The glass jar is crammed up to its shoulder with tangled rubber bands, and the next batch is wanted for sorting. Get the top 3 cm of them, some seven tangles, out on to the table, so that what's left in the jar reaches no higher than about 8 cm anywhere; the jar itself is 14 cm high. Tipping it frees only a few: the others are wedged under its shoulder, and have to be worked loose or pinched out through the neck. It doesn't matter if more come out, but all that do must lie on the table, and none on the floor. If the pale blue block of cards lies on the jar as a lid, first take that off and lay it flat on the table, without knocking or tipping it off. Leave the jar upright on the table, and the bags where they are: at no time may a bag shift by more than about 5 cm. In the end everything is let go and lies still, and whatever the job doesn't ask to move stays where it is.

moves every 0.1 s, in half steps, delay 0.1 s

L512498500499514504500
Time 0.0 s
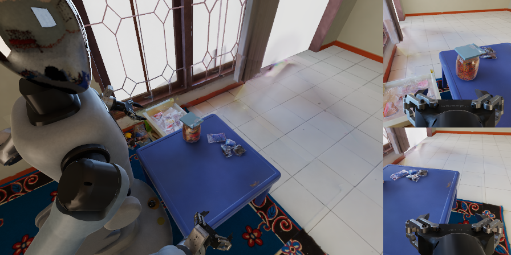C546 R528695315552562559573504432104e400650248 L437691459577558527533500406104e325654366

L524494499499530506500
L535490505499534508500e465482640
L539492507497534510500e473474653
L545494506498534514500
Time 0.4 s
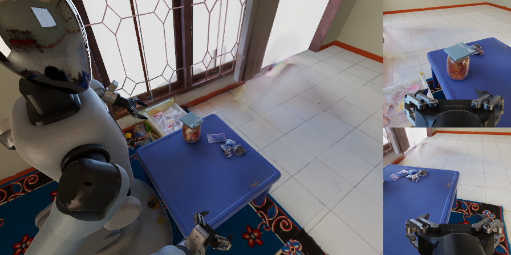C546 R528695315552562559573504432104e400650248 L443689458578562510514500401104e321652387

L549494507498532514500
L555492504498532514500
L555494506498532516500e524422670
L554498509499532518500
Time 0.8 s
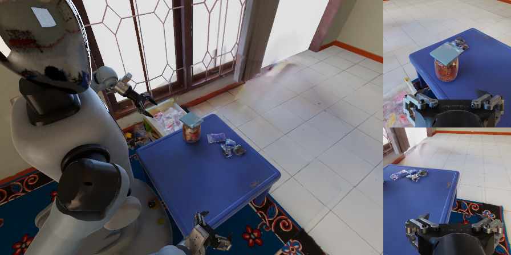C546 R528695315552562559573504432104e400650248 L454688458571570491489498401104e323644420

L554500509499530520500
L556500510501528522500e581356658
L558502512503528522500e603344643
L557506516508526525500
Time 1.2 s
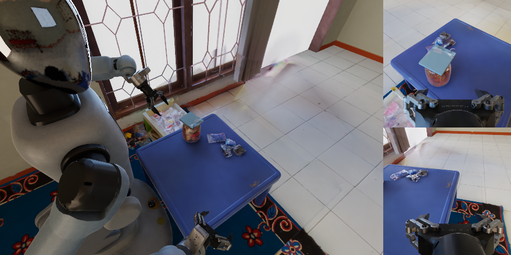C546 R528695315552562559573504432104e400650248 L465687458559577476470493405104e333623451

L561522504508530531500e627530573
L556522510510528531500e610600549
L570520508508526531500e626588549
L592512509512528531500e662544548
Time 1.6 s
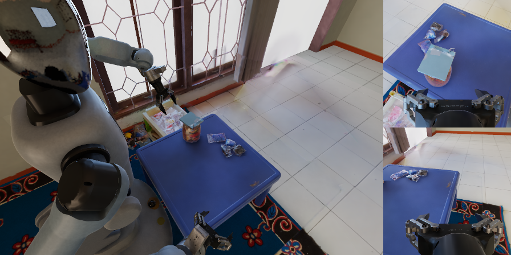C546 R528695315552562559573504432104e400650248 L475688460540588472453493412104e360592469

L593514501510524529500e669508537
L562510497506514513500
L526512515512510512500
L526508511514512514500
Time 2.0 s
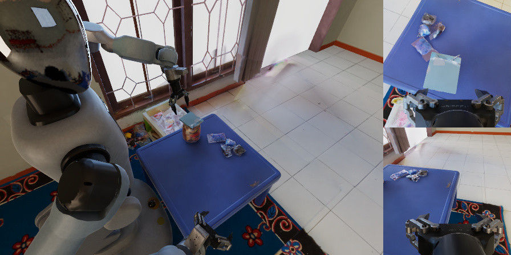C546 R528695315552562559573504432104e400650248 L488690460522594474442491419104e384595475

L525504505514512514500e578452491
L511502509509506507500
L509502507511506507500
L509504507513508508500
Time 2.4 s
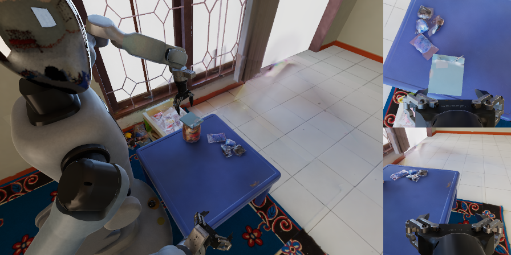C546 R528695315552562559573504432104e400650248 L492691460512597480437492423104e398588475

L514500502513512508500
L509502509511508507500
L509504507515510508500e550458479
L509504507519512509500e559448472
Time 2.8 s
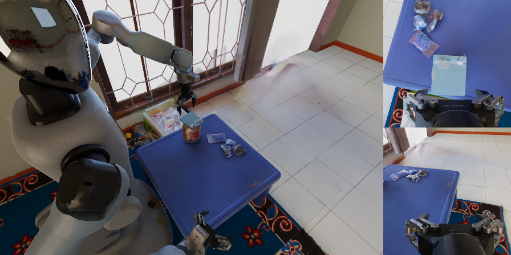C546 R528695315552562559573504432104e400650248 L495693461505599489432495427104e408582472

L511500505519514507500
L505500503511506505500
Le509488493
hold
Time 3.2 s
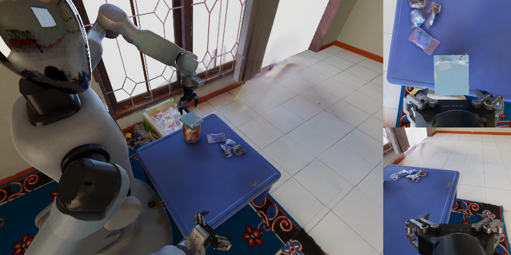C546 R528695315552562559573504432104e400650248 L496693461500600499427499432104e416575468

hold
hold
hold
L503522494
L508544487500496500500
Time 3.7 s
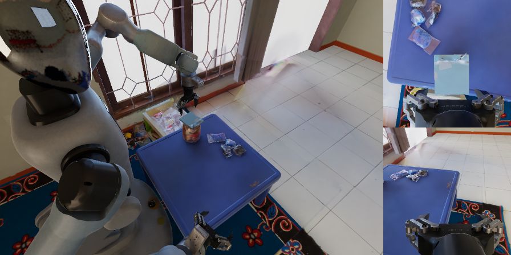C546 R528695315552562559573504432104e400650248 L496693461500600500427500431104e417575468

L500552486e531504490
L496548499500496500500
L497538505
L494532501e525494488
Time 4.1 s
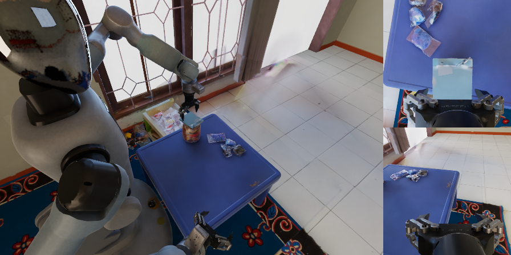C546 R528695315552562559573504432104e400650248 L497702460501600499429500430104e421576467

L498516500500500502476e522486487
L497502508504500501476
L501498504502498500483
L500500500500500500489
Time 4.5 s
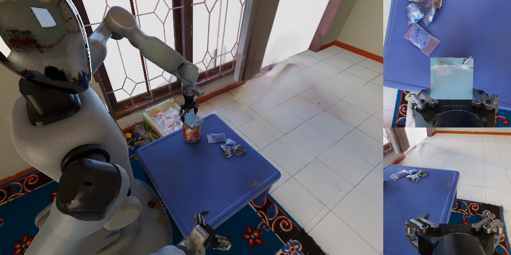C546 R528695315552562559573504432104e400650248 L497705460500600500429500429092e424576465

L500500498498500500489
L500500500498500500489
L500490502
L500480500
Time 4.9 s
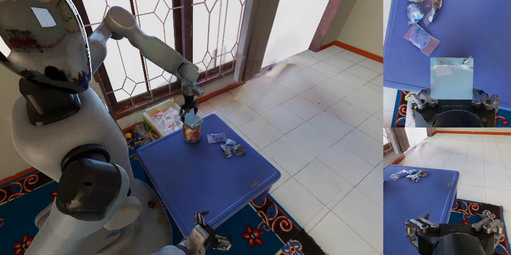C546 R528695315552562559573504432104e400650248 L497705460500600499429499429092e424575465

L500468502e507456481
L500462502e511444474
L499474506
L498492502
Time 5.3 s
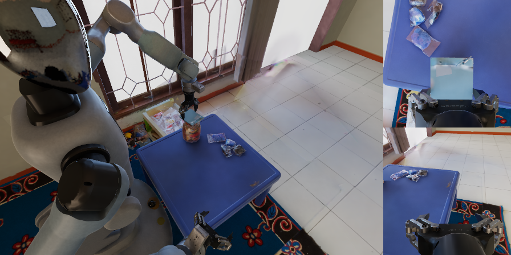C546 R528695315552562559573504432104e400650248 L497699460501600499430500429092e425569463

L495502497
L500500498
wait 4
L515498474
L527496446
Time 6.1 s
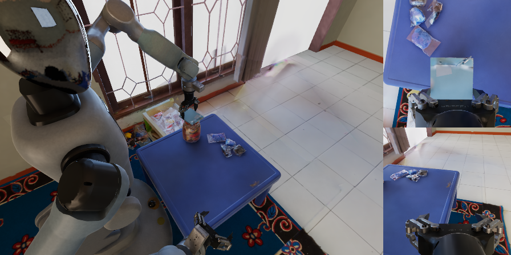C546 R528695315552562559573504432104e400650248 L497699459500600499430499429092e425568461

L523496450e536480471
L520504453e544476466
L526504454
L528506444
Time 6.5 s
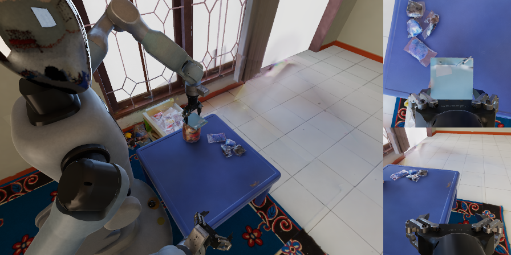C546 R528695315552562559573504432104e400650248 L503698449500600499430499429092e433565456

L528518440
L528528440500502500490e556498456
L526528442e560494449
L523536460
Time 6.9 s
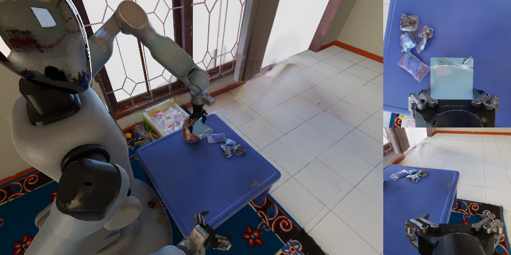C546 R528695315552562559573504432104e400650248 L509702436500600498429499429092e442566450

L523548464
L517554459e548530469
L515556464e546530467
L515564478502502500490
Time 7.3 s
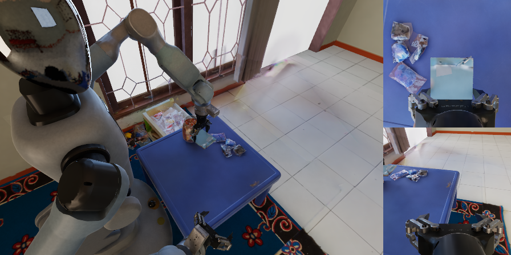C546 R528695315552562559573504432104e400650248 L513711427501600499429499429092e451571444

L509566481
L506568483
L506566487
L503562490
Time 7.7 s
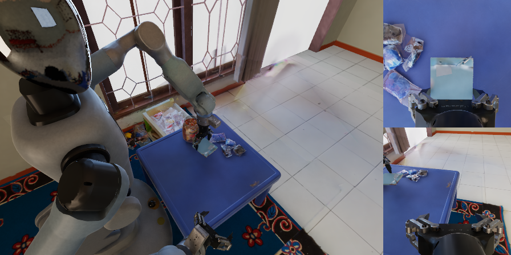C546 R528695315552562559573504432104e400650248 L516722424501600499429500430092e457579441

L501540494
L500530498
L502530500500502500490
L500532500
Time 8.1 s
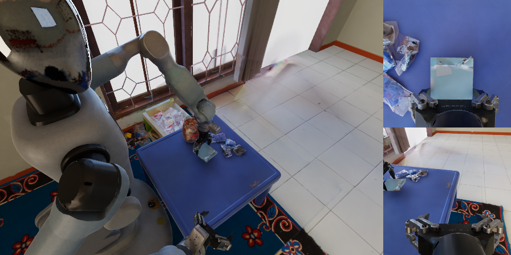C546 R528695315552562559573504432104e400650248 L516732422501600499428500430092e460587440

L498526500
L498518500
L500514500
L500514500
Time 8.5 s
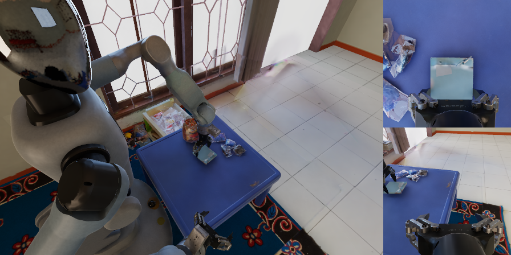C546 R528695315552562559573504432104e400650248 L516736422500600499428499430092e461590440

L500516500
L498516500
L500514502
L500510502
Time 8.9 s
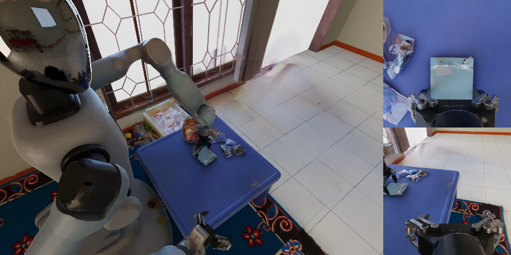C546 R528695315552562559573504432104e400650248 L516738422500600499428499430092e461592439

L500506500502500500514
L498504500502500500512
L498502498500500502510
L495502497
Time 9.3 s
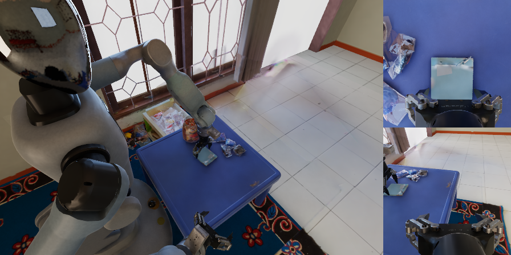C546 R528695315552562559573504432104e400650248 L517739423501600500428500430101e462593439

Le495508507
Le495506509
hold
hold
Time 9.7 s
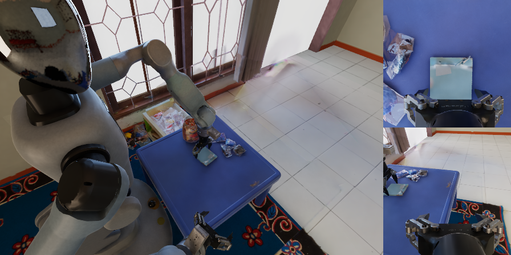C546 R528695315552562559573504432104e400650248 L516740422500600500428500430103e461593440

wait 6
L499462504500500500494
L499426506500500500494
L502394516500500498478
L493386521500500498480
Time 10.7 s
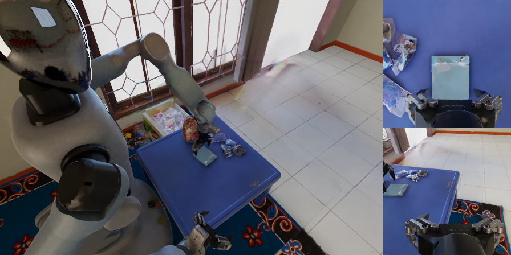C546 R528695315552562559573504432104e400650248 L515730423499600499428499430096e458586441

L483390539502500498469
L479396549500502498478
L469412567500500500469
L465422580502500500479
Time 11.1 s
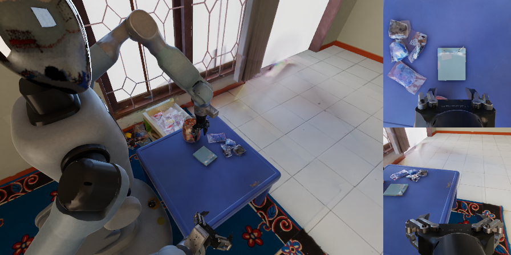C546 R528695315552562559573504432104e400650248 L511709431500600499428499431062e449569445

L464446576502500498472e456444504
L469464567502498498481e466456501
L464474564502498502488
L480482543
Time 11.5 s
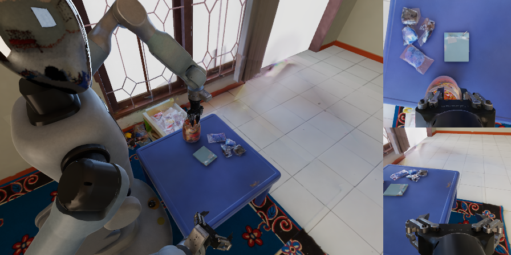C546 R528695315552562559573504432104e400650248 L504700445500600499428499431031e440559447

L485488538
L481492541
L480492545
L487492536
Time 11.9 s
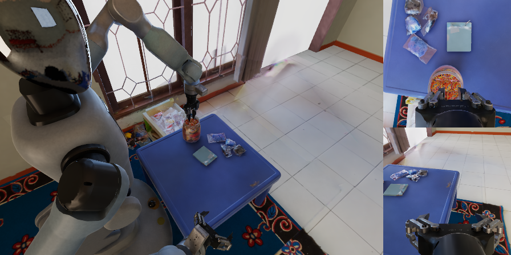C546 R528695315552562559573504432104e400650248 L499698453499600499428499431030e436558449

L492492529e493488495
L493494525e497488494
L495494521
L496496517
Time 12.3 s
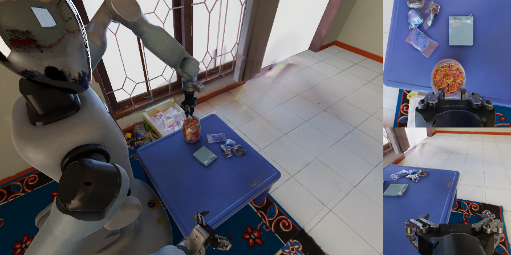C546 R528695315552562559573504432104e400650248 L497697458499600499428499431030e435556450

L496496517
L498496516
L498496516
L498496516
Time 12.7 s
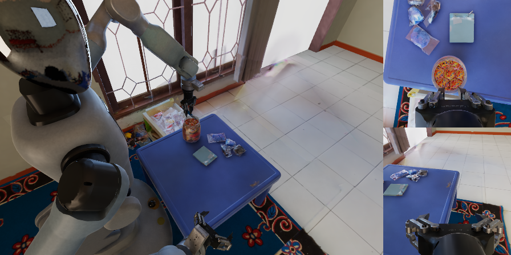C546 R528695315552562559573504432104e400650248 L496697461499600499428499431030e434556450

L498496512
L501496508
L503496504
L503496504
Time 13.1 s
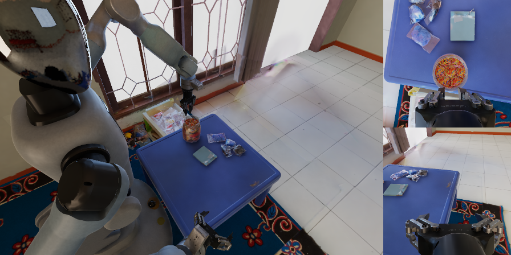C546 R528695315552562559573504432104e400650248 L495697462500600499428499430030e433556451

L503496504
L502498502
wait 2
L514520486500504498500
L526542472
L521556465498506502500
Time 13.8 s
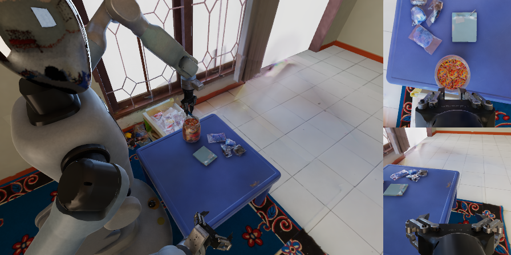C546 R528695315552562559573504432104e400650248 L497699461501600500427501431030e434558451

L516556471498506502500
L510548484
L501542492
L499534496
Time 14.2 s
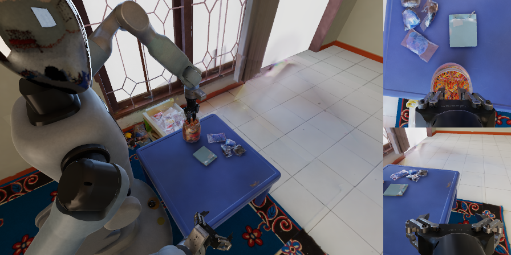C546 R528695315552562559573504432104e400650248 L500709457500600499425500433030e440564450

L499530496e504526512
L499518496500500500486e499518510
L499508496500500500486
L499504496500500500488
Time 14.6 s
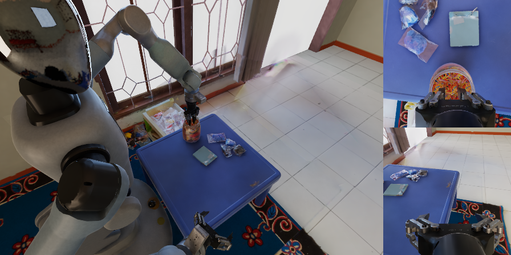C546 R528695315552562559573504432104e400650248 L500713457501600500425500433027e441568452

L497504496498500500490
L497504496498500500490
L497504496500500500491
L497490496
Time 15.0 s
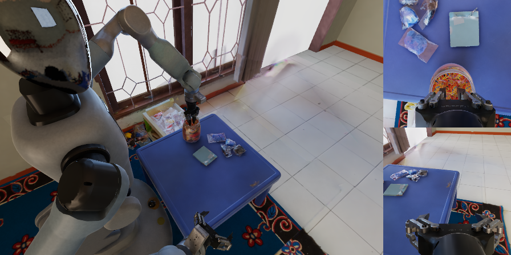C546 R528695315552562559573504432104e400650248 L501713457501600499425500433025e441568452

L497478496
L500450500
L502430502
L503416504
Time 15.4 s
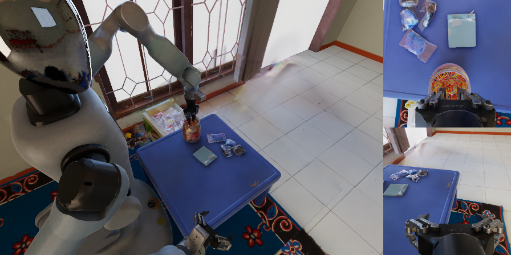C546 R528695315552562559573504432104e400650248 L500709456500600499425500434025e440565452

L503412504
L503446504
L503480504
hold
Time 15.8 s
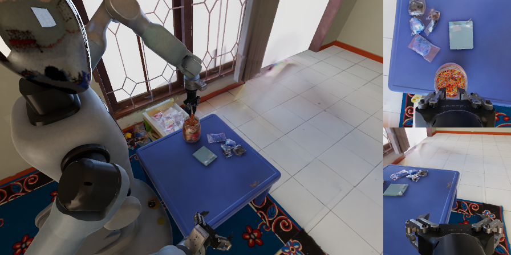C546 R528695315552562559573504432104e400650248 L501694457501600500425501434025e435556449

hold
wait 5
L479494481500496500490
L458490459500492500490
L466492460
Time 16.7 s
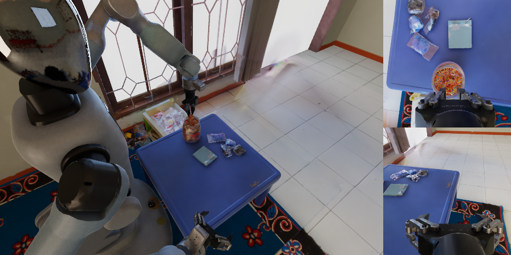C546 R528695315552562559573504432104e400650248 L497693455501600500427501432025e433554449

L466504458498496500490
L459512453498492500490e496478484
L450514446498494502490e501474478
L456530460500494502490
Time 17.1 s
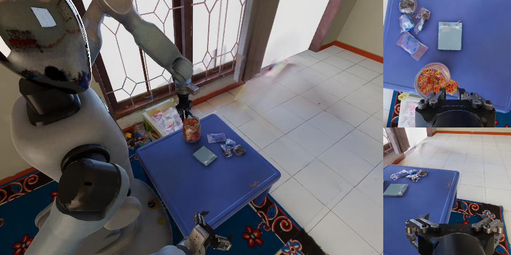C546 R528695315552562559573504432104e400650248 L490694446501600499431500428025e430551448

L462550463500492500490
L465556465498494502490e526518496
L471562468498494502490e537524493
L481568482500494502490
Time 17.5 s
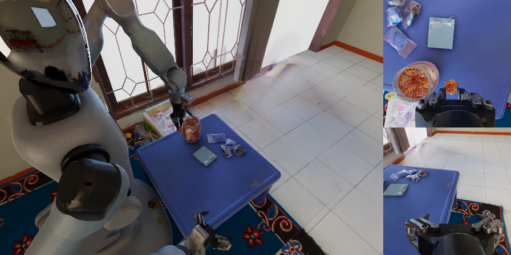C546 R528695315552562559573504432104e400650248 L483703440501600500435500424025e432552448

L479570483498494502490
L488570488498492500490
L492568489498492500490
L495560491500494500490
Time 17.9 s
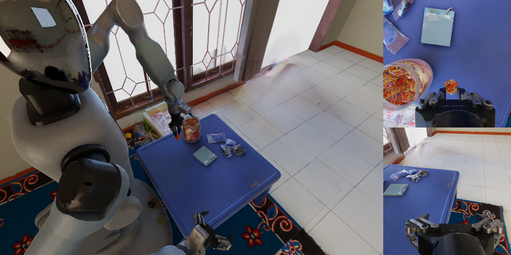C546 R528695315552562559573504432104e400650248 L480717437501600499438500421025e438561450

L497538494
L501532494498496500490
L504532497500492500490
L502532498500494500490
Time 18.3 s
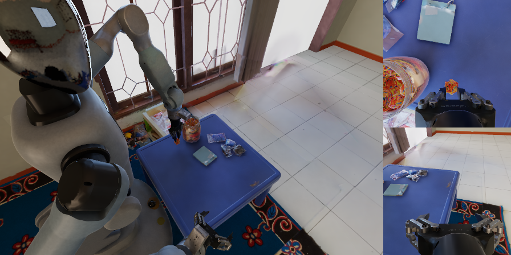C546 R528695315552562559573504432104e400650248 L479725437500600499442500419025e441567452

L501524496500496500490
L504516497
L504514497
L504514497
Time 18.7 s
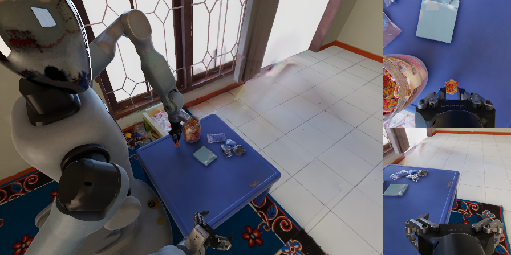C546 R528695315552562559573504432104e400650248 L479729436500600500444500417025e443571452

L504516497500498500490
L504514497
L502510498
L502508498500498498519
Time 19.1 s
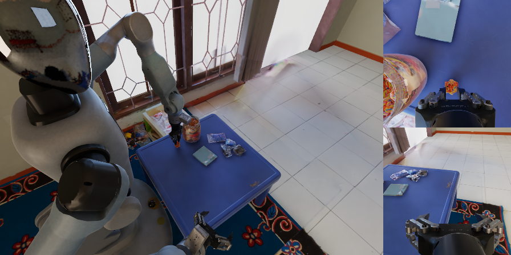C546 R528695315552562559573504432104e400650248 L479731436500600500444500417025e444573452

L504510497500498498519
L501508496498500500514
L502504498
L504502499
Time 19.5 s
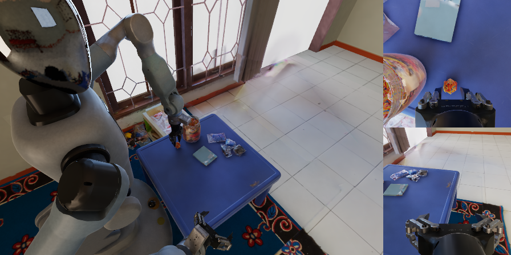C546 R528695315552562559573504432104e400650248 L479732436500600499445500417042e444574453

hold
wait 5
L502464500500498498500
L502430500499496496500
L509402507497490492496
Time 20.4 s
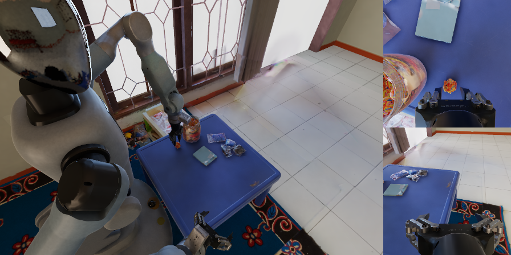C546 R528695315552562559573504432104e400650248 L479731436500600499445499416042e443573453

L509392509495488493500
L519390522497486490488
L528396528496486488489e447420479
L543416547496486488493e466442476
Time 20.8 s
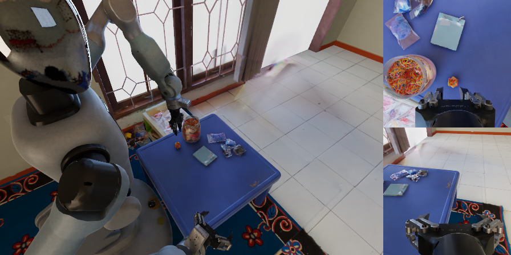C546 R528695315552562559573504432104e400650248 L482708438507600496453499412034e430557453

L558434567499488490500
L556466565499488492500
L544490552499490492500
L527504535497492494500e517504494
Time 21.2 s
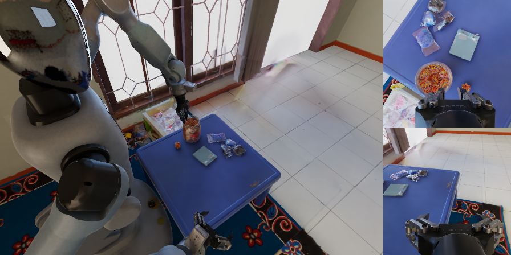C546 R528695315552562559573504432104e400650248 L493697449514599494460500408030e426550450

L520504527499494496500e520500487
L514502524502496498500
L510504517498494498500
L510504513498494498500
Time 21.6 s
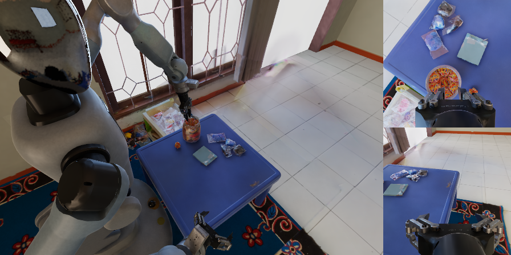C546 R528695315552562559573504432104e400650248 L497698454517598494463500407030e428551450

L510504513499494496500
L508504511
L507504509498496498500e508502497
L507504509498496498500e509502495
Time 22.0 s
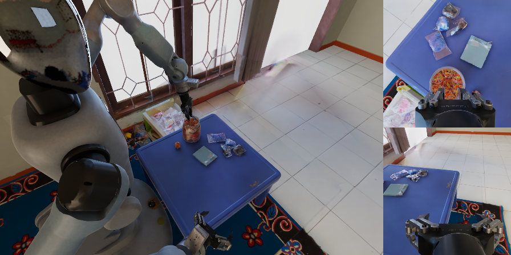C546 R528695315552562559573504432104e400650248 L499698455519598493466500406030e429553451

L506504511500496498500
L503502508
L501500504
hold
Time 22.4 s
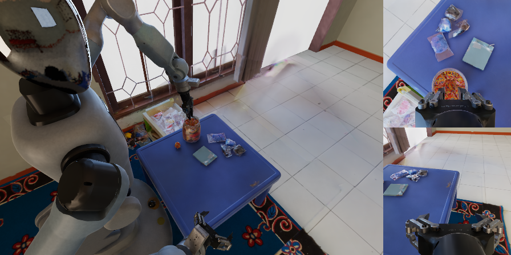C546 R528695315552562559573504432104e400650248 L500699457520598493468500405030e430553451

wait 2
L516518496
L533536489
L537546487
L529544490
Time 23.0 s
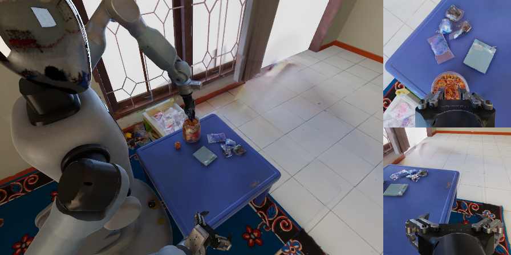C546 R528695315552562559573504432104e400650248 L503703456520598493469500405030e434557451

L516540496
L506536497e508534515
L502530500e500530516
L502526500
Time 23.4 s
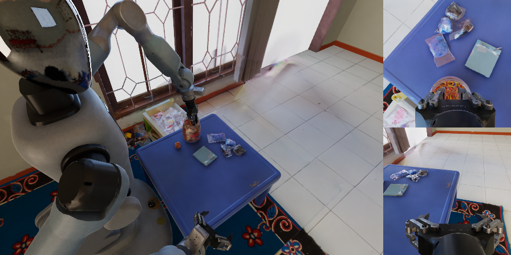C546 R528695315552562559573504432104e400650248 L506711455520598493468500405030e438564452

L500516502500500500481
L499506504500500500481
L499502504500500500485
L498502502500500500486
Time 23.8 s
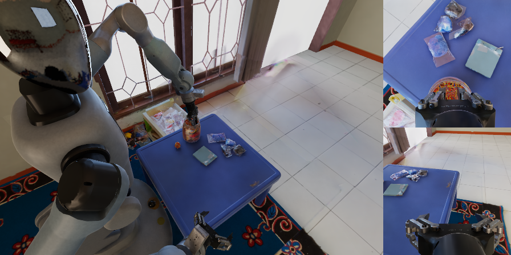C546 R528695315552562559573504432104e400650248 L507714454520598492469499405026e438566453

L498502502500500500486
L498500502
L494494503
L488486504500498500490
L487476506
L488468504
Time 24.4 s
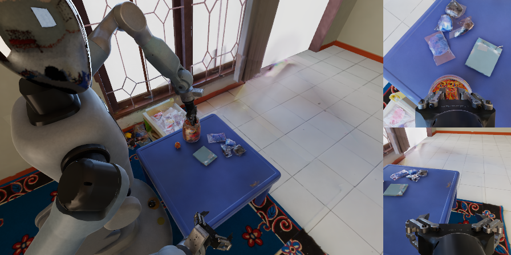C546 R528695315552562559573504432104e400650248 L505713455520598492469499405025e437565454

L490448503
L490434501
L494420503
L494416501
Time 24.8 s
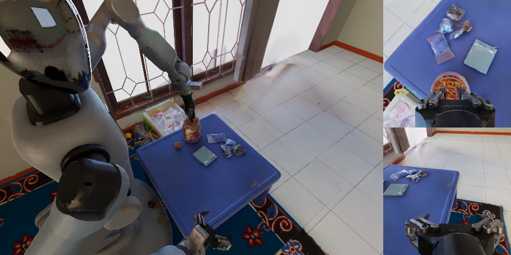C546 R528695315552562559573504432104e400650248 L502702456520598492470499405025e431558453

L498446502
L502480500
L497498496e505494493
hold
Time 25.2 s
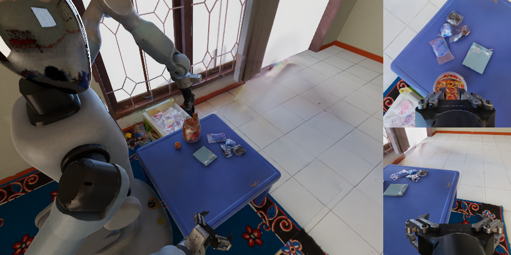C546 R528695315552562559573504432104e400650248 L502694457521598493470499405025e427552451

hold
L502498498
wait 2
L473488494500508500490
L446480487500516500490
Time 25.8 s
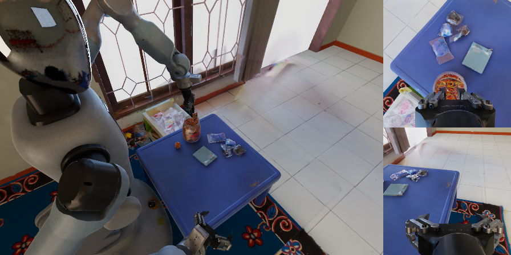C546 R528695315552562559573504432104e400650248 L501693456521598492468499405025e427551450

L446484491500512500490
L444496490500512502490
L434504487500514502490
L425508486500514500490
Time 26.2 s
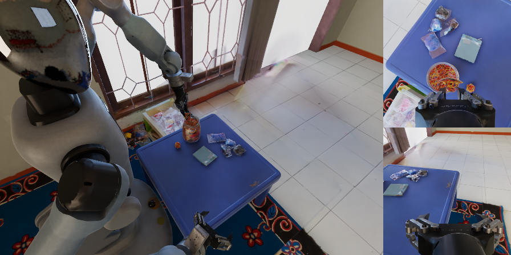C546 R528695315552562559573504432104e400650248 L490691454520598491458500409025e420546450

L436530487500514500490
L448550489500514502490
L450560489498516502490
L461568493498514502490e504542532
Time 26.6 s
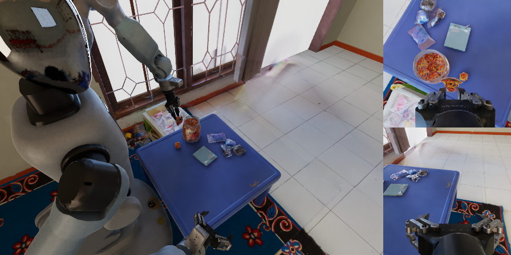C546 R528695315552562559573504432104e400650248 L479697452519598489448500414025e415547453

L471574496500512502490e513552535
L481574495500514500490
L490544497498508500490
L492546501498508502490
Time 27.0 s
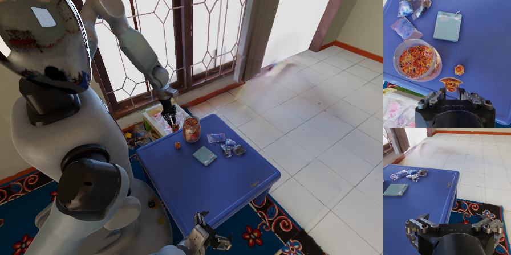C546 R528695315552562559573504432104e400650248 L474710450517598487440500420025e418556458

L494562503500514500490
L490570499500514500490
L492546501500508502490e512540514
L496536503502508502490e508534513
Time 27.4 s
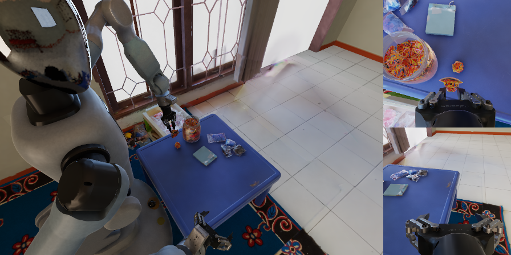C546 R528695315552562559573504432104e400650248 L472721450516598485434499425025e423564461

L500536502500510500490
L498536500500510500490
L498530502500510500490
L500520500500508500490
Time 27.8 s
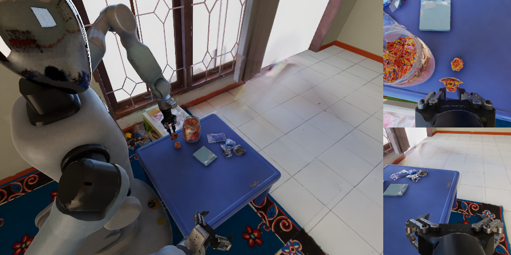C546 R528695315552562559573504432104e400650248 L472727450515598484429499430025e425569462

L498516502
L500516502
L500516502500504500490
L500516502
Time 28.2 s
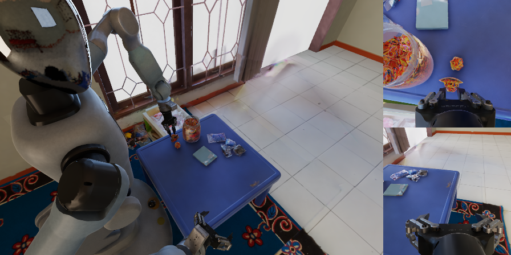C546 R528695315552562559573504432104e400650248 L472730450514598483427499432025e427572463

L498512500
L498512500500502500519
L500510502502502500519
L500508502502500500515
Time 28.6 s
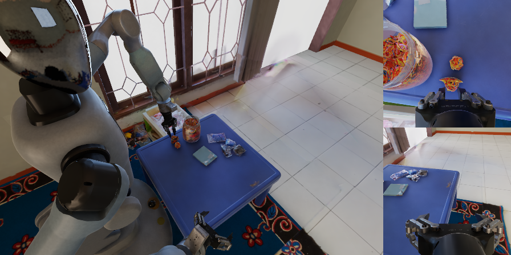C546 R528695315552562559573504432104e400650248 L472732450514598483426499433028e428573463

L500504500500500500505
hold
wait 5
L502466500500506500500
L502430500500512500500
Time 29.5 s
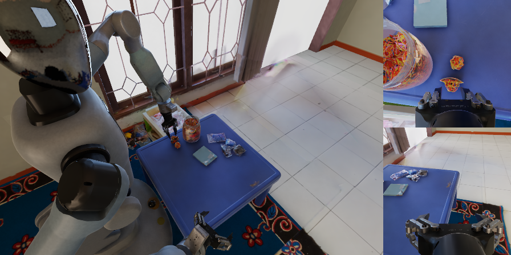C546 R528695315552562559573504432104e400650248 L472732450514598483425499434043e427573462

L513400506500518498496
L515392506500524498500e453426484
L530392512501526496490e455436484
L542394510499524496491
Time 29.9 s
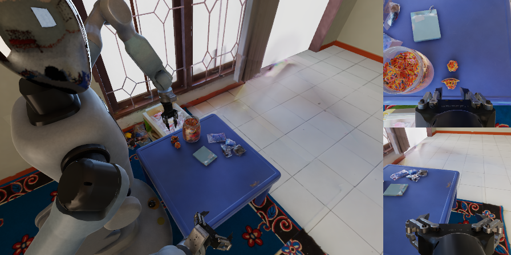C546 R528695315552562559573504432104e400650248 L473716450511598481417498444040e422561460

L567414519499524496494
L591432528501526496500
L583466527502522498500
L562492522502516498500e529526504
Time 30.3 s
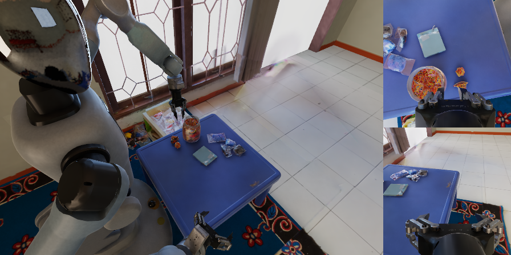C546 R528695315552562559573504432104e400650248 L486697453508597477408499462032e423555455

L540506515500510500500e519530509
L536502509500508498500
L527502508500508498500
L521504507500508500500
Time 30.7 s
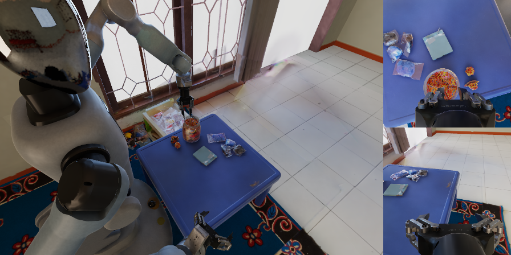C546 R528695315552562559573504432104e400650248 L495697455507597477405500470032e428559456

L515506508500508500500
L515504504500508500500
L513504504502506500500
L512502502502506500500
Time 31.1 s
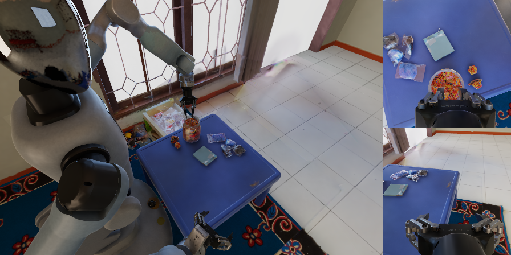C546 R528695315552562559573504432104e400650248 L498698456506597476403500475032e431562456

L512502502500508500500
L513504504500508500500
L508502503
hold
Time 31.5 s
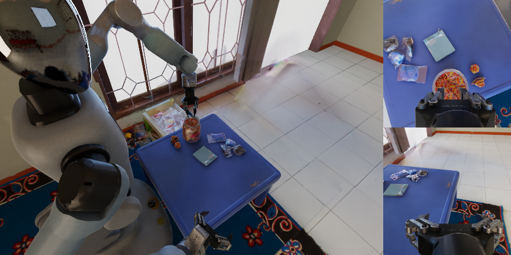C546 R528695315552562559573504432104e400650248 L500699457505597476402500479032e433563455

hold
hold
L501518480500504500500
L502536459498506502500
L498546454497508506500
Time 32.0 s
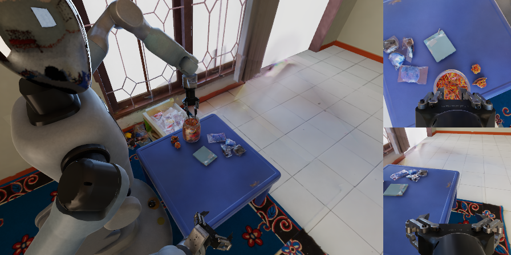C546 R528695315552562559573504432104e400650248 L501700456506597476402501481032e434563455

L499546464499508504500
L502542484
L499538494e504532514
L500532502e498530514
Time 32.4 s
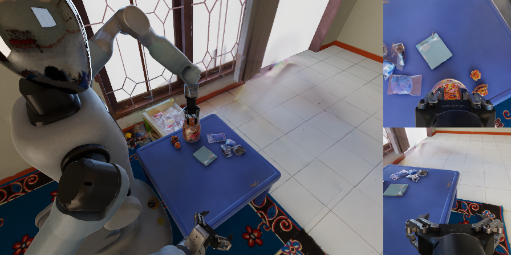C546 R528695315552562559573504432104e400650248 L501709448502597475401498485032e439569454

L500526500
L498516500500498500479
L498506498500500502479
L498502500500500502484
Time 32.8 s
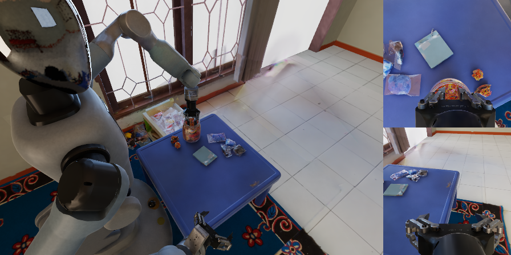C546 R528695315552562559573504432104e400650248 L501713449502597475401498485028e439573455

L498502500500500500485
L498502500500498500485
L498502500500498500485
L498498500
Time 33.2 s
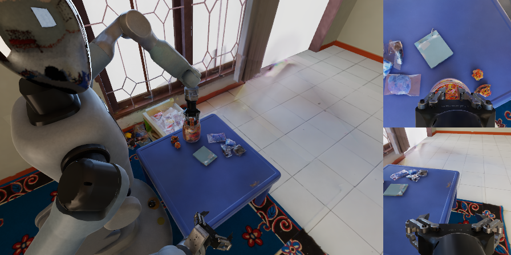C546 R528695315552562559573504432104e400650248 L501714449501597475401498485026e440573455

L500494500500496500490
L500490502500492500490
L503488504500490500490
L504488512500484500490
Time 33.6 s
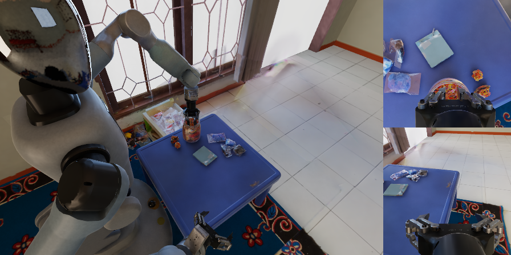C546 R528695315552562559573504432104e400650248 L501713449502597475402497482026e439572456

L503490520500480500490e476500517
L501482520500484498490e472496516
L502476512500488498490
L501454508500494500490
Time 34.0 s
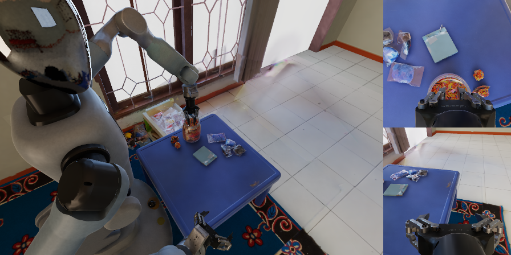C546 R528695315552562559573504432104e400650248 L501710452505597476405497470026e435571458

L501436508
L504420512502506498490
L501416510502514498490
L503448506500510498490e478480501
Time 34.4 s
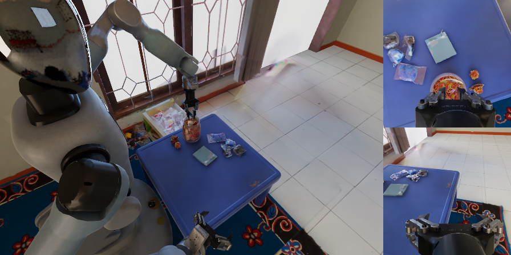C546 R528695315552562559573504432104e400650248 L500698453504597475404497472026e431565457

L505482503e487498506
hold
hold
hold
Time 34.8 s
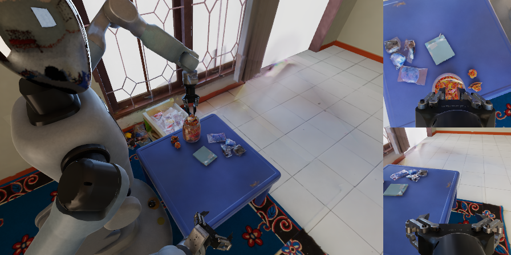C546 R528695315552562559573504432104e400650248 L500693454504597475403497475026e428562457

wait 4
L492496471500510500490
L482494442500518500490
L485492435500518500490
L486510441500518500490
L484528442500518500490
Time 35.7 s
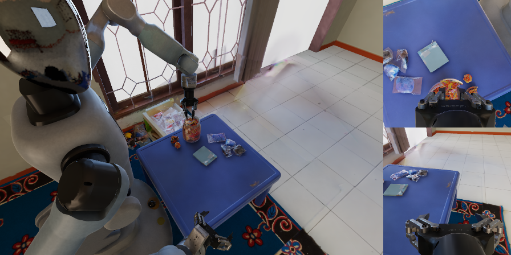C546 R528695315552562559573504432104e400650248 L498693445501597475401497485026e429560456

L479538434498518500490
L484526456498512500490
L488536469498512500490
L494556475500516500490
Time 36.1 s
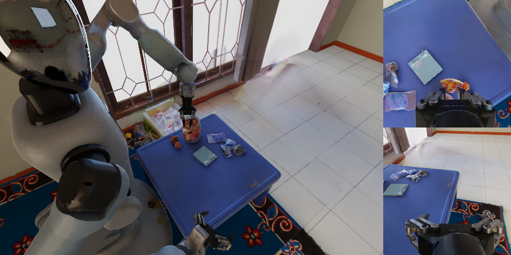C546 R528695315552562559573504432104e400650248 L495699436499597475400498495026e432561455

L489570467500518502490e531548508
L495546478500512500490e516536510
L498546482498510500490
L498560488498514500490
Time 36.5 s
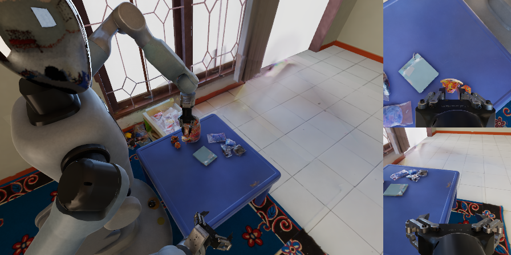C546 R528695315552562559573504432104e400650248 L493710431496597476400498506026e437569455

L494570487498516500490
L497550492500510500490
L499540496500512500490e509538507
L502536498500514500490e507540507
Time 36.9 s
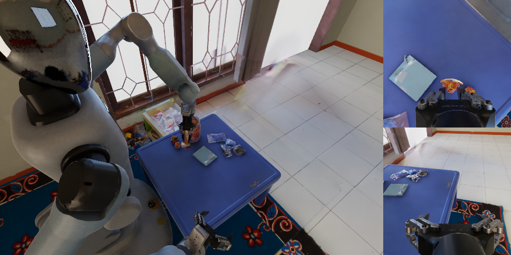C546 R528695315552562559573504432104e400650248 L493722429494597476401498516026e442576455

L499534494498510500490
L501528496500510500490
L501522496500508500490
L500518498500506500490
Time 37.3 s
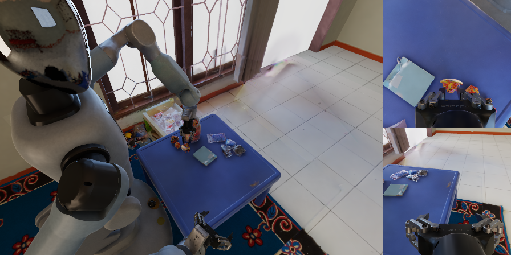C546 R528695315552562559573504432104e400650248 L493728429492597477403497523026e444583456

L500514500500506500490e495520509
L500514498e493522511
L501512496498504500490
L502510498
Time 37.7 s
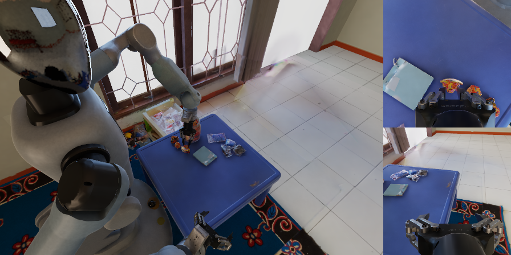C546 R528695315552562559573504432104e400650248 L492731429491597477404497527026e444586456

L502508500500502500518
L502508498500502500518
L502506498500500498514
L502502498500500498505e493508507
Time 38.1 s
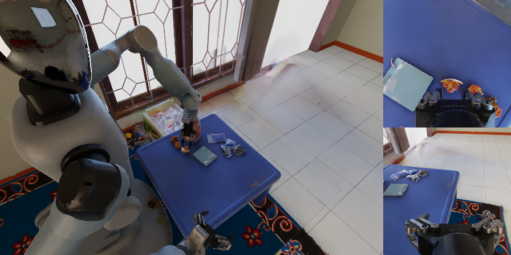C546 R528695315552562559573504432104e400650248 L493733429490597477404497528040e444588456

Le493506507
L499500494
L497500496
L497500496
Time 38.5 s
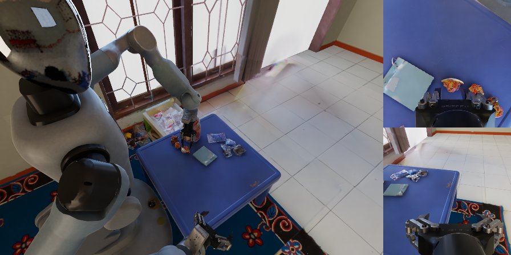C546 R528695315552562559573504432104e400650248 L493733429491597477404498528043e443588457

hold
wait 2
L500464502504506497500
L503428504509512495500
L508398511515520490495
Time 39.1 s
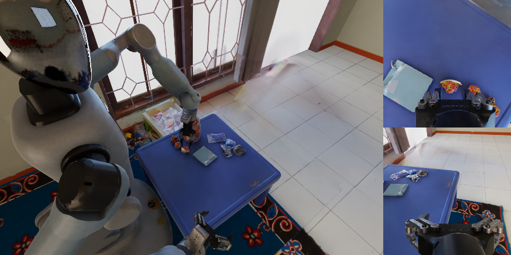C546 R528695315552562559573504432104e400650248 L492729429491597479405498531043e442585457

L506390513518524487495e458410500
L510390527520526485490e449416499
L515394532518528485492
L517422546516524488495
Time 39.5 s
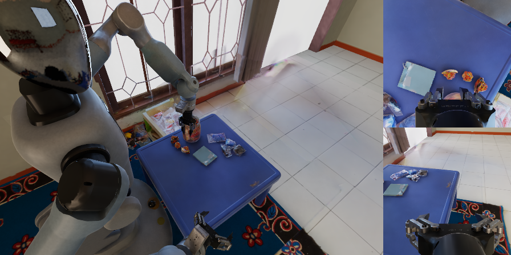C546 R528695315552562559573504432104e400650248 L494708434498600494412501547035e435568456

L520450556515518490500
L518464558513516492500
L513478535507508495500
L515492536507508493500
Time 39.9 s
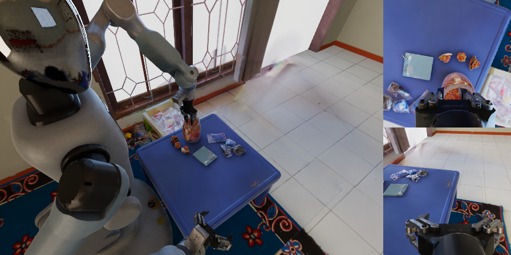C546 R528695315552562559573504432104e400650248 L497698443504600503419502559033e430560455

L516502542509512493500
L512500543509510495500
L511500535507508495500
L510500527505506495500e491508509
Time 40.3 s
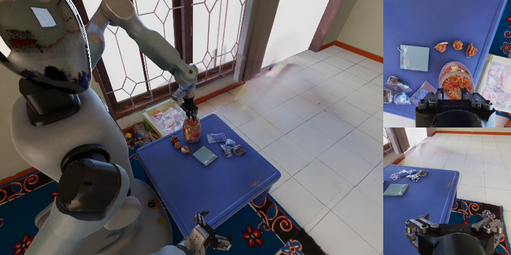C546 R528695315552562559573504432104e400650248 L500698450509599508424501564033e428560456

L507502521505508495500e491508509
L506504515505510495500
L504504512506508497500
L502504512506506497500
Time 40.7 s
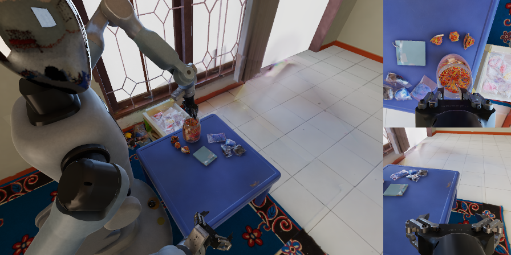C546 R528695315552562559573504432104e400650248 L502698456513598512428501570033e427561457

L501504510506506497500
L501506510506506497500
L504504512506506497500
L501504506
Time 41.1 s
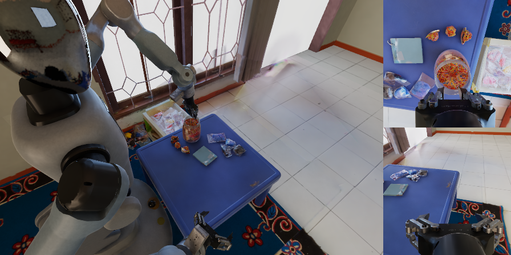C546 R528695315552562559573504432104e400650248 L503699458517597516431500573033e427561457

hold
hold
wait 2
L501518506502508502500
L502536512505514505500
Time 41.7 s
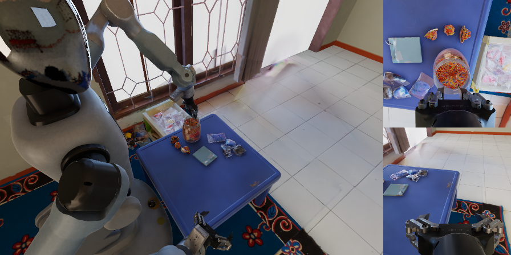C546 R528695315552562559573504432104e400650248 L503699458517597517432499573033e427561457

L500544512505514509500
L504544512507516507500
L503540508505508503500
L498538502
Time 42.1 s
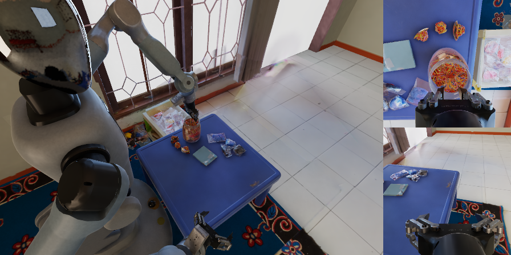C546 R528695315552562559573504432104e400650248 L504708460515597519441493581033e433566456

L500530502
L500526502
L496518501500500502479
L494512501498500502479
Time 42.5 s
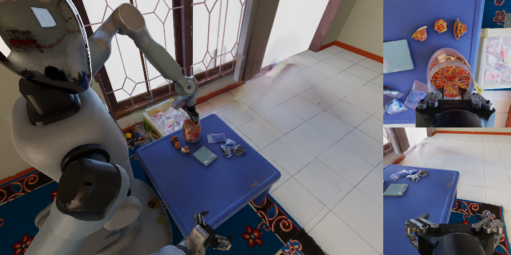C546 R528695315552562559573504432104e400650248 L504712461515597520441493581032e436569456

L492510499498500502485
L492510497498500502488
L492508497498500502488
L492508497498500502489
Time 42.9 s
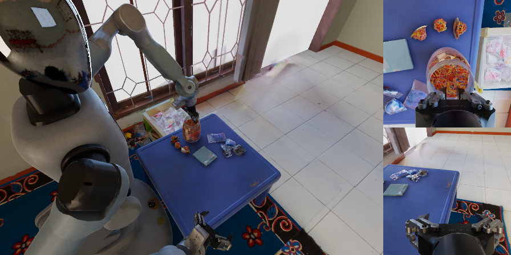C546 R528695315552562559573504432104e400650248 L505713461515597520442493581023e436569456

L492508497
L492506497500502502490
L491502495500504502490
L491498493498508502490
L491496493498512502490e487496506
L488496489498520500490
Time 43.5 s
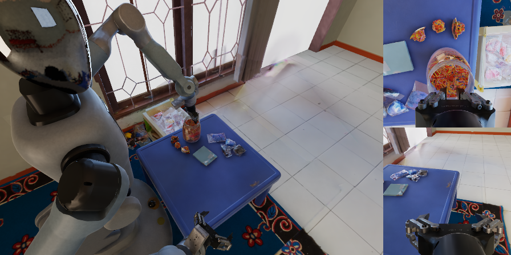C546 R528695315552562559573504432104e400650248 L505712461515597519444492583023e436569456

L488494484498528500490
L484486484498522502490
L484480488500514502490
L491456495500506500490
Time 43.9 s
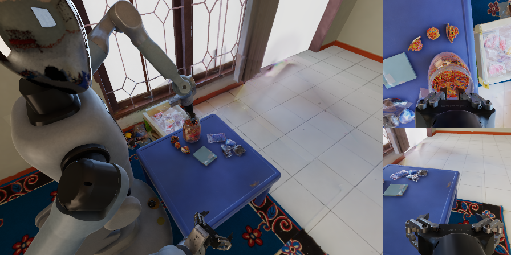C546 R528695315552562559573504432104e400650248 L502711458518597516459493591022e433567457

L494436497
L498420500500490498490
L498414498502480498490
L504444499502486498490
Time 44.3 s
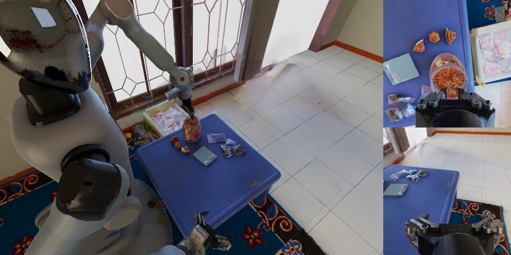C546 R528695315552562559573504432104e400650248 L500698457516597516456493590022e427559456

L506478499
hold
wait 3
L486498476500492500490
L471498450500482500490
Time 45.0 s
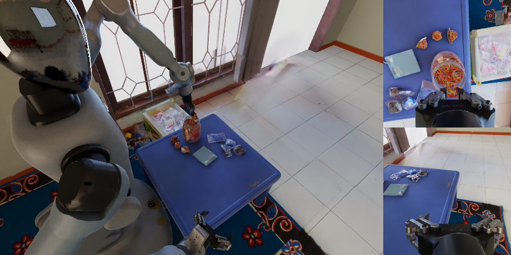C546 R528695315552562559573504432104e400650248 L500694457517597517453493588022e425555455

L470500442498486502490
L470506444500488500490
L468510442500484500490
L460514431498486502490
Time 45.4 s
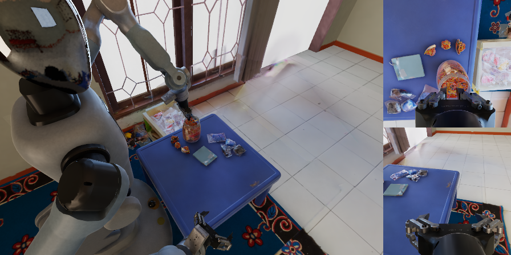C546 R528695315552562559573504432104e400650248 L494694446514597520440493580022e426553453

L476510455500492500490
L474522455500492502490e515516504
L470532448500486502490e523526505
L465538434496484501490
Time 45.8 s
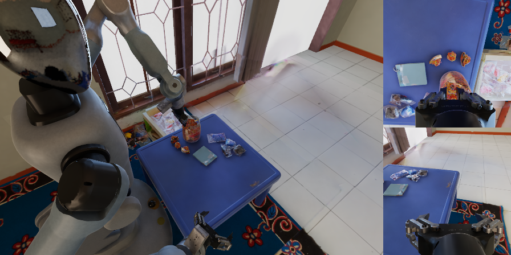C546 R528695315552562559573504432104e400650248 L489697437512597522433492574022e429555452

L474526457498490500490
L477534465498492502490
L478550461500486502490
L471560454498484502490
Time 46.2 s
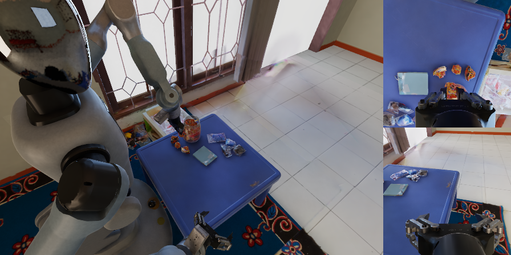C546 R528695315552562559573504432104e400650248 L485702429511597522427493568022e433559452

L479540467498492502490e522548511
L486546476498490500490e520556515
L491562477498484500490
L485568476498484502490
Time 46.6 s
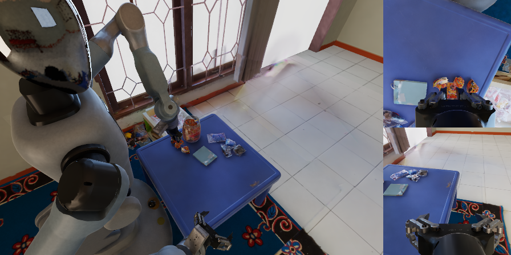C546 R528695315552562559573504432104e400650248 L481712423509597523421493561021e440569454

L494548483500490500490
L496540488500490500490e510552511
L499538494498486500490e504554514
L497538494498486500490
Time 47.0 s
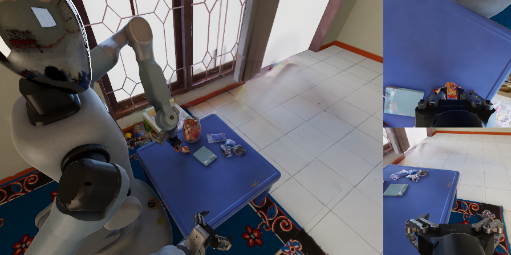C546 R528695315552562559573504432104e400650248 L479723420505597524415492552021e445581454

L499530496500490500490
L499524494500492500490
L502518498500492500490e497528508
L502516498e495528509
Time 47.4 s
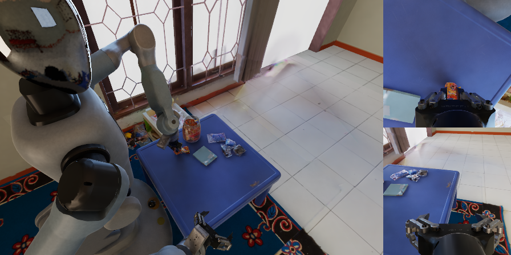C546 R528695315552562559573504432104e400650248 L478729419503597524411492545021e446588455

L502516498498494498490
L502514500500494498490
L502512500500494500490
L502512498500498500523
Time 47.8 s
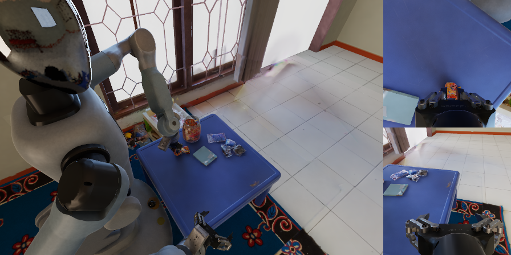C546 R528695315552562559573504432104e400650248 L478731419503597524409492542021e446592456

L502510500500500500523
L500508500500500500518
L500504500500500500506
hold
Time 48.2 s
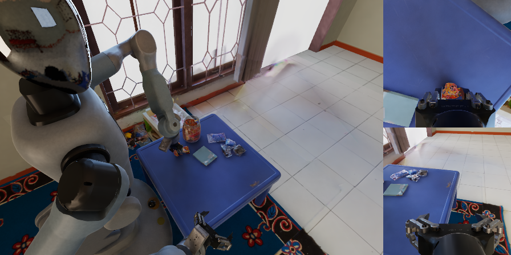C546 R528695315552562559573504432104e400650248 L478733419503597524409492541042e446593456

hold
hold
L502466502500494498500
L505432505500490498500
L514404516499482496500
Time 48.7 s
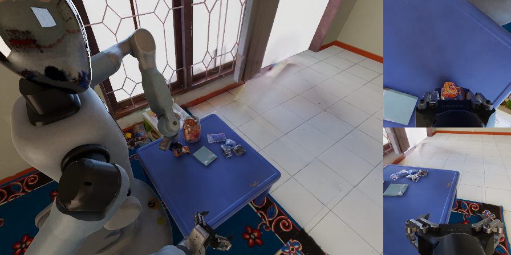C546 R528695315552562559573504432104e400650248 L478729419502597524408492539043e444591457

L520398527499476494500
L530404544499474494489
L534412558501472494489
L537434563501474494492
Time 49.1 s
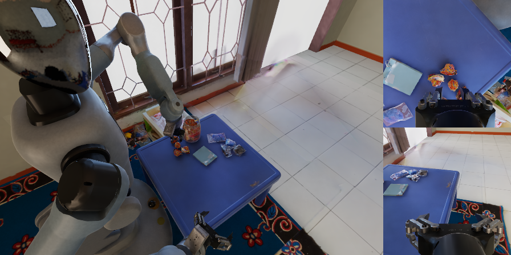C546 R528695315552562559573504432104e400650248 L481710426500597524403494522037e435579460

L539454561501480496500
L535466560499482496500e482472499
L535472562499480496500e486476498
L536478570501480496500
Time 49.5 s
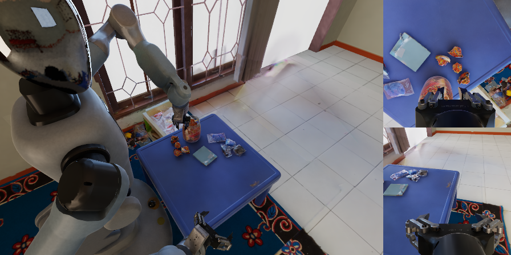C546 R528695315552562559573504432104e400650248 L488702438499597523400497508033e430573462

L533484566501480496500
L520490542502488498500
L517494534500488498500
L517498536500486498500
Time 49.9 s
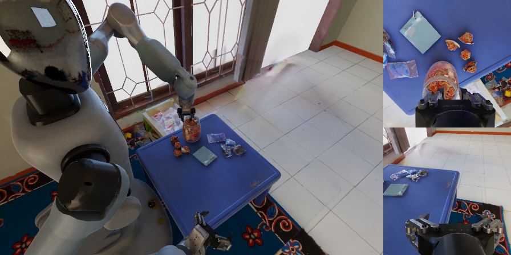C546 R528695315552562559573504432104e400650248 L494699449498597524400499497033e428573462

L520498540500486498500e507494493
L514500528498490500500e511490490
L514496526502492498500
L513496520502490498500
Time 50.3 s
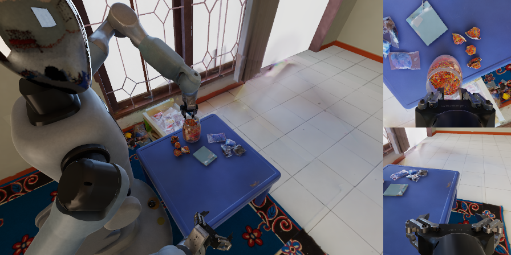C546 R528695315552562559573504432104e400650248 L497699455497597523401500488033e429572461

L508498515500490498500
L508500513500492498500
L506502511500492500500e507492493
L506500511500492500500e511490490
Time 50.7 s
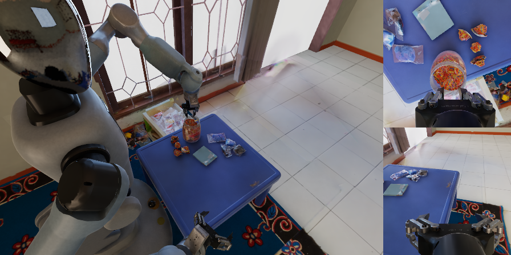C546 R528695315552562559573504432104e400650248 L498699458497597524402501482033e430573461

L508496515500492498500
L508496513500492498500
L505498507
Le503492495
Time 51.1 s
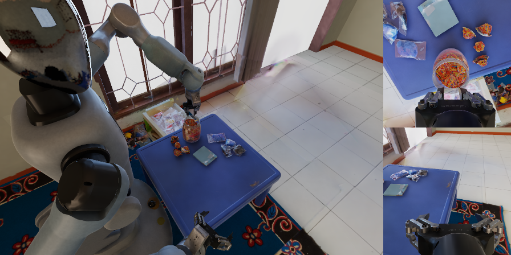C546 R528695315552562559573504432104e400650248 L499699461496597523403502478033e431572460

Le503492495
hold
hold
hold
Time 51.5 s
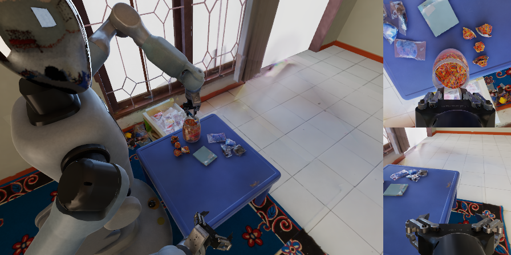C546 R528695315552562559573504432104e400650248 L499699460496597523403501477033e432572460

L498516502499514506500
L493534505496528513500
L489546508496530517500
L489548510496530517500
L495544505497516508500
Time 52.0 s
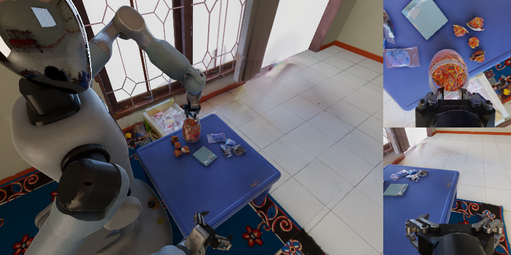C546 R528695315552562559573504432104e400650248 L499705461492597522400493496033e435574458

L494540503
L496532501
L498528500
L496520499500500502479
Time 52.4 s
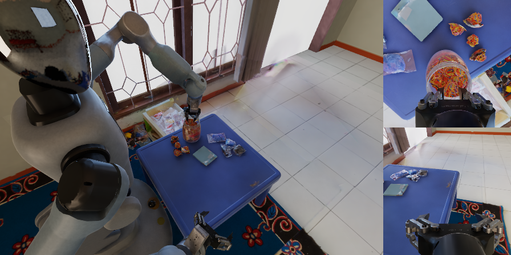C546 R528695315552562559573504432104e400650248 L499712462491597522400491500033e438578458

L493514495500502502479
L493512493498502502485
L491510493498500502489
L491510493498500502490
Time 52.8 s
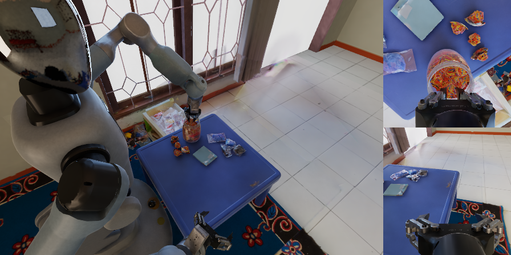C546 R528695315552562559573504432104e400650248 L499712462491597522400491500022e439578458

L491510493498500502490
L491506493498502502490
L493504493498506502490
L493500493498510502490
L495498491500512502490
L499496490500520500490
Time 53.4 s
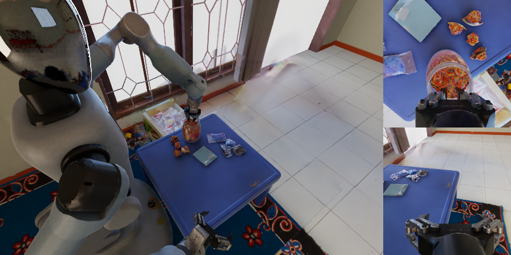C546 R528695315552562559573504432104e400650248 L499712462492597522401491505021e439578458

L501496490498528500490
L498488488498522502490
L498478486500514502490
L498456488500508500490
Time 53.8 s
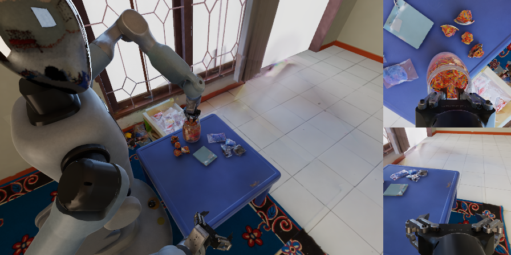C546 R528695315552562559573504432104e400650248 L499711460495597523402490519021e438575457

L499440490
L501424494500490500490
L501418492500480500490
L504448497502488498490
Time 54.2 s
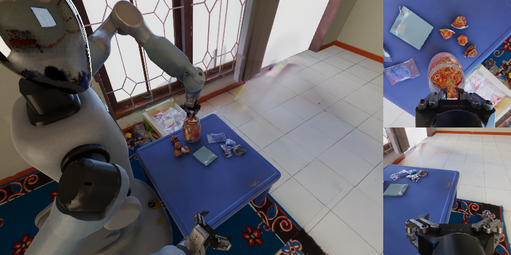C546 R528695315552562559573504432104e400650248 L499698458493597523402489517021e435568457

L502484500e491500505
L495502497e495508507
L497504496
L497504496
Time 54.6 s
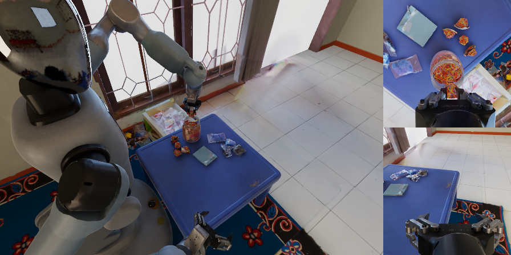C546 R528695315552562559573504432104e400650248 L500693458494597523401491514021e433566457

L496504499
L498502498
hold
hold
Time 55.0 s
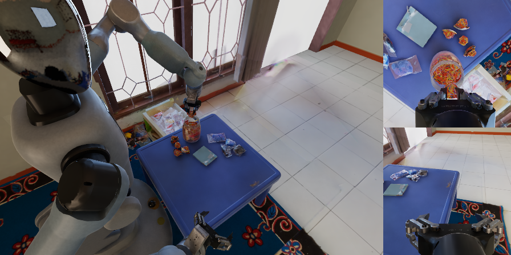C546 R528695315552562559573504432104e400650248 L499693458494597523402490514021e432566457

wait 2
L475500483500490500490
L451500464500480500490
L454498462498484500490
L457504464498486500490
L450510463500482500490
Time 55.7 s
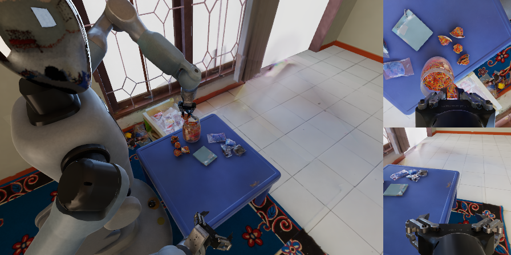C546 R528695315552562559573504432104e400650248 L492694453491597522401490504021e430565458

L443514455500484500490
L466508470498492500490
L468518472498490500490
L459530469500484498490
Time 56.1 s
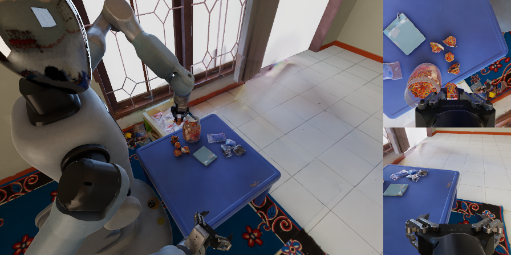C546 R528695315552562559573504432104e400650248 L482696446488597521401490492021e427566460

L446540457498484500490e506506499
L466524470498490502490e514490488
L474530485502490502490
L474546485502484498490
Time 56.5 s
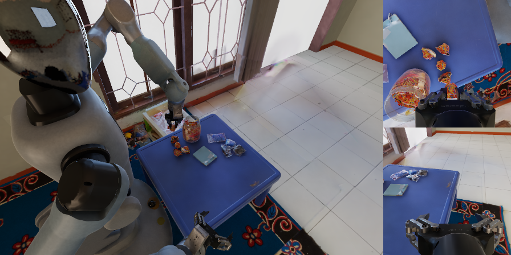C546 R528695315552562559573504432104e400650248 L474703440486597519402490481021e429567459

L460562471498482502490e548494469
L474536487500490502490e545480463
L484538498502492502490
L487554496502484500490
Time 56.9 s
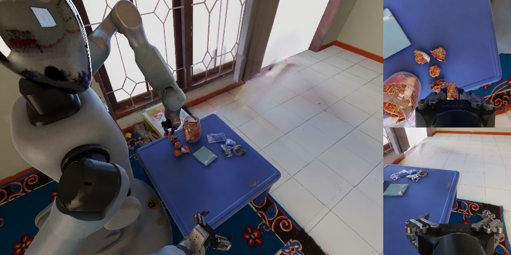C546 R528695315552562559573504432104e400650248 L469712436485597517405490471021e436568455

L482566488500484500490e544530482
L490542497500490500490
L494534501500490502490
L498534500500486500490e526518486
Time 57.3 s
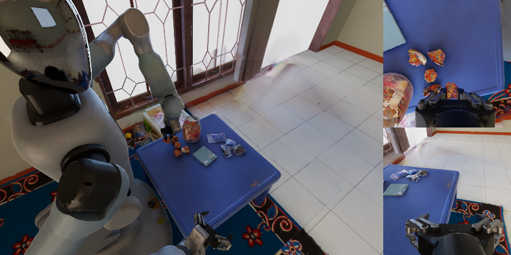C546 R528695315552562559573504432104e400650248 L466722434483597516408490462021e442572453

L498534498500486500490e531510479
L501526506502490500490
L501520504502492500490
L500516502502494500490e525498476
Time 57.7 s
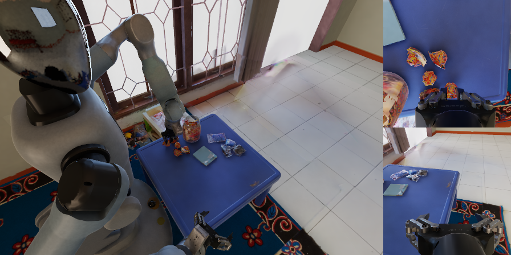C546 R528695315552562559573504432104e400650248 L466728434481597514412490454021e446576451

L502514502500494500490e530490470
L503510510502494500490
L505508509502494498490
L502508502e516498484
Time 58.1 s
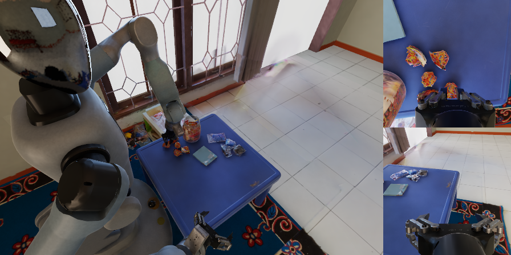C546 R528695315552562559573504432104e400650248 L466731434481597513414490450021e450576448

L502508502500498500523e519496479
L505506507502500500523
L503504508502498500518
L500504502500498500506
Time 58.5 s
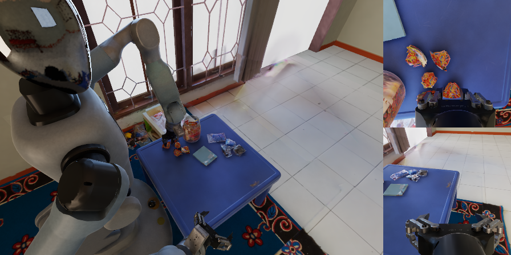C546 R528695315552562559573504432104e400650248 L466733434480597513415490449040e452576446

hold
hold
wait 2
L504462501502494498500
L506424503502486498500
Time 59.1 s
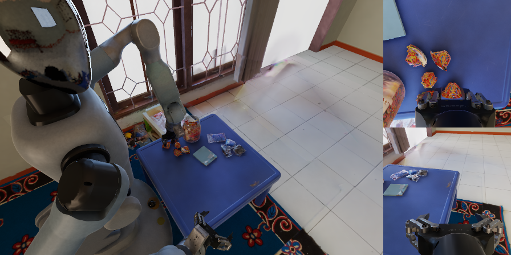C546 R528695315552562559573504432104e400650248 L466732434480597513416490447043e451574446

L522396513501478494496
L529390522501470494500e457404482
L547398536503468494490e469414468
L562406552505468493491
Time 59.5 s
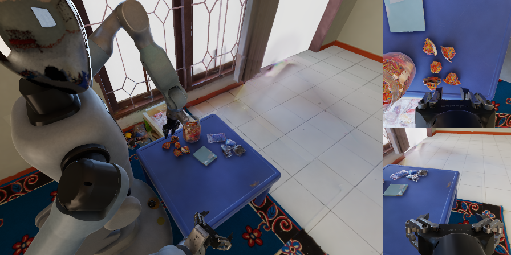C546 R528695315552562559573504432104e400650248 L468715436480597509425491434040e444561445

L564434556505472493494
L564458554505476493500e510480472
L557472547503478495500e522488469
L541478537504488497500
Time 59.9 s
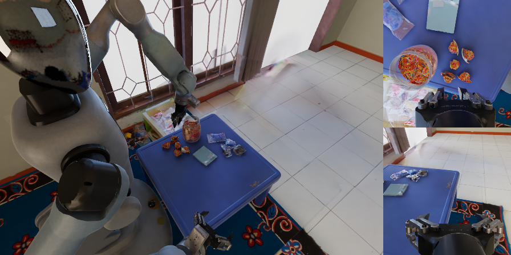C546 R528695315552562559573504432104e400650248 L480701445481598507441495419032e442553441

L537488535504486497500
L537494531502484498500
L539496531501484496500e522508485
L532496526502486498500e523504479
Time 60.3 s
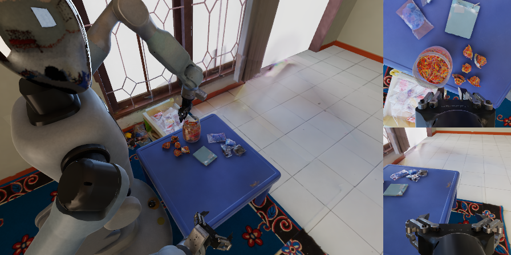C546 R528695315552562559573504432104e400650248 L488699452482598506450497413032e445554439

L523496523502492500500
L519500518502490498500
L514500514502488498500
L512500512502490498500e512504488
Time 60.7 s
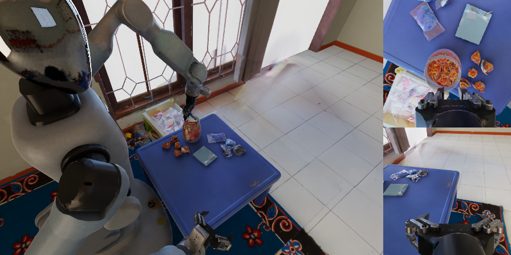C546 R528695315552562559573504432104e400650248 L493699456483598506458498409032e448556437

L512500511502492498500e514502486
L510500513502492500500
L510500511502492500500
L509502509502492500500
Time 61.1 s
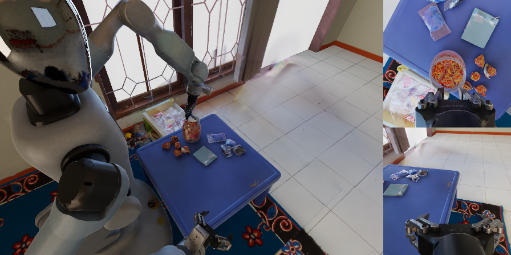C546 R528695315552562559573504432104e400650248 L495699457484599505463499407032e449556436

L507500505
L505500503
hold
hold
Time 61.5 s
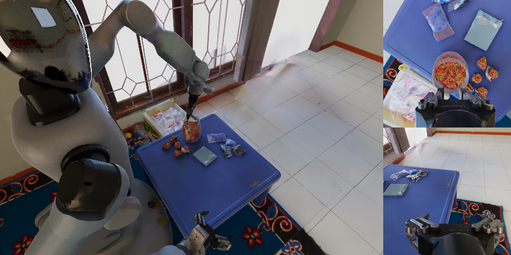C546 R528695315552562559573504432104e400650248 L496699458484599505466500406032e450557435

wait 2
L496512501496514503500
L492524503495528507500
L490530503495532509500
L494530501497532508500
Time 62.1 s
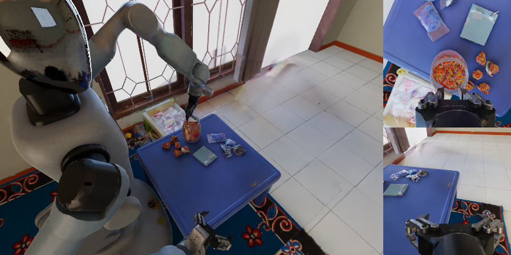C546 R528695315552562559573504432104e400650248 L495702459482598505454496411032e452560435

L496528503497532506500
L498528500495534507500e508530513
L498532502497518505500e500534526
L503536495
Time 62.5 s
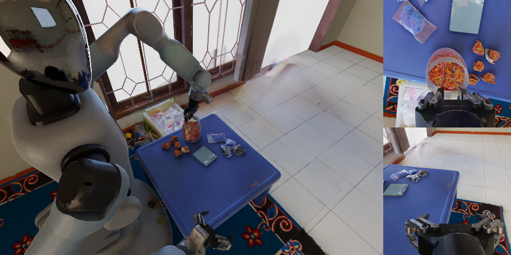C546 R528695315552562559573504432104e400650248 L494708459478597508436491424032e455565435

L502532498
L502526500
L500516500500502500479e496516515
L500506498500502500479e494508513
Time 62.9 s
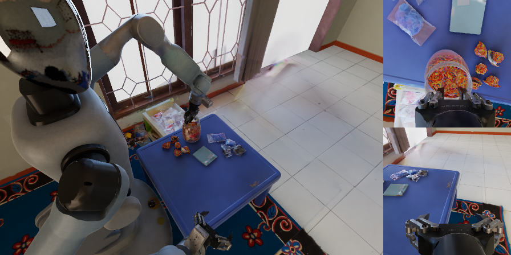C546 R528695315552562559573504432104e400650248 L494713459478597508435491425030e456569438

L502500498500500500485
L502500498500500500486
L502500500500500500486
L502500500500500500487
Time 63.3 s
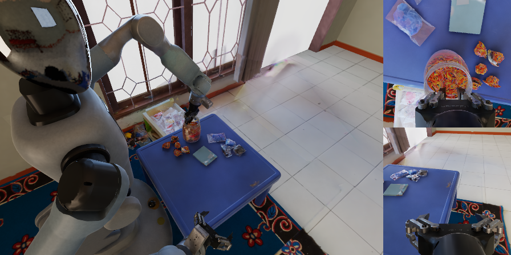C546 R528695315552562559573504432104e400650248 L494714459477597507435491425025e455570439

L506494497500506500490
L510486497500512500490
L516474496500512500490
L518468496500510500490e490484503
L518450496500506498490e479474509
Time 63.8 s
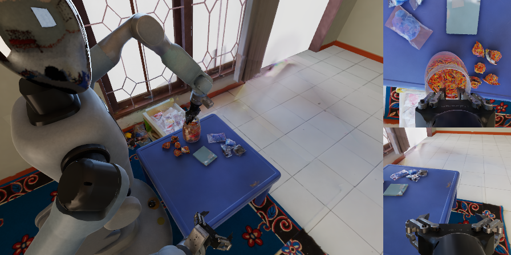C546 R528695315552562559573504432104e400650248 L496711458477597509430490430025e455568438

L515434494
L512420498500496498490
L506416499502492500490
L504448501
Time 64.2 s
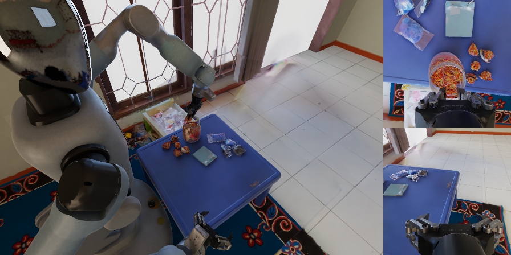C546 R528695315552562559573504432104e400650248 L498700457478597509429490430025e452562438

L504482499e489492508
Le493502511
hold
hold
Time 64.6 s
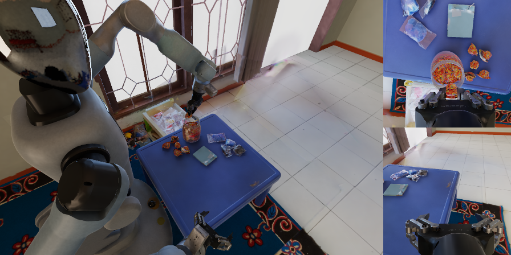C546 R528695315552562559573504432104e400650248 L499693457478597509431491428025e449559438

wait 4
L496500470498512498490
L494500440497524496490
L495498438498524498490
L496502440498522498490
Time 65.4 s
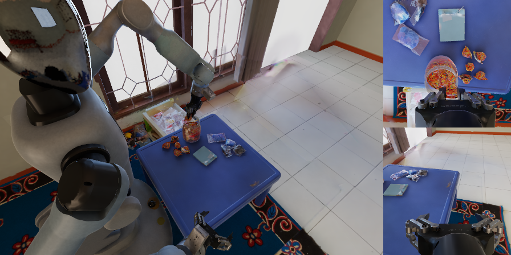C546 R528695315552562559573504432104e400650248 L498694452480597509426491434025e448557437

L495506436497522496490e494492499
L492508426498524498490e496494501
L495506450498516498490
L498514454498516498490
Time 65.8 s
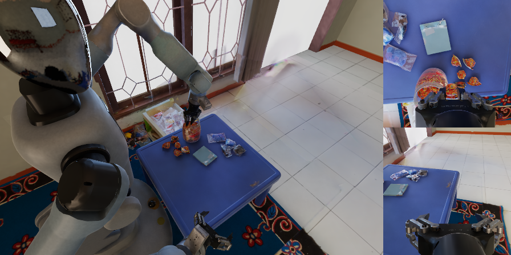C546 R528695315552562559573504432104e400650248 L496695439482598511416491446025e448555436

L498524446499520496490
L492532430498524498490
L491522453498516500490
L495530462498516498490e510524511
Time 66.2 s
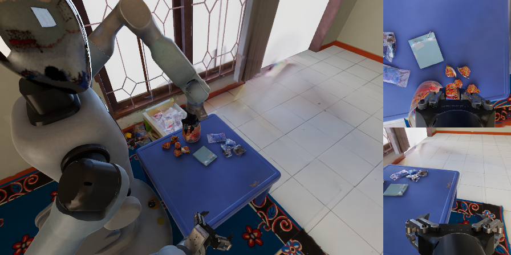C546 R528695315552562559573504432104e400650248 L495700427485598511409491459025e451556434

L498544460497522496490e514536514
L490556445496524499490
L495536462498516500490
L496542474498516500490
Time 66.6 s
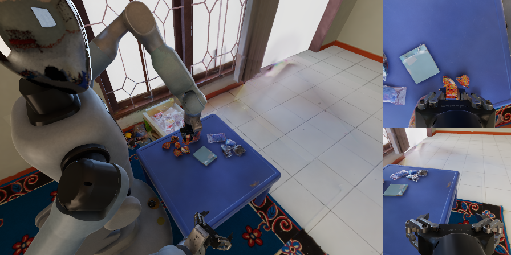C546 R528695315552562559573504432104e400650248 L494708419489599512404492472025e454562435

L503558479497520496490e516552516
L497566476498520498490e517562522
L497546478498512498490
L502536488498514498490
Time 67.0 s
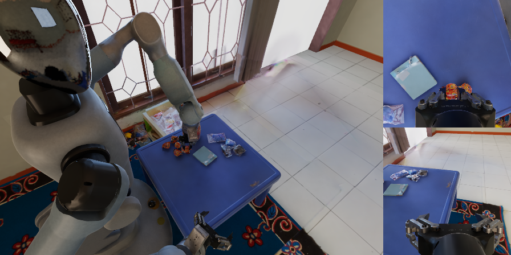C546 R528695315552562559573504432104e400650248 L493719414491599512401493485025e457571437

L503534494498520498490
L502534498498518498490e501538518
L502528500500512498490e496540527
L501522496498506498490
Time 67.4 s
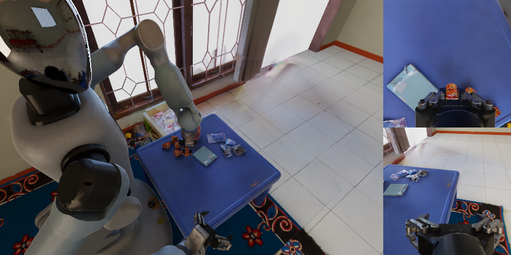C546 R528695315552562559573504432104e400650248 L494725413494599512400494497025e459576438

L503516494498508498490
L506512499500508498490
L504512501500508498490e494524517
L504512501500508498490e489528524
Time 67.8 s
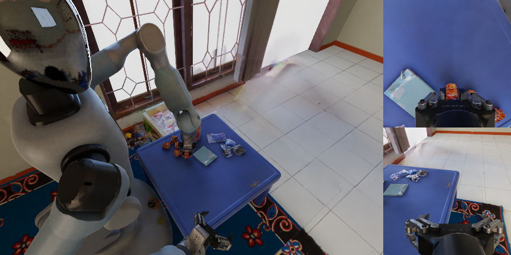C546 R528695315552562559573504432104e400650248 L494729412495599511400495503025e458580440

L502512498498504500490
L504510497500504500519
L506508501500502498519
L502506502500500498515e494514513
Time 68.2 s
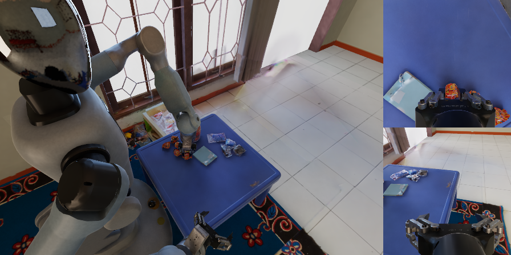C546 R528695315552562559573504432104e400650248 L493731412495599511400495506033e457584442

L503502504500500500505e493512511
hold
L506498499
L506498499
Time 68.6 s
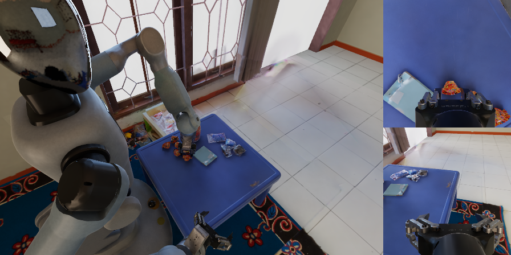C546 R528695315552562559573504432104e400650248 L493732412495599510400494506042e457585444

L506500499
L504500499
hold
hold
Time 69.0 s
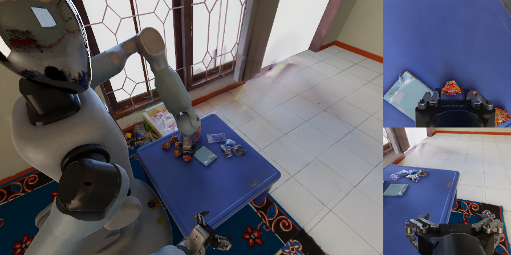C546 R528695315552562559573504432104e400650248 L494732412495599510400495506042e456584444

hold
L501466504500506500500
L501432508498512500500
L510408527496524499500
L510404541496532499500e439434537
L509414563496534499491e428450546
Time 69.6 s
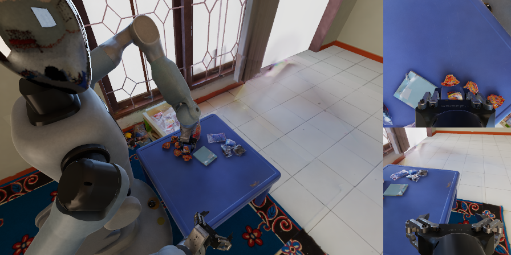C546 R528695315552562559573504432104e400650248 L494719415496600509402494520042e451574445

L511424567492534499491
L512442573496528501493
L514456575498522500500
L511468567496520501500e459494526
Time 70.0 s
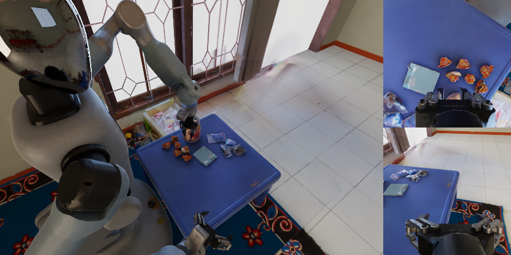C546 R528695315552562559573504432104e400650248 L496705427497600505410495544034e439566452

L512474571496520499500e461502528
L514480569496522499500
L512482569498520498500
L513486563498518498500
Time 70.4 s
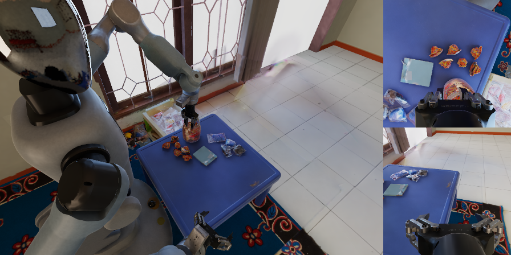C546 R528695315552562559573504432104e400650248 L497701440497600502420497559034e433566456

L511492551496518501500
L510494541498514500500
L505498534498510500500
L503500524498508500500e489512512
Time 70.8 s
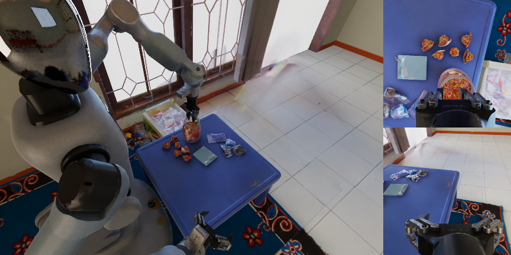C546 R528695315552562559573504432104e400650248 L499699450497600500428498570034e431567458

L503500522498508500500e490514514
L502500516496510499500
L504500516498510498500
L502500514498510500500
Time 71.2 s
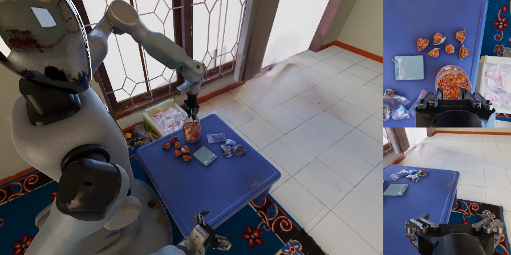C546 R528695315552562559573504432104e400650248 L499699453497600499433499574034e429569460

L504500512498510500500
L504500514498508500500
L503500510498506500500
L503500506
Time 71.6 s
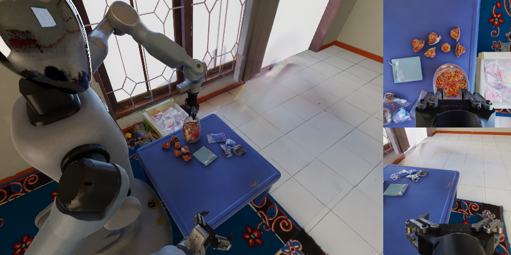C546 R528695315552562559573504432104e400650248 L500699456496600498440499580034e429570461

hold
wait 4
L486516488496498503500
L472534474495498505500
L468544470493498507500
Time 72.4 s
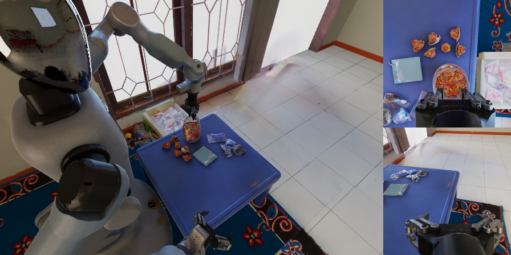C546 R528695315552562559573504432104e400650248 L499701455495600497439500580034e429571461

L472544474493498509500
L486540488497498505500
L495536497
L498530502
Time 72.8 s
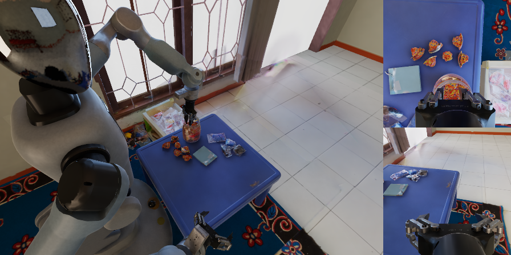C546 R528695315552562559573504432104e400650248 L495709451492599493438501579034e431576462

L498526500
L500516498500500500477
L497508496498500502477
L500502500500500502484
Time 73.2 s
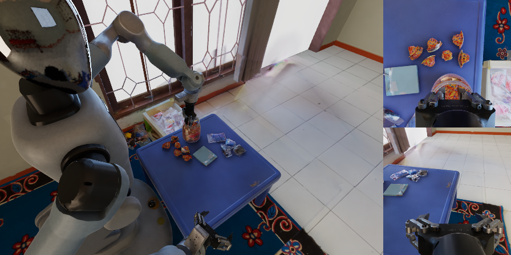C546 R528695315552562559573504432104e400650248 L494713451492599493438501579025e432578462

L500500500500500500490
L498500500500500500490
L498500500500500500490
L507492507
L514486514
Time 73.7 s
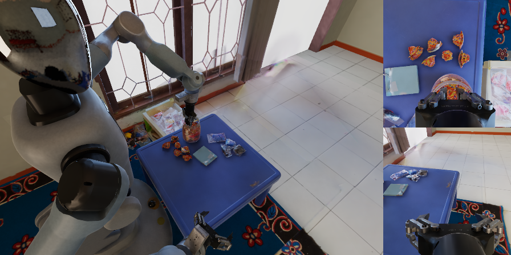C546 R528695315552562559573504432104e400650248 L494713451491599492438501579021e432578462

L518476516
L518466514
L518448510503500495490
L516434510505500493490
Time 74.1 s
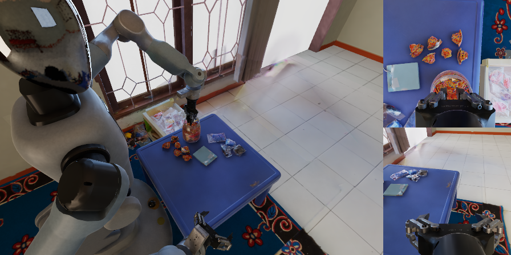C546 R528695315552562559573504432104e400650248 L497708454491599493438500579021e432576461

L511420505505502493490
L509416505507502491490
L506446501505500493490
L502482498
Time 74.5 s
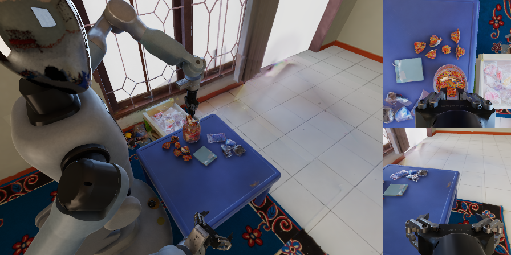C546 R528695315552562559573504432104e400650248 L499694455496600497438500579021e427568461

hold
hold
hold
L479500479
L458502457498500502490
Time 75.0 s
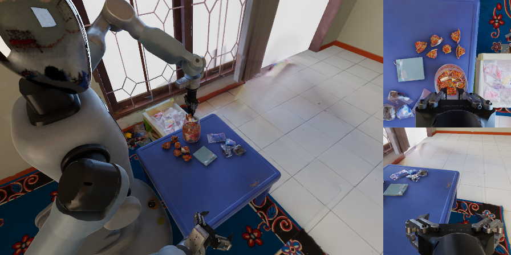C546 R528695315552562559573504432104e400650248 L498693455497600498438500579021e426566460

L455504454
L457508455
L453512452
L446516447498502502490
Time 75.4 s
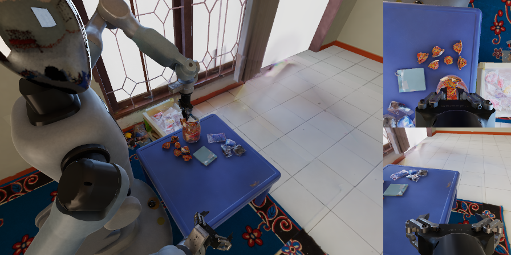C546 R528695315552562559573504432104e400650248 L490694446496600497438500578021e422564461

L463512465
L465518468e489512510
L462526463498500502490e489516512
L450536446
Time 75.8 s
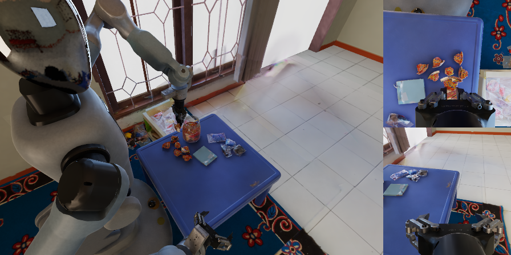C546 R528695315552562559573504432104e400650248 L482698438496600497438500578021e419564463

L469524464
L469530468
L469544468
L456556458496502503490
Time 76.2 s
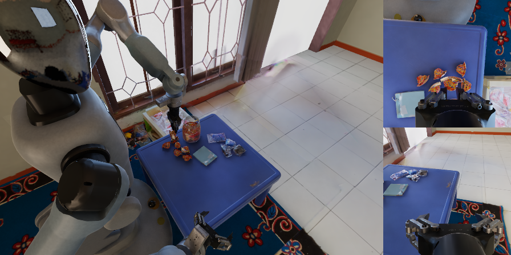C546 R528695315552562559573504432104e400650248 L476704431495600496438500578021e419567464

L470538472
L479542479
L483556480498500502490
L474564475
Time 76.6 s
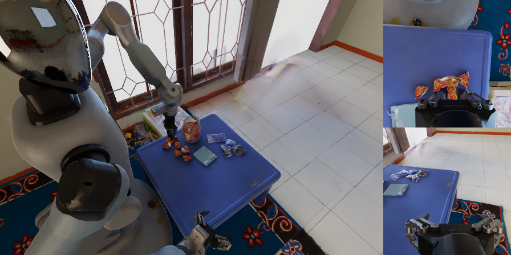C546 R528695315552562559573504432104e400650248 L470713426494600495438501579021e422572465

L486546486
L491538491
L495538497
L495536497
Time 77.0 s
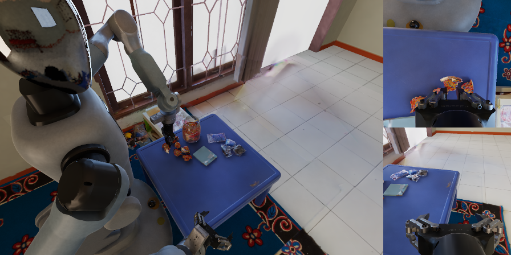C546 R528695315552562559573504432104e400650248 L468723423493600494438500579021e426579465

L497528496498500502490
L500520498e503524504
L500518500e501520504
L500516498
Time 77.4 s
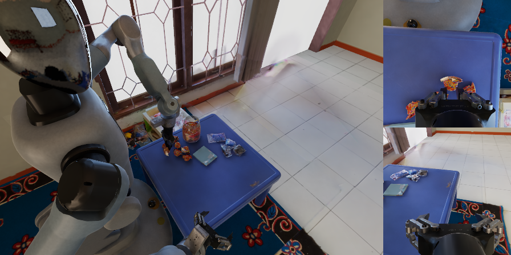C546 R528695315552562559573504432104e400650248 L467728423492599493438500579021e428583465

L502514498
L502514500
L502512500
L500510500500500500523
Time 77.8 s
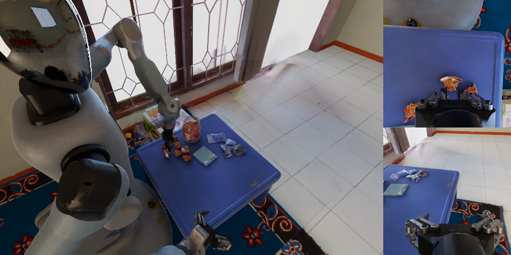C546 R528695315552562559573504432104e400650248 L467731422492599493438500579021e429585466

L502510500500500500523
L502506502500500500517
L502504502500500500505
hold
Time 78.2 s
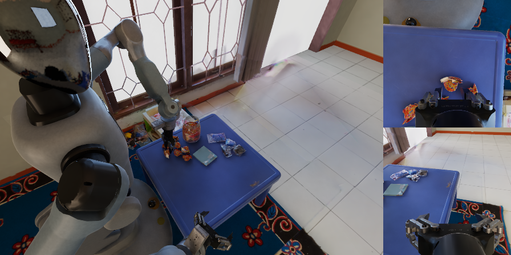C546 R528695315552562559573504432104e400650248 L467732422492599493438500579042e429586465

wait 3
L500464498500502500507
L497426496500500500507
L499398492500500498516
L494392489500502498513
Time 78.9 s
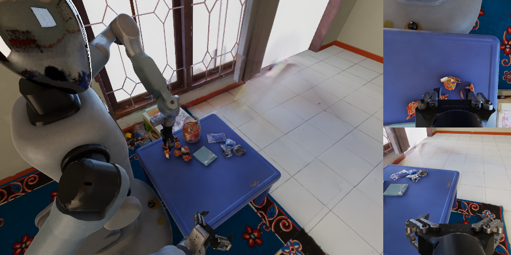C546 R528695315552562559573504432104e400650248 L466723422491599493438500579049e426580466

L490406483500502498508
L487424482
L486446484
L490458487e472484502
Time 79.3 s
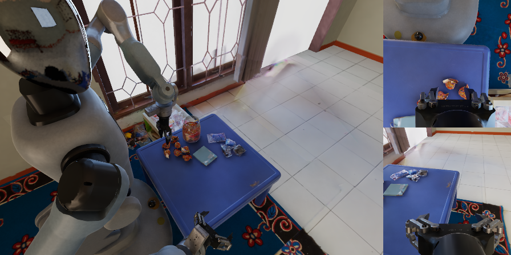C546 R528695315552562559573504432104e400650248 L464707420491599493438500579059e418570465

L495478493e482496504
L501492494
hold
hold
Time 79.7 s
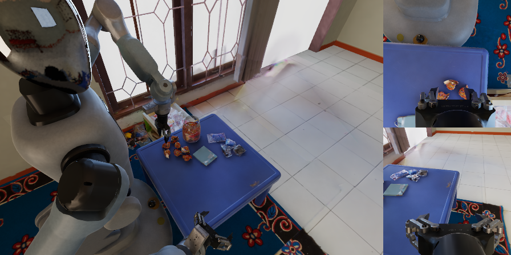C546 R528695315552562559573504432104e400650248 L463702418492599493439500579059e415568466

hold
hold
hold
hold
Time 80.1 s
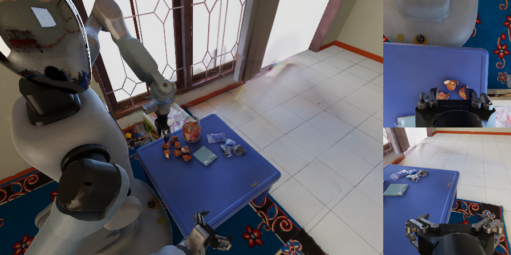C546 R528695315552562559573504432104e400650248 L462702418492599493439500579059e415568466

hold
hold
hold
hold
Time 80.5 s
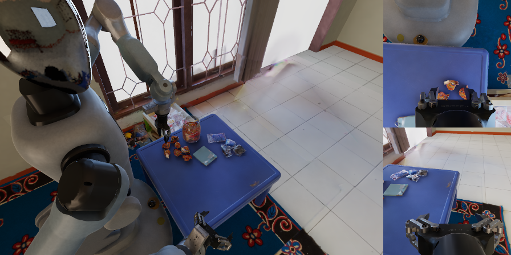C546 R528695315552562559573504432104e400650248 L462702418492599493439500579059e415568466

hold
hold
hold
hold
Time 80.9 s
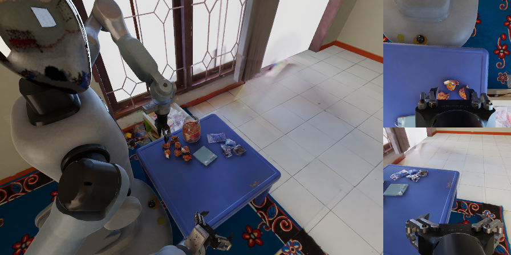C546 R528695315552562559573504432104e400650248 L462702418492599493439500579059e415568466

done
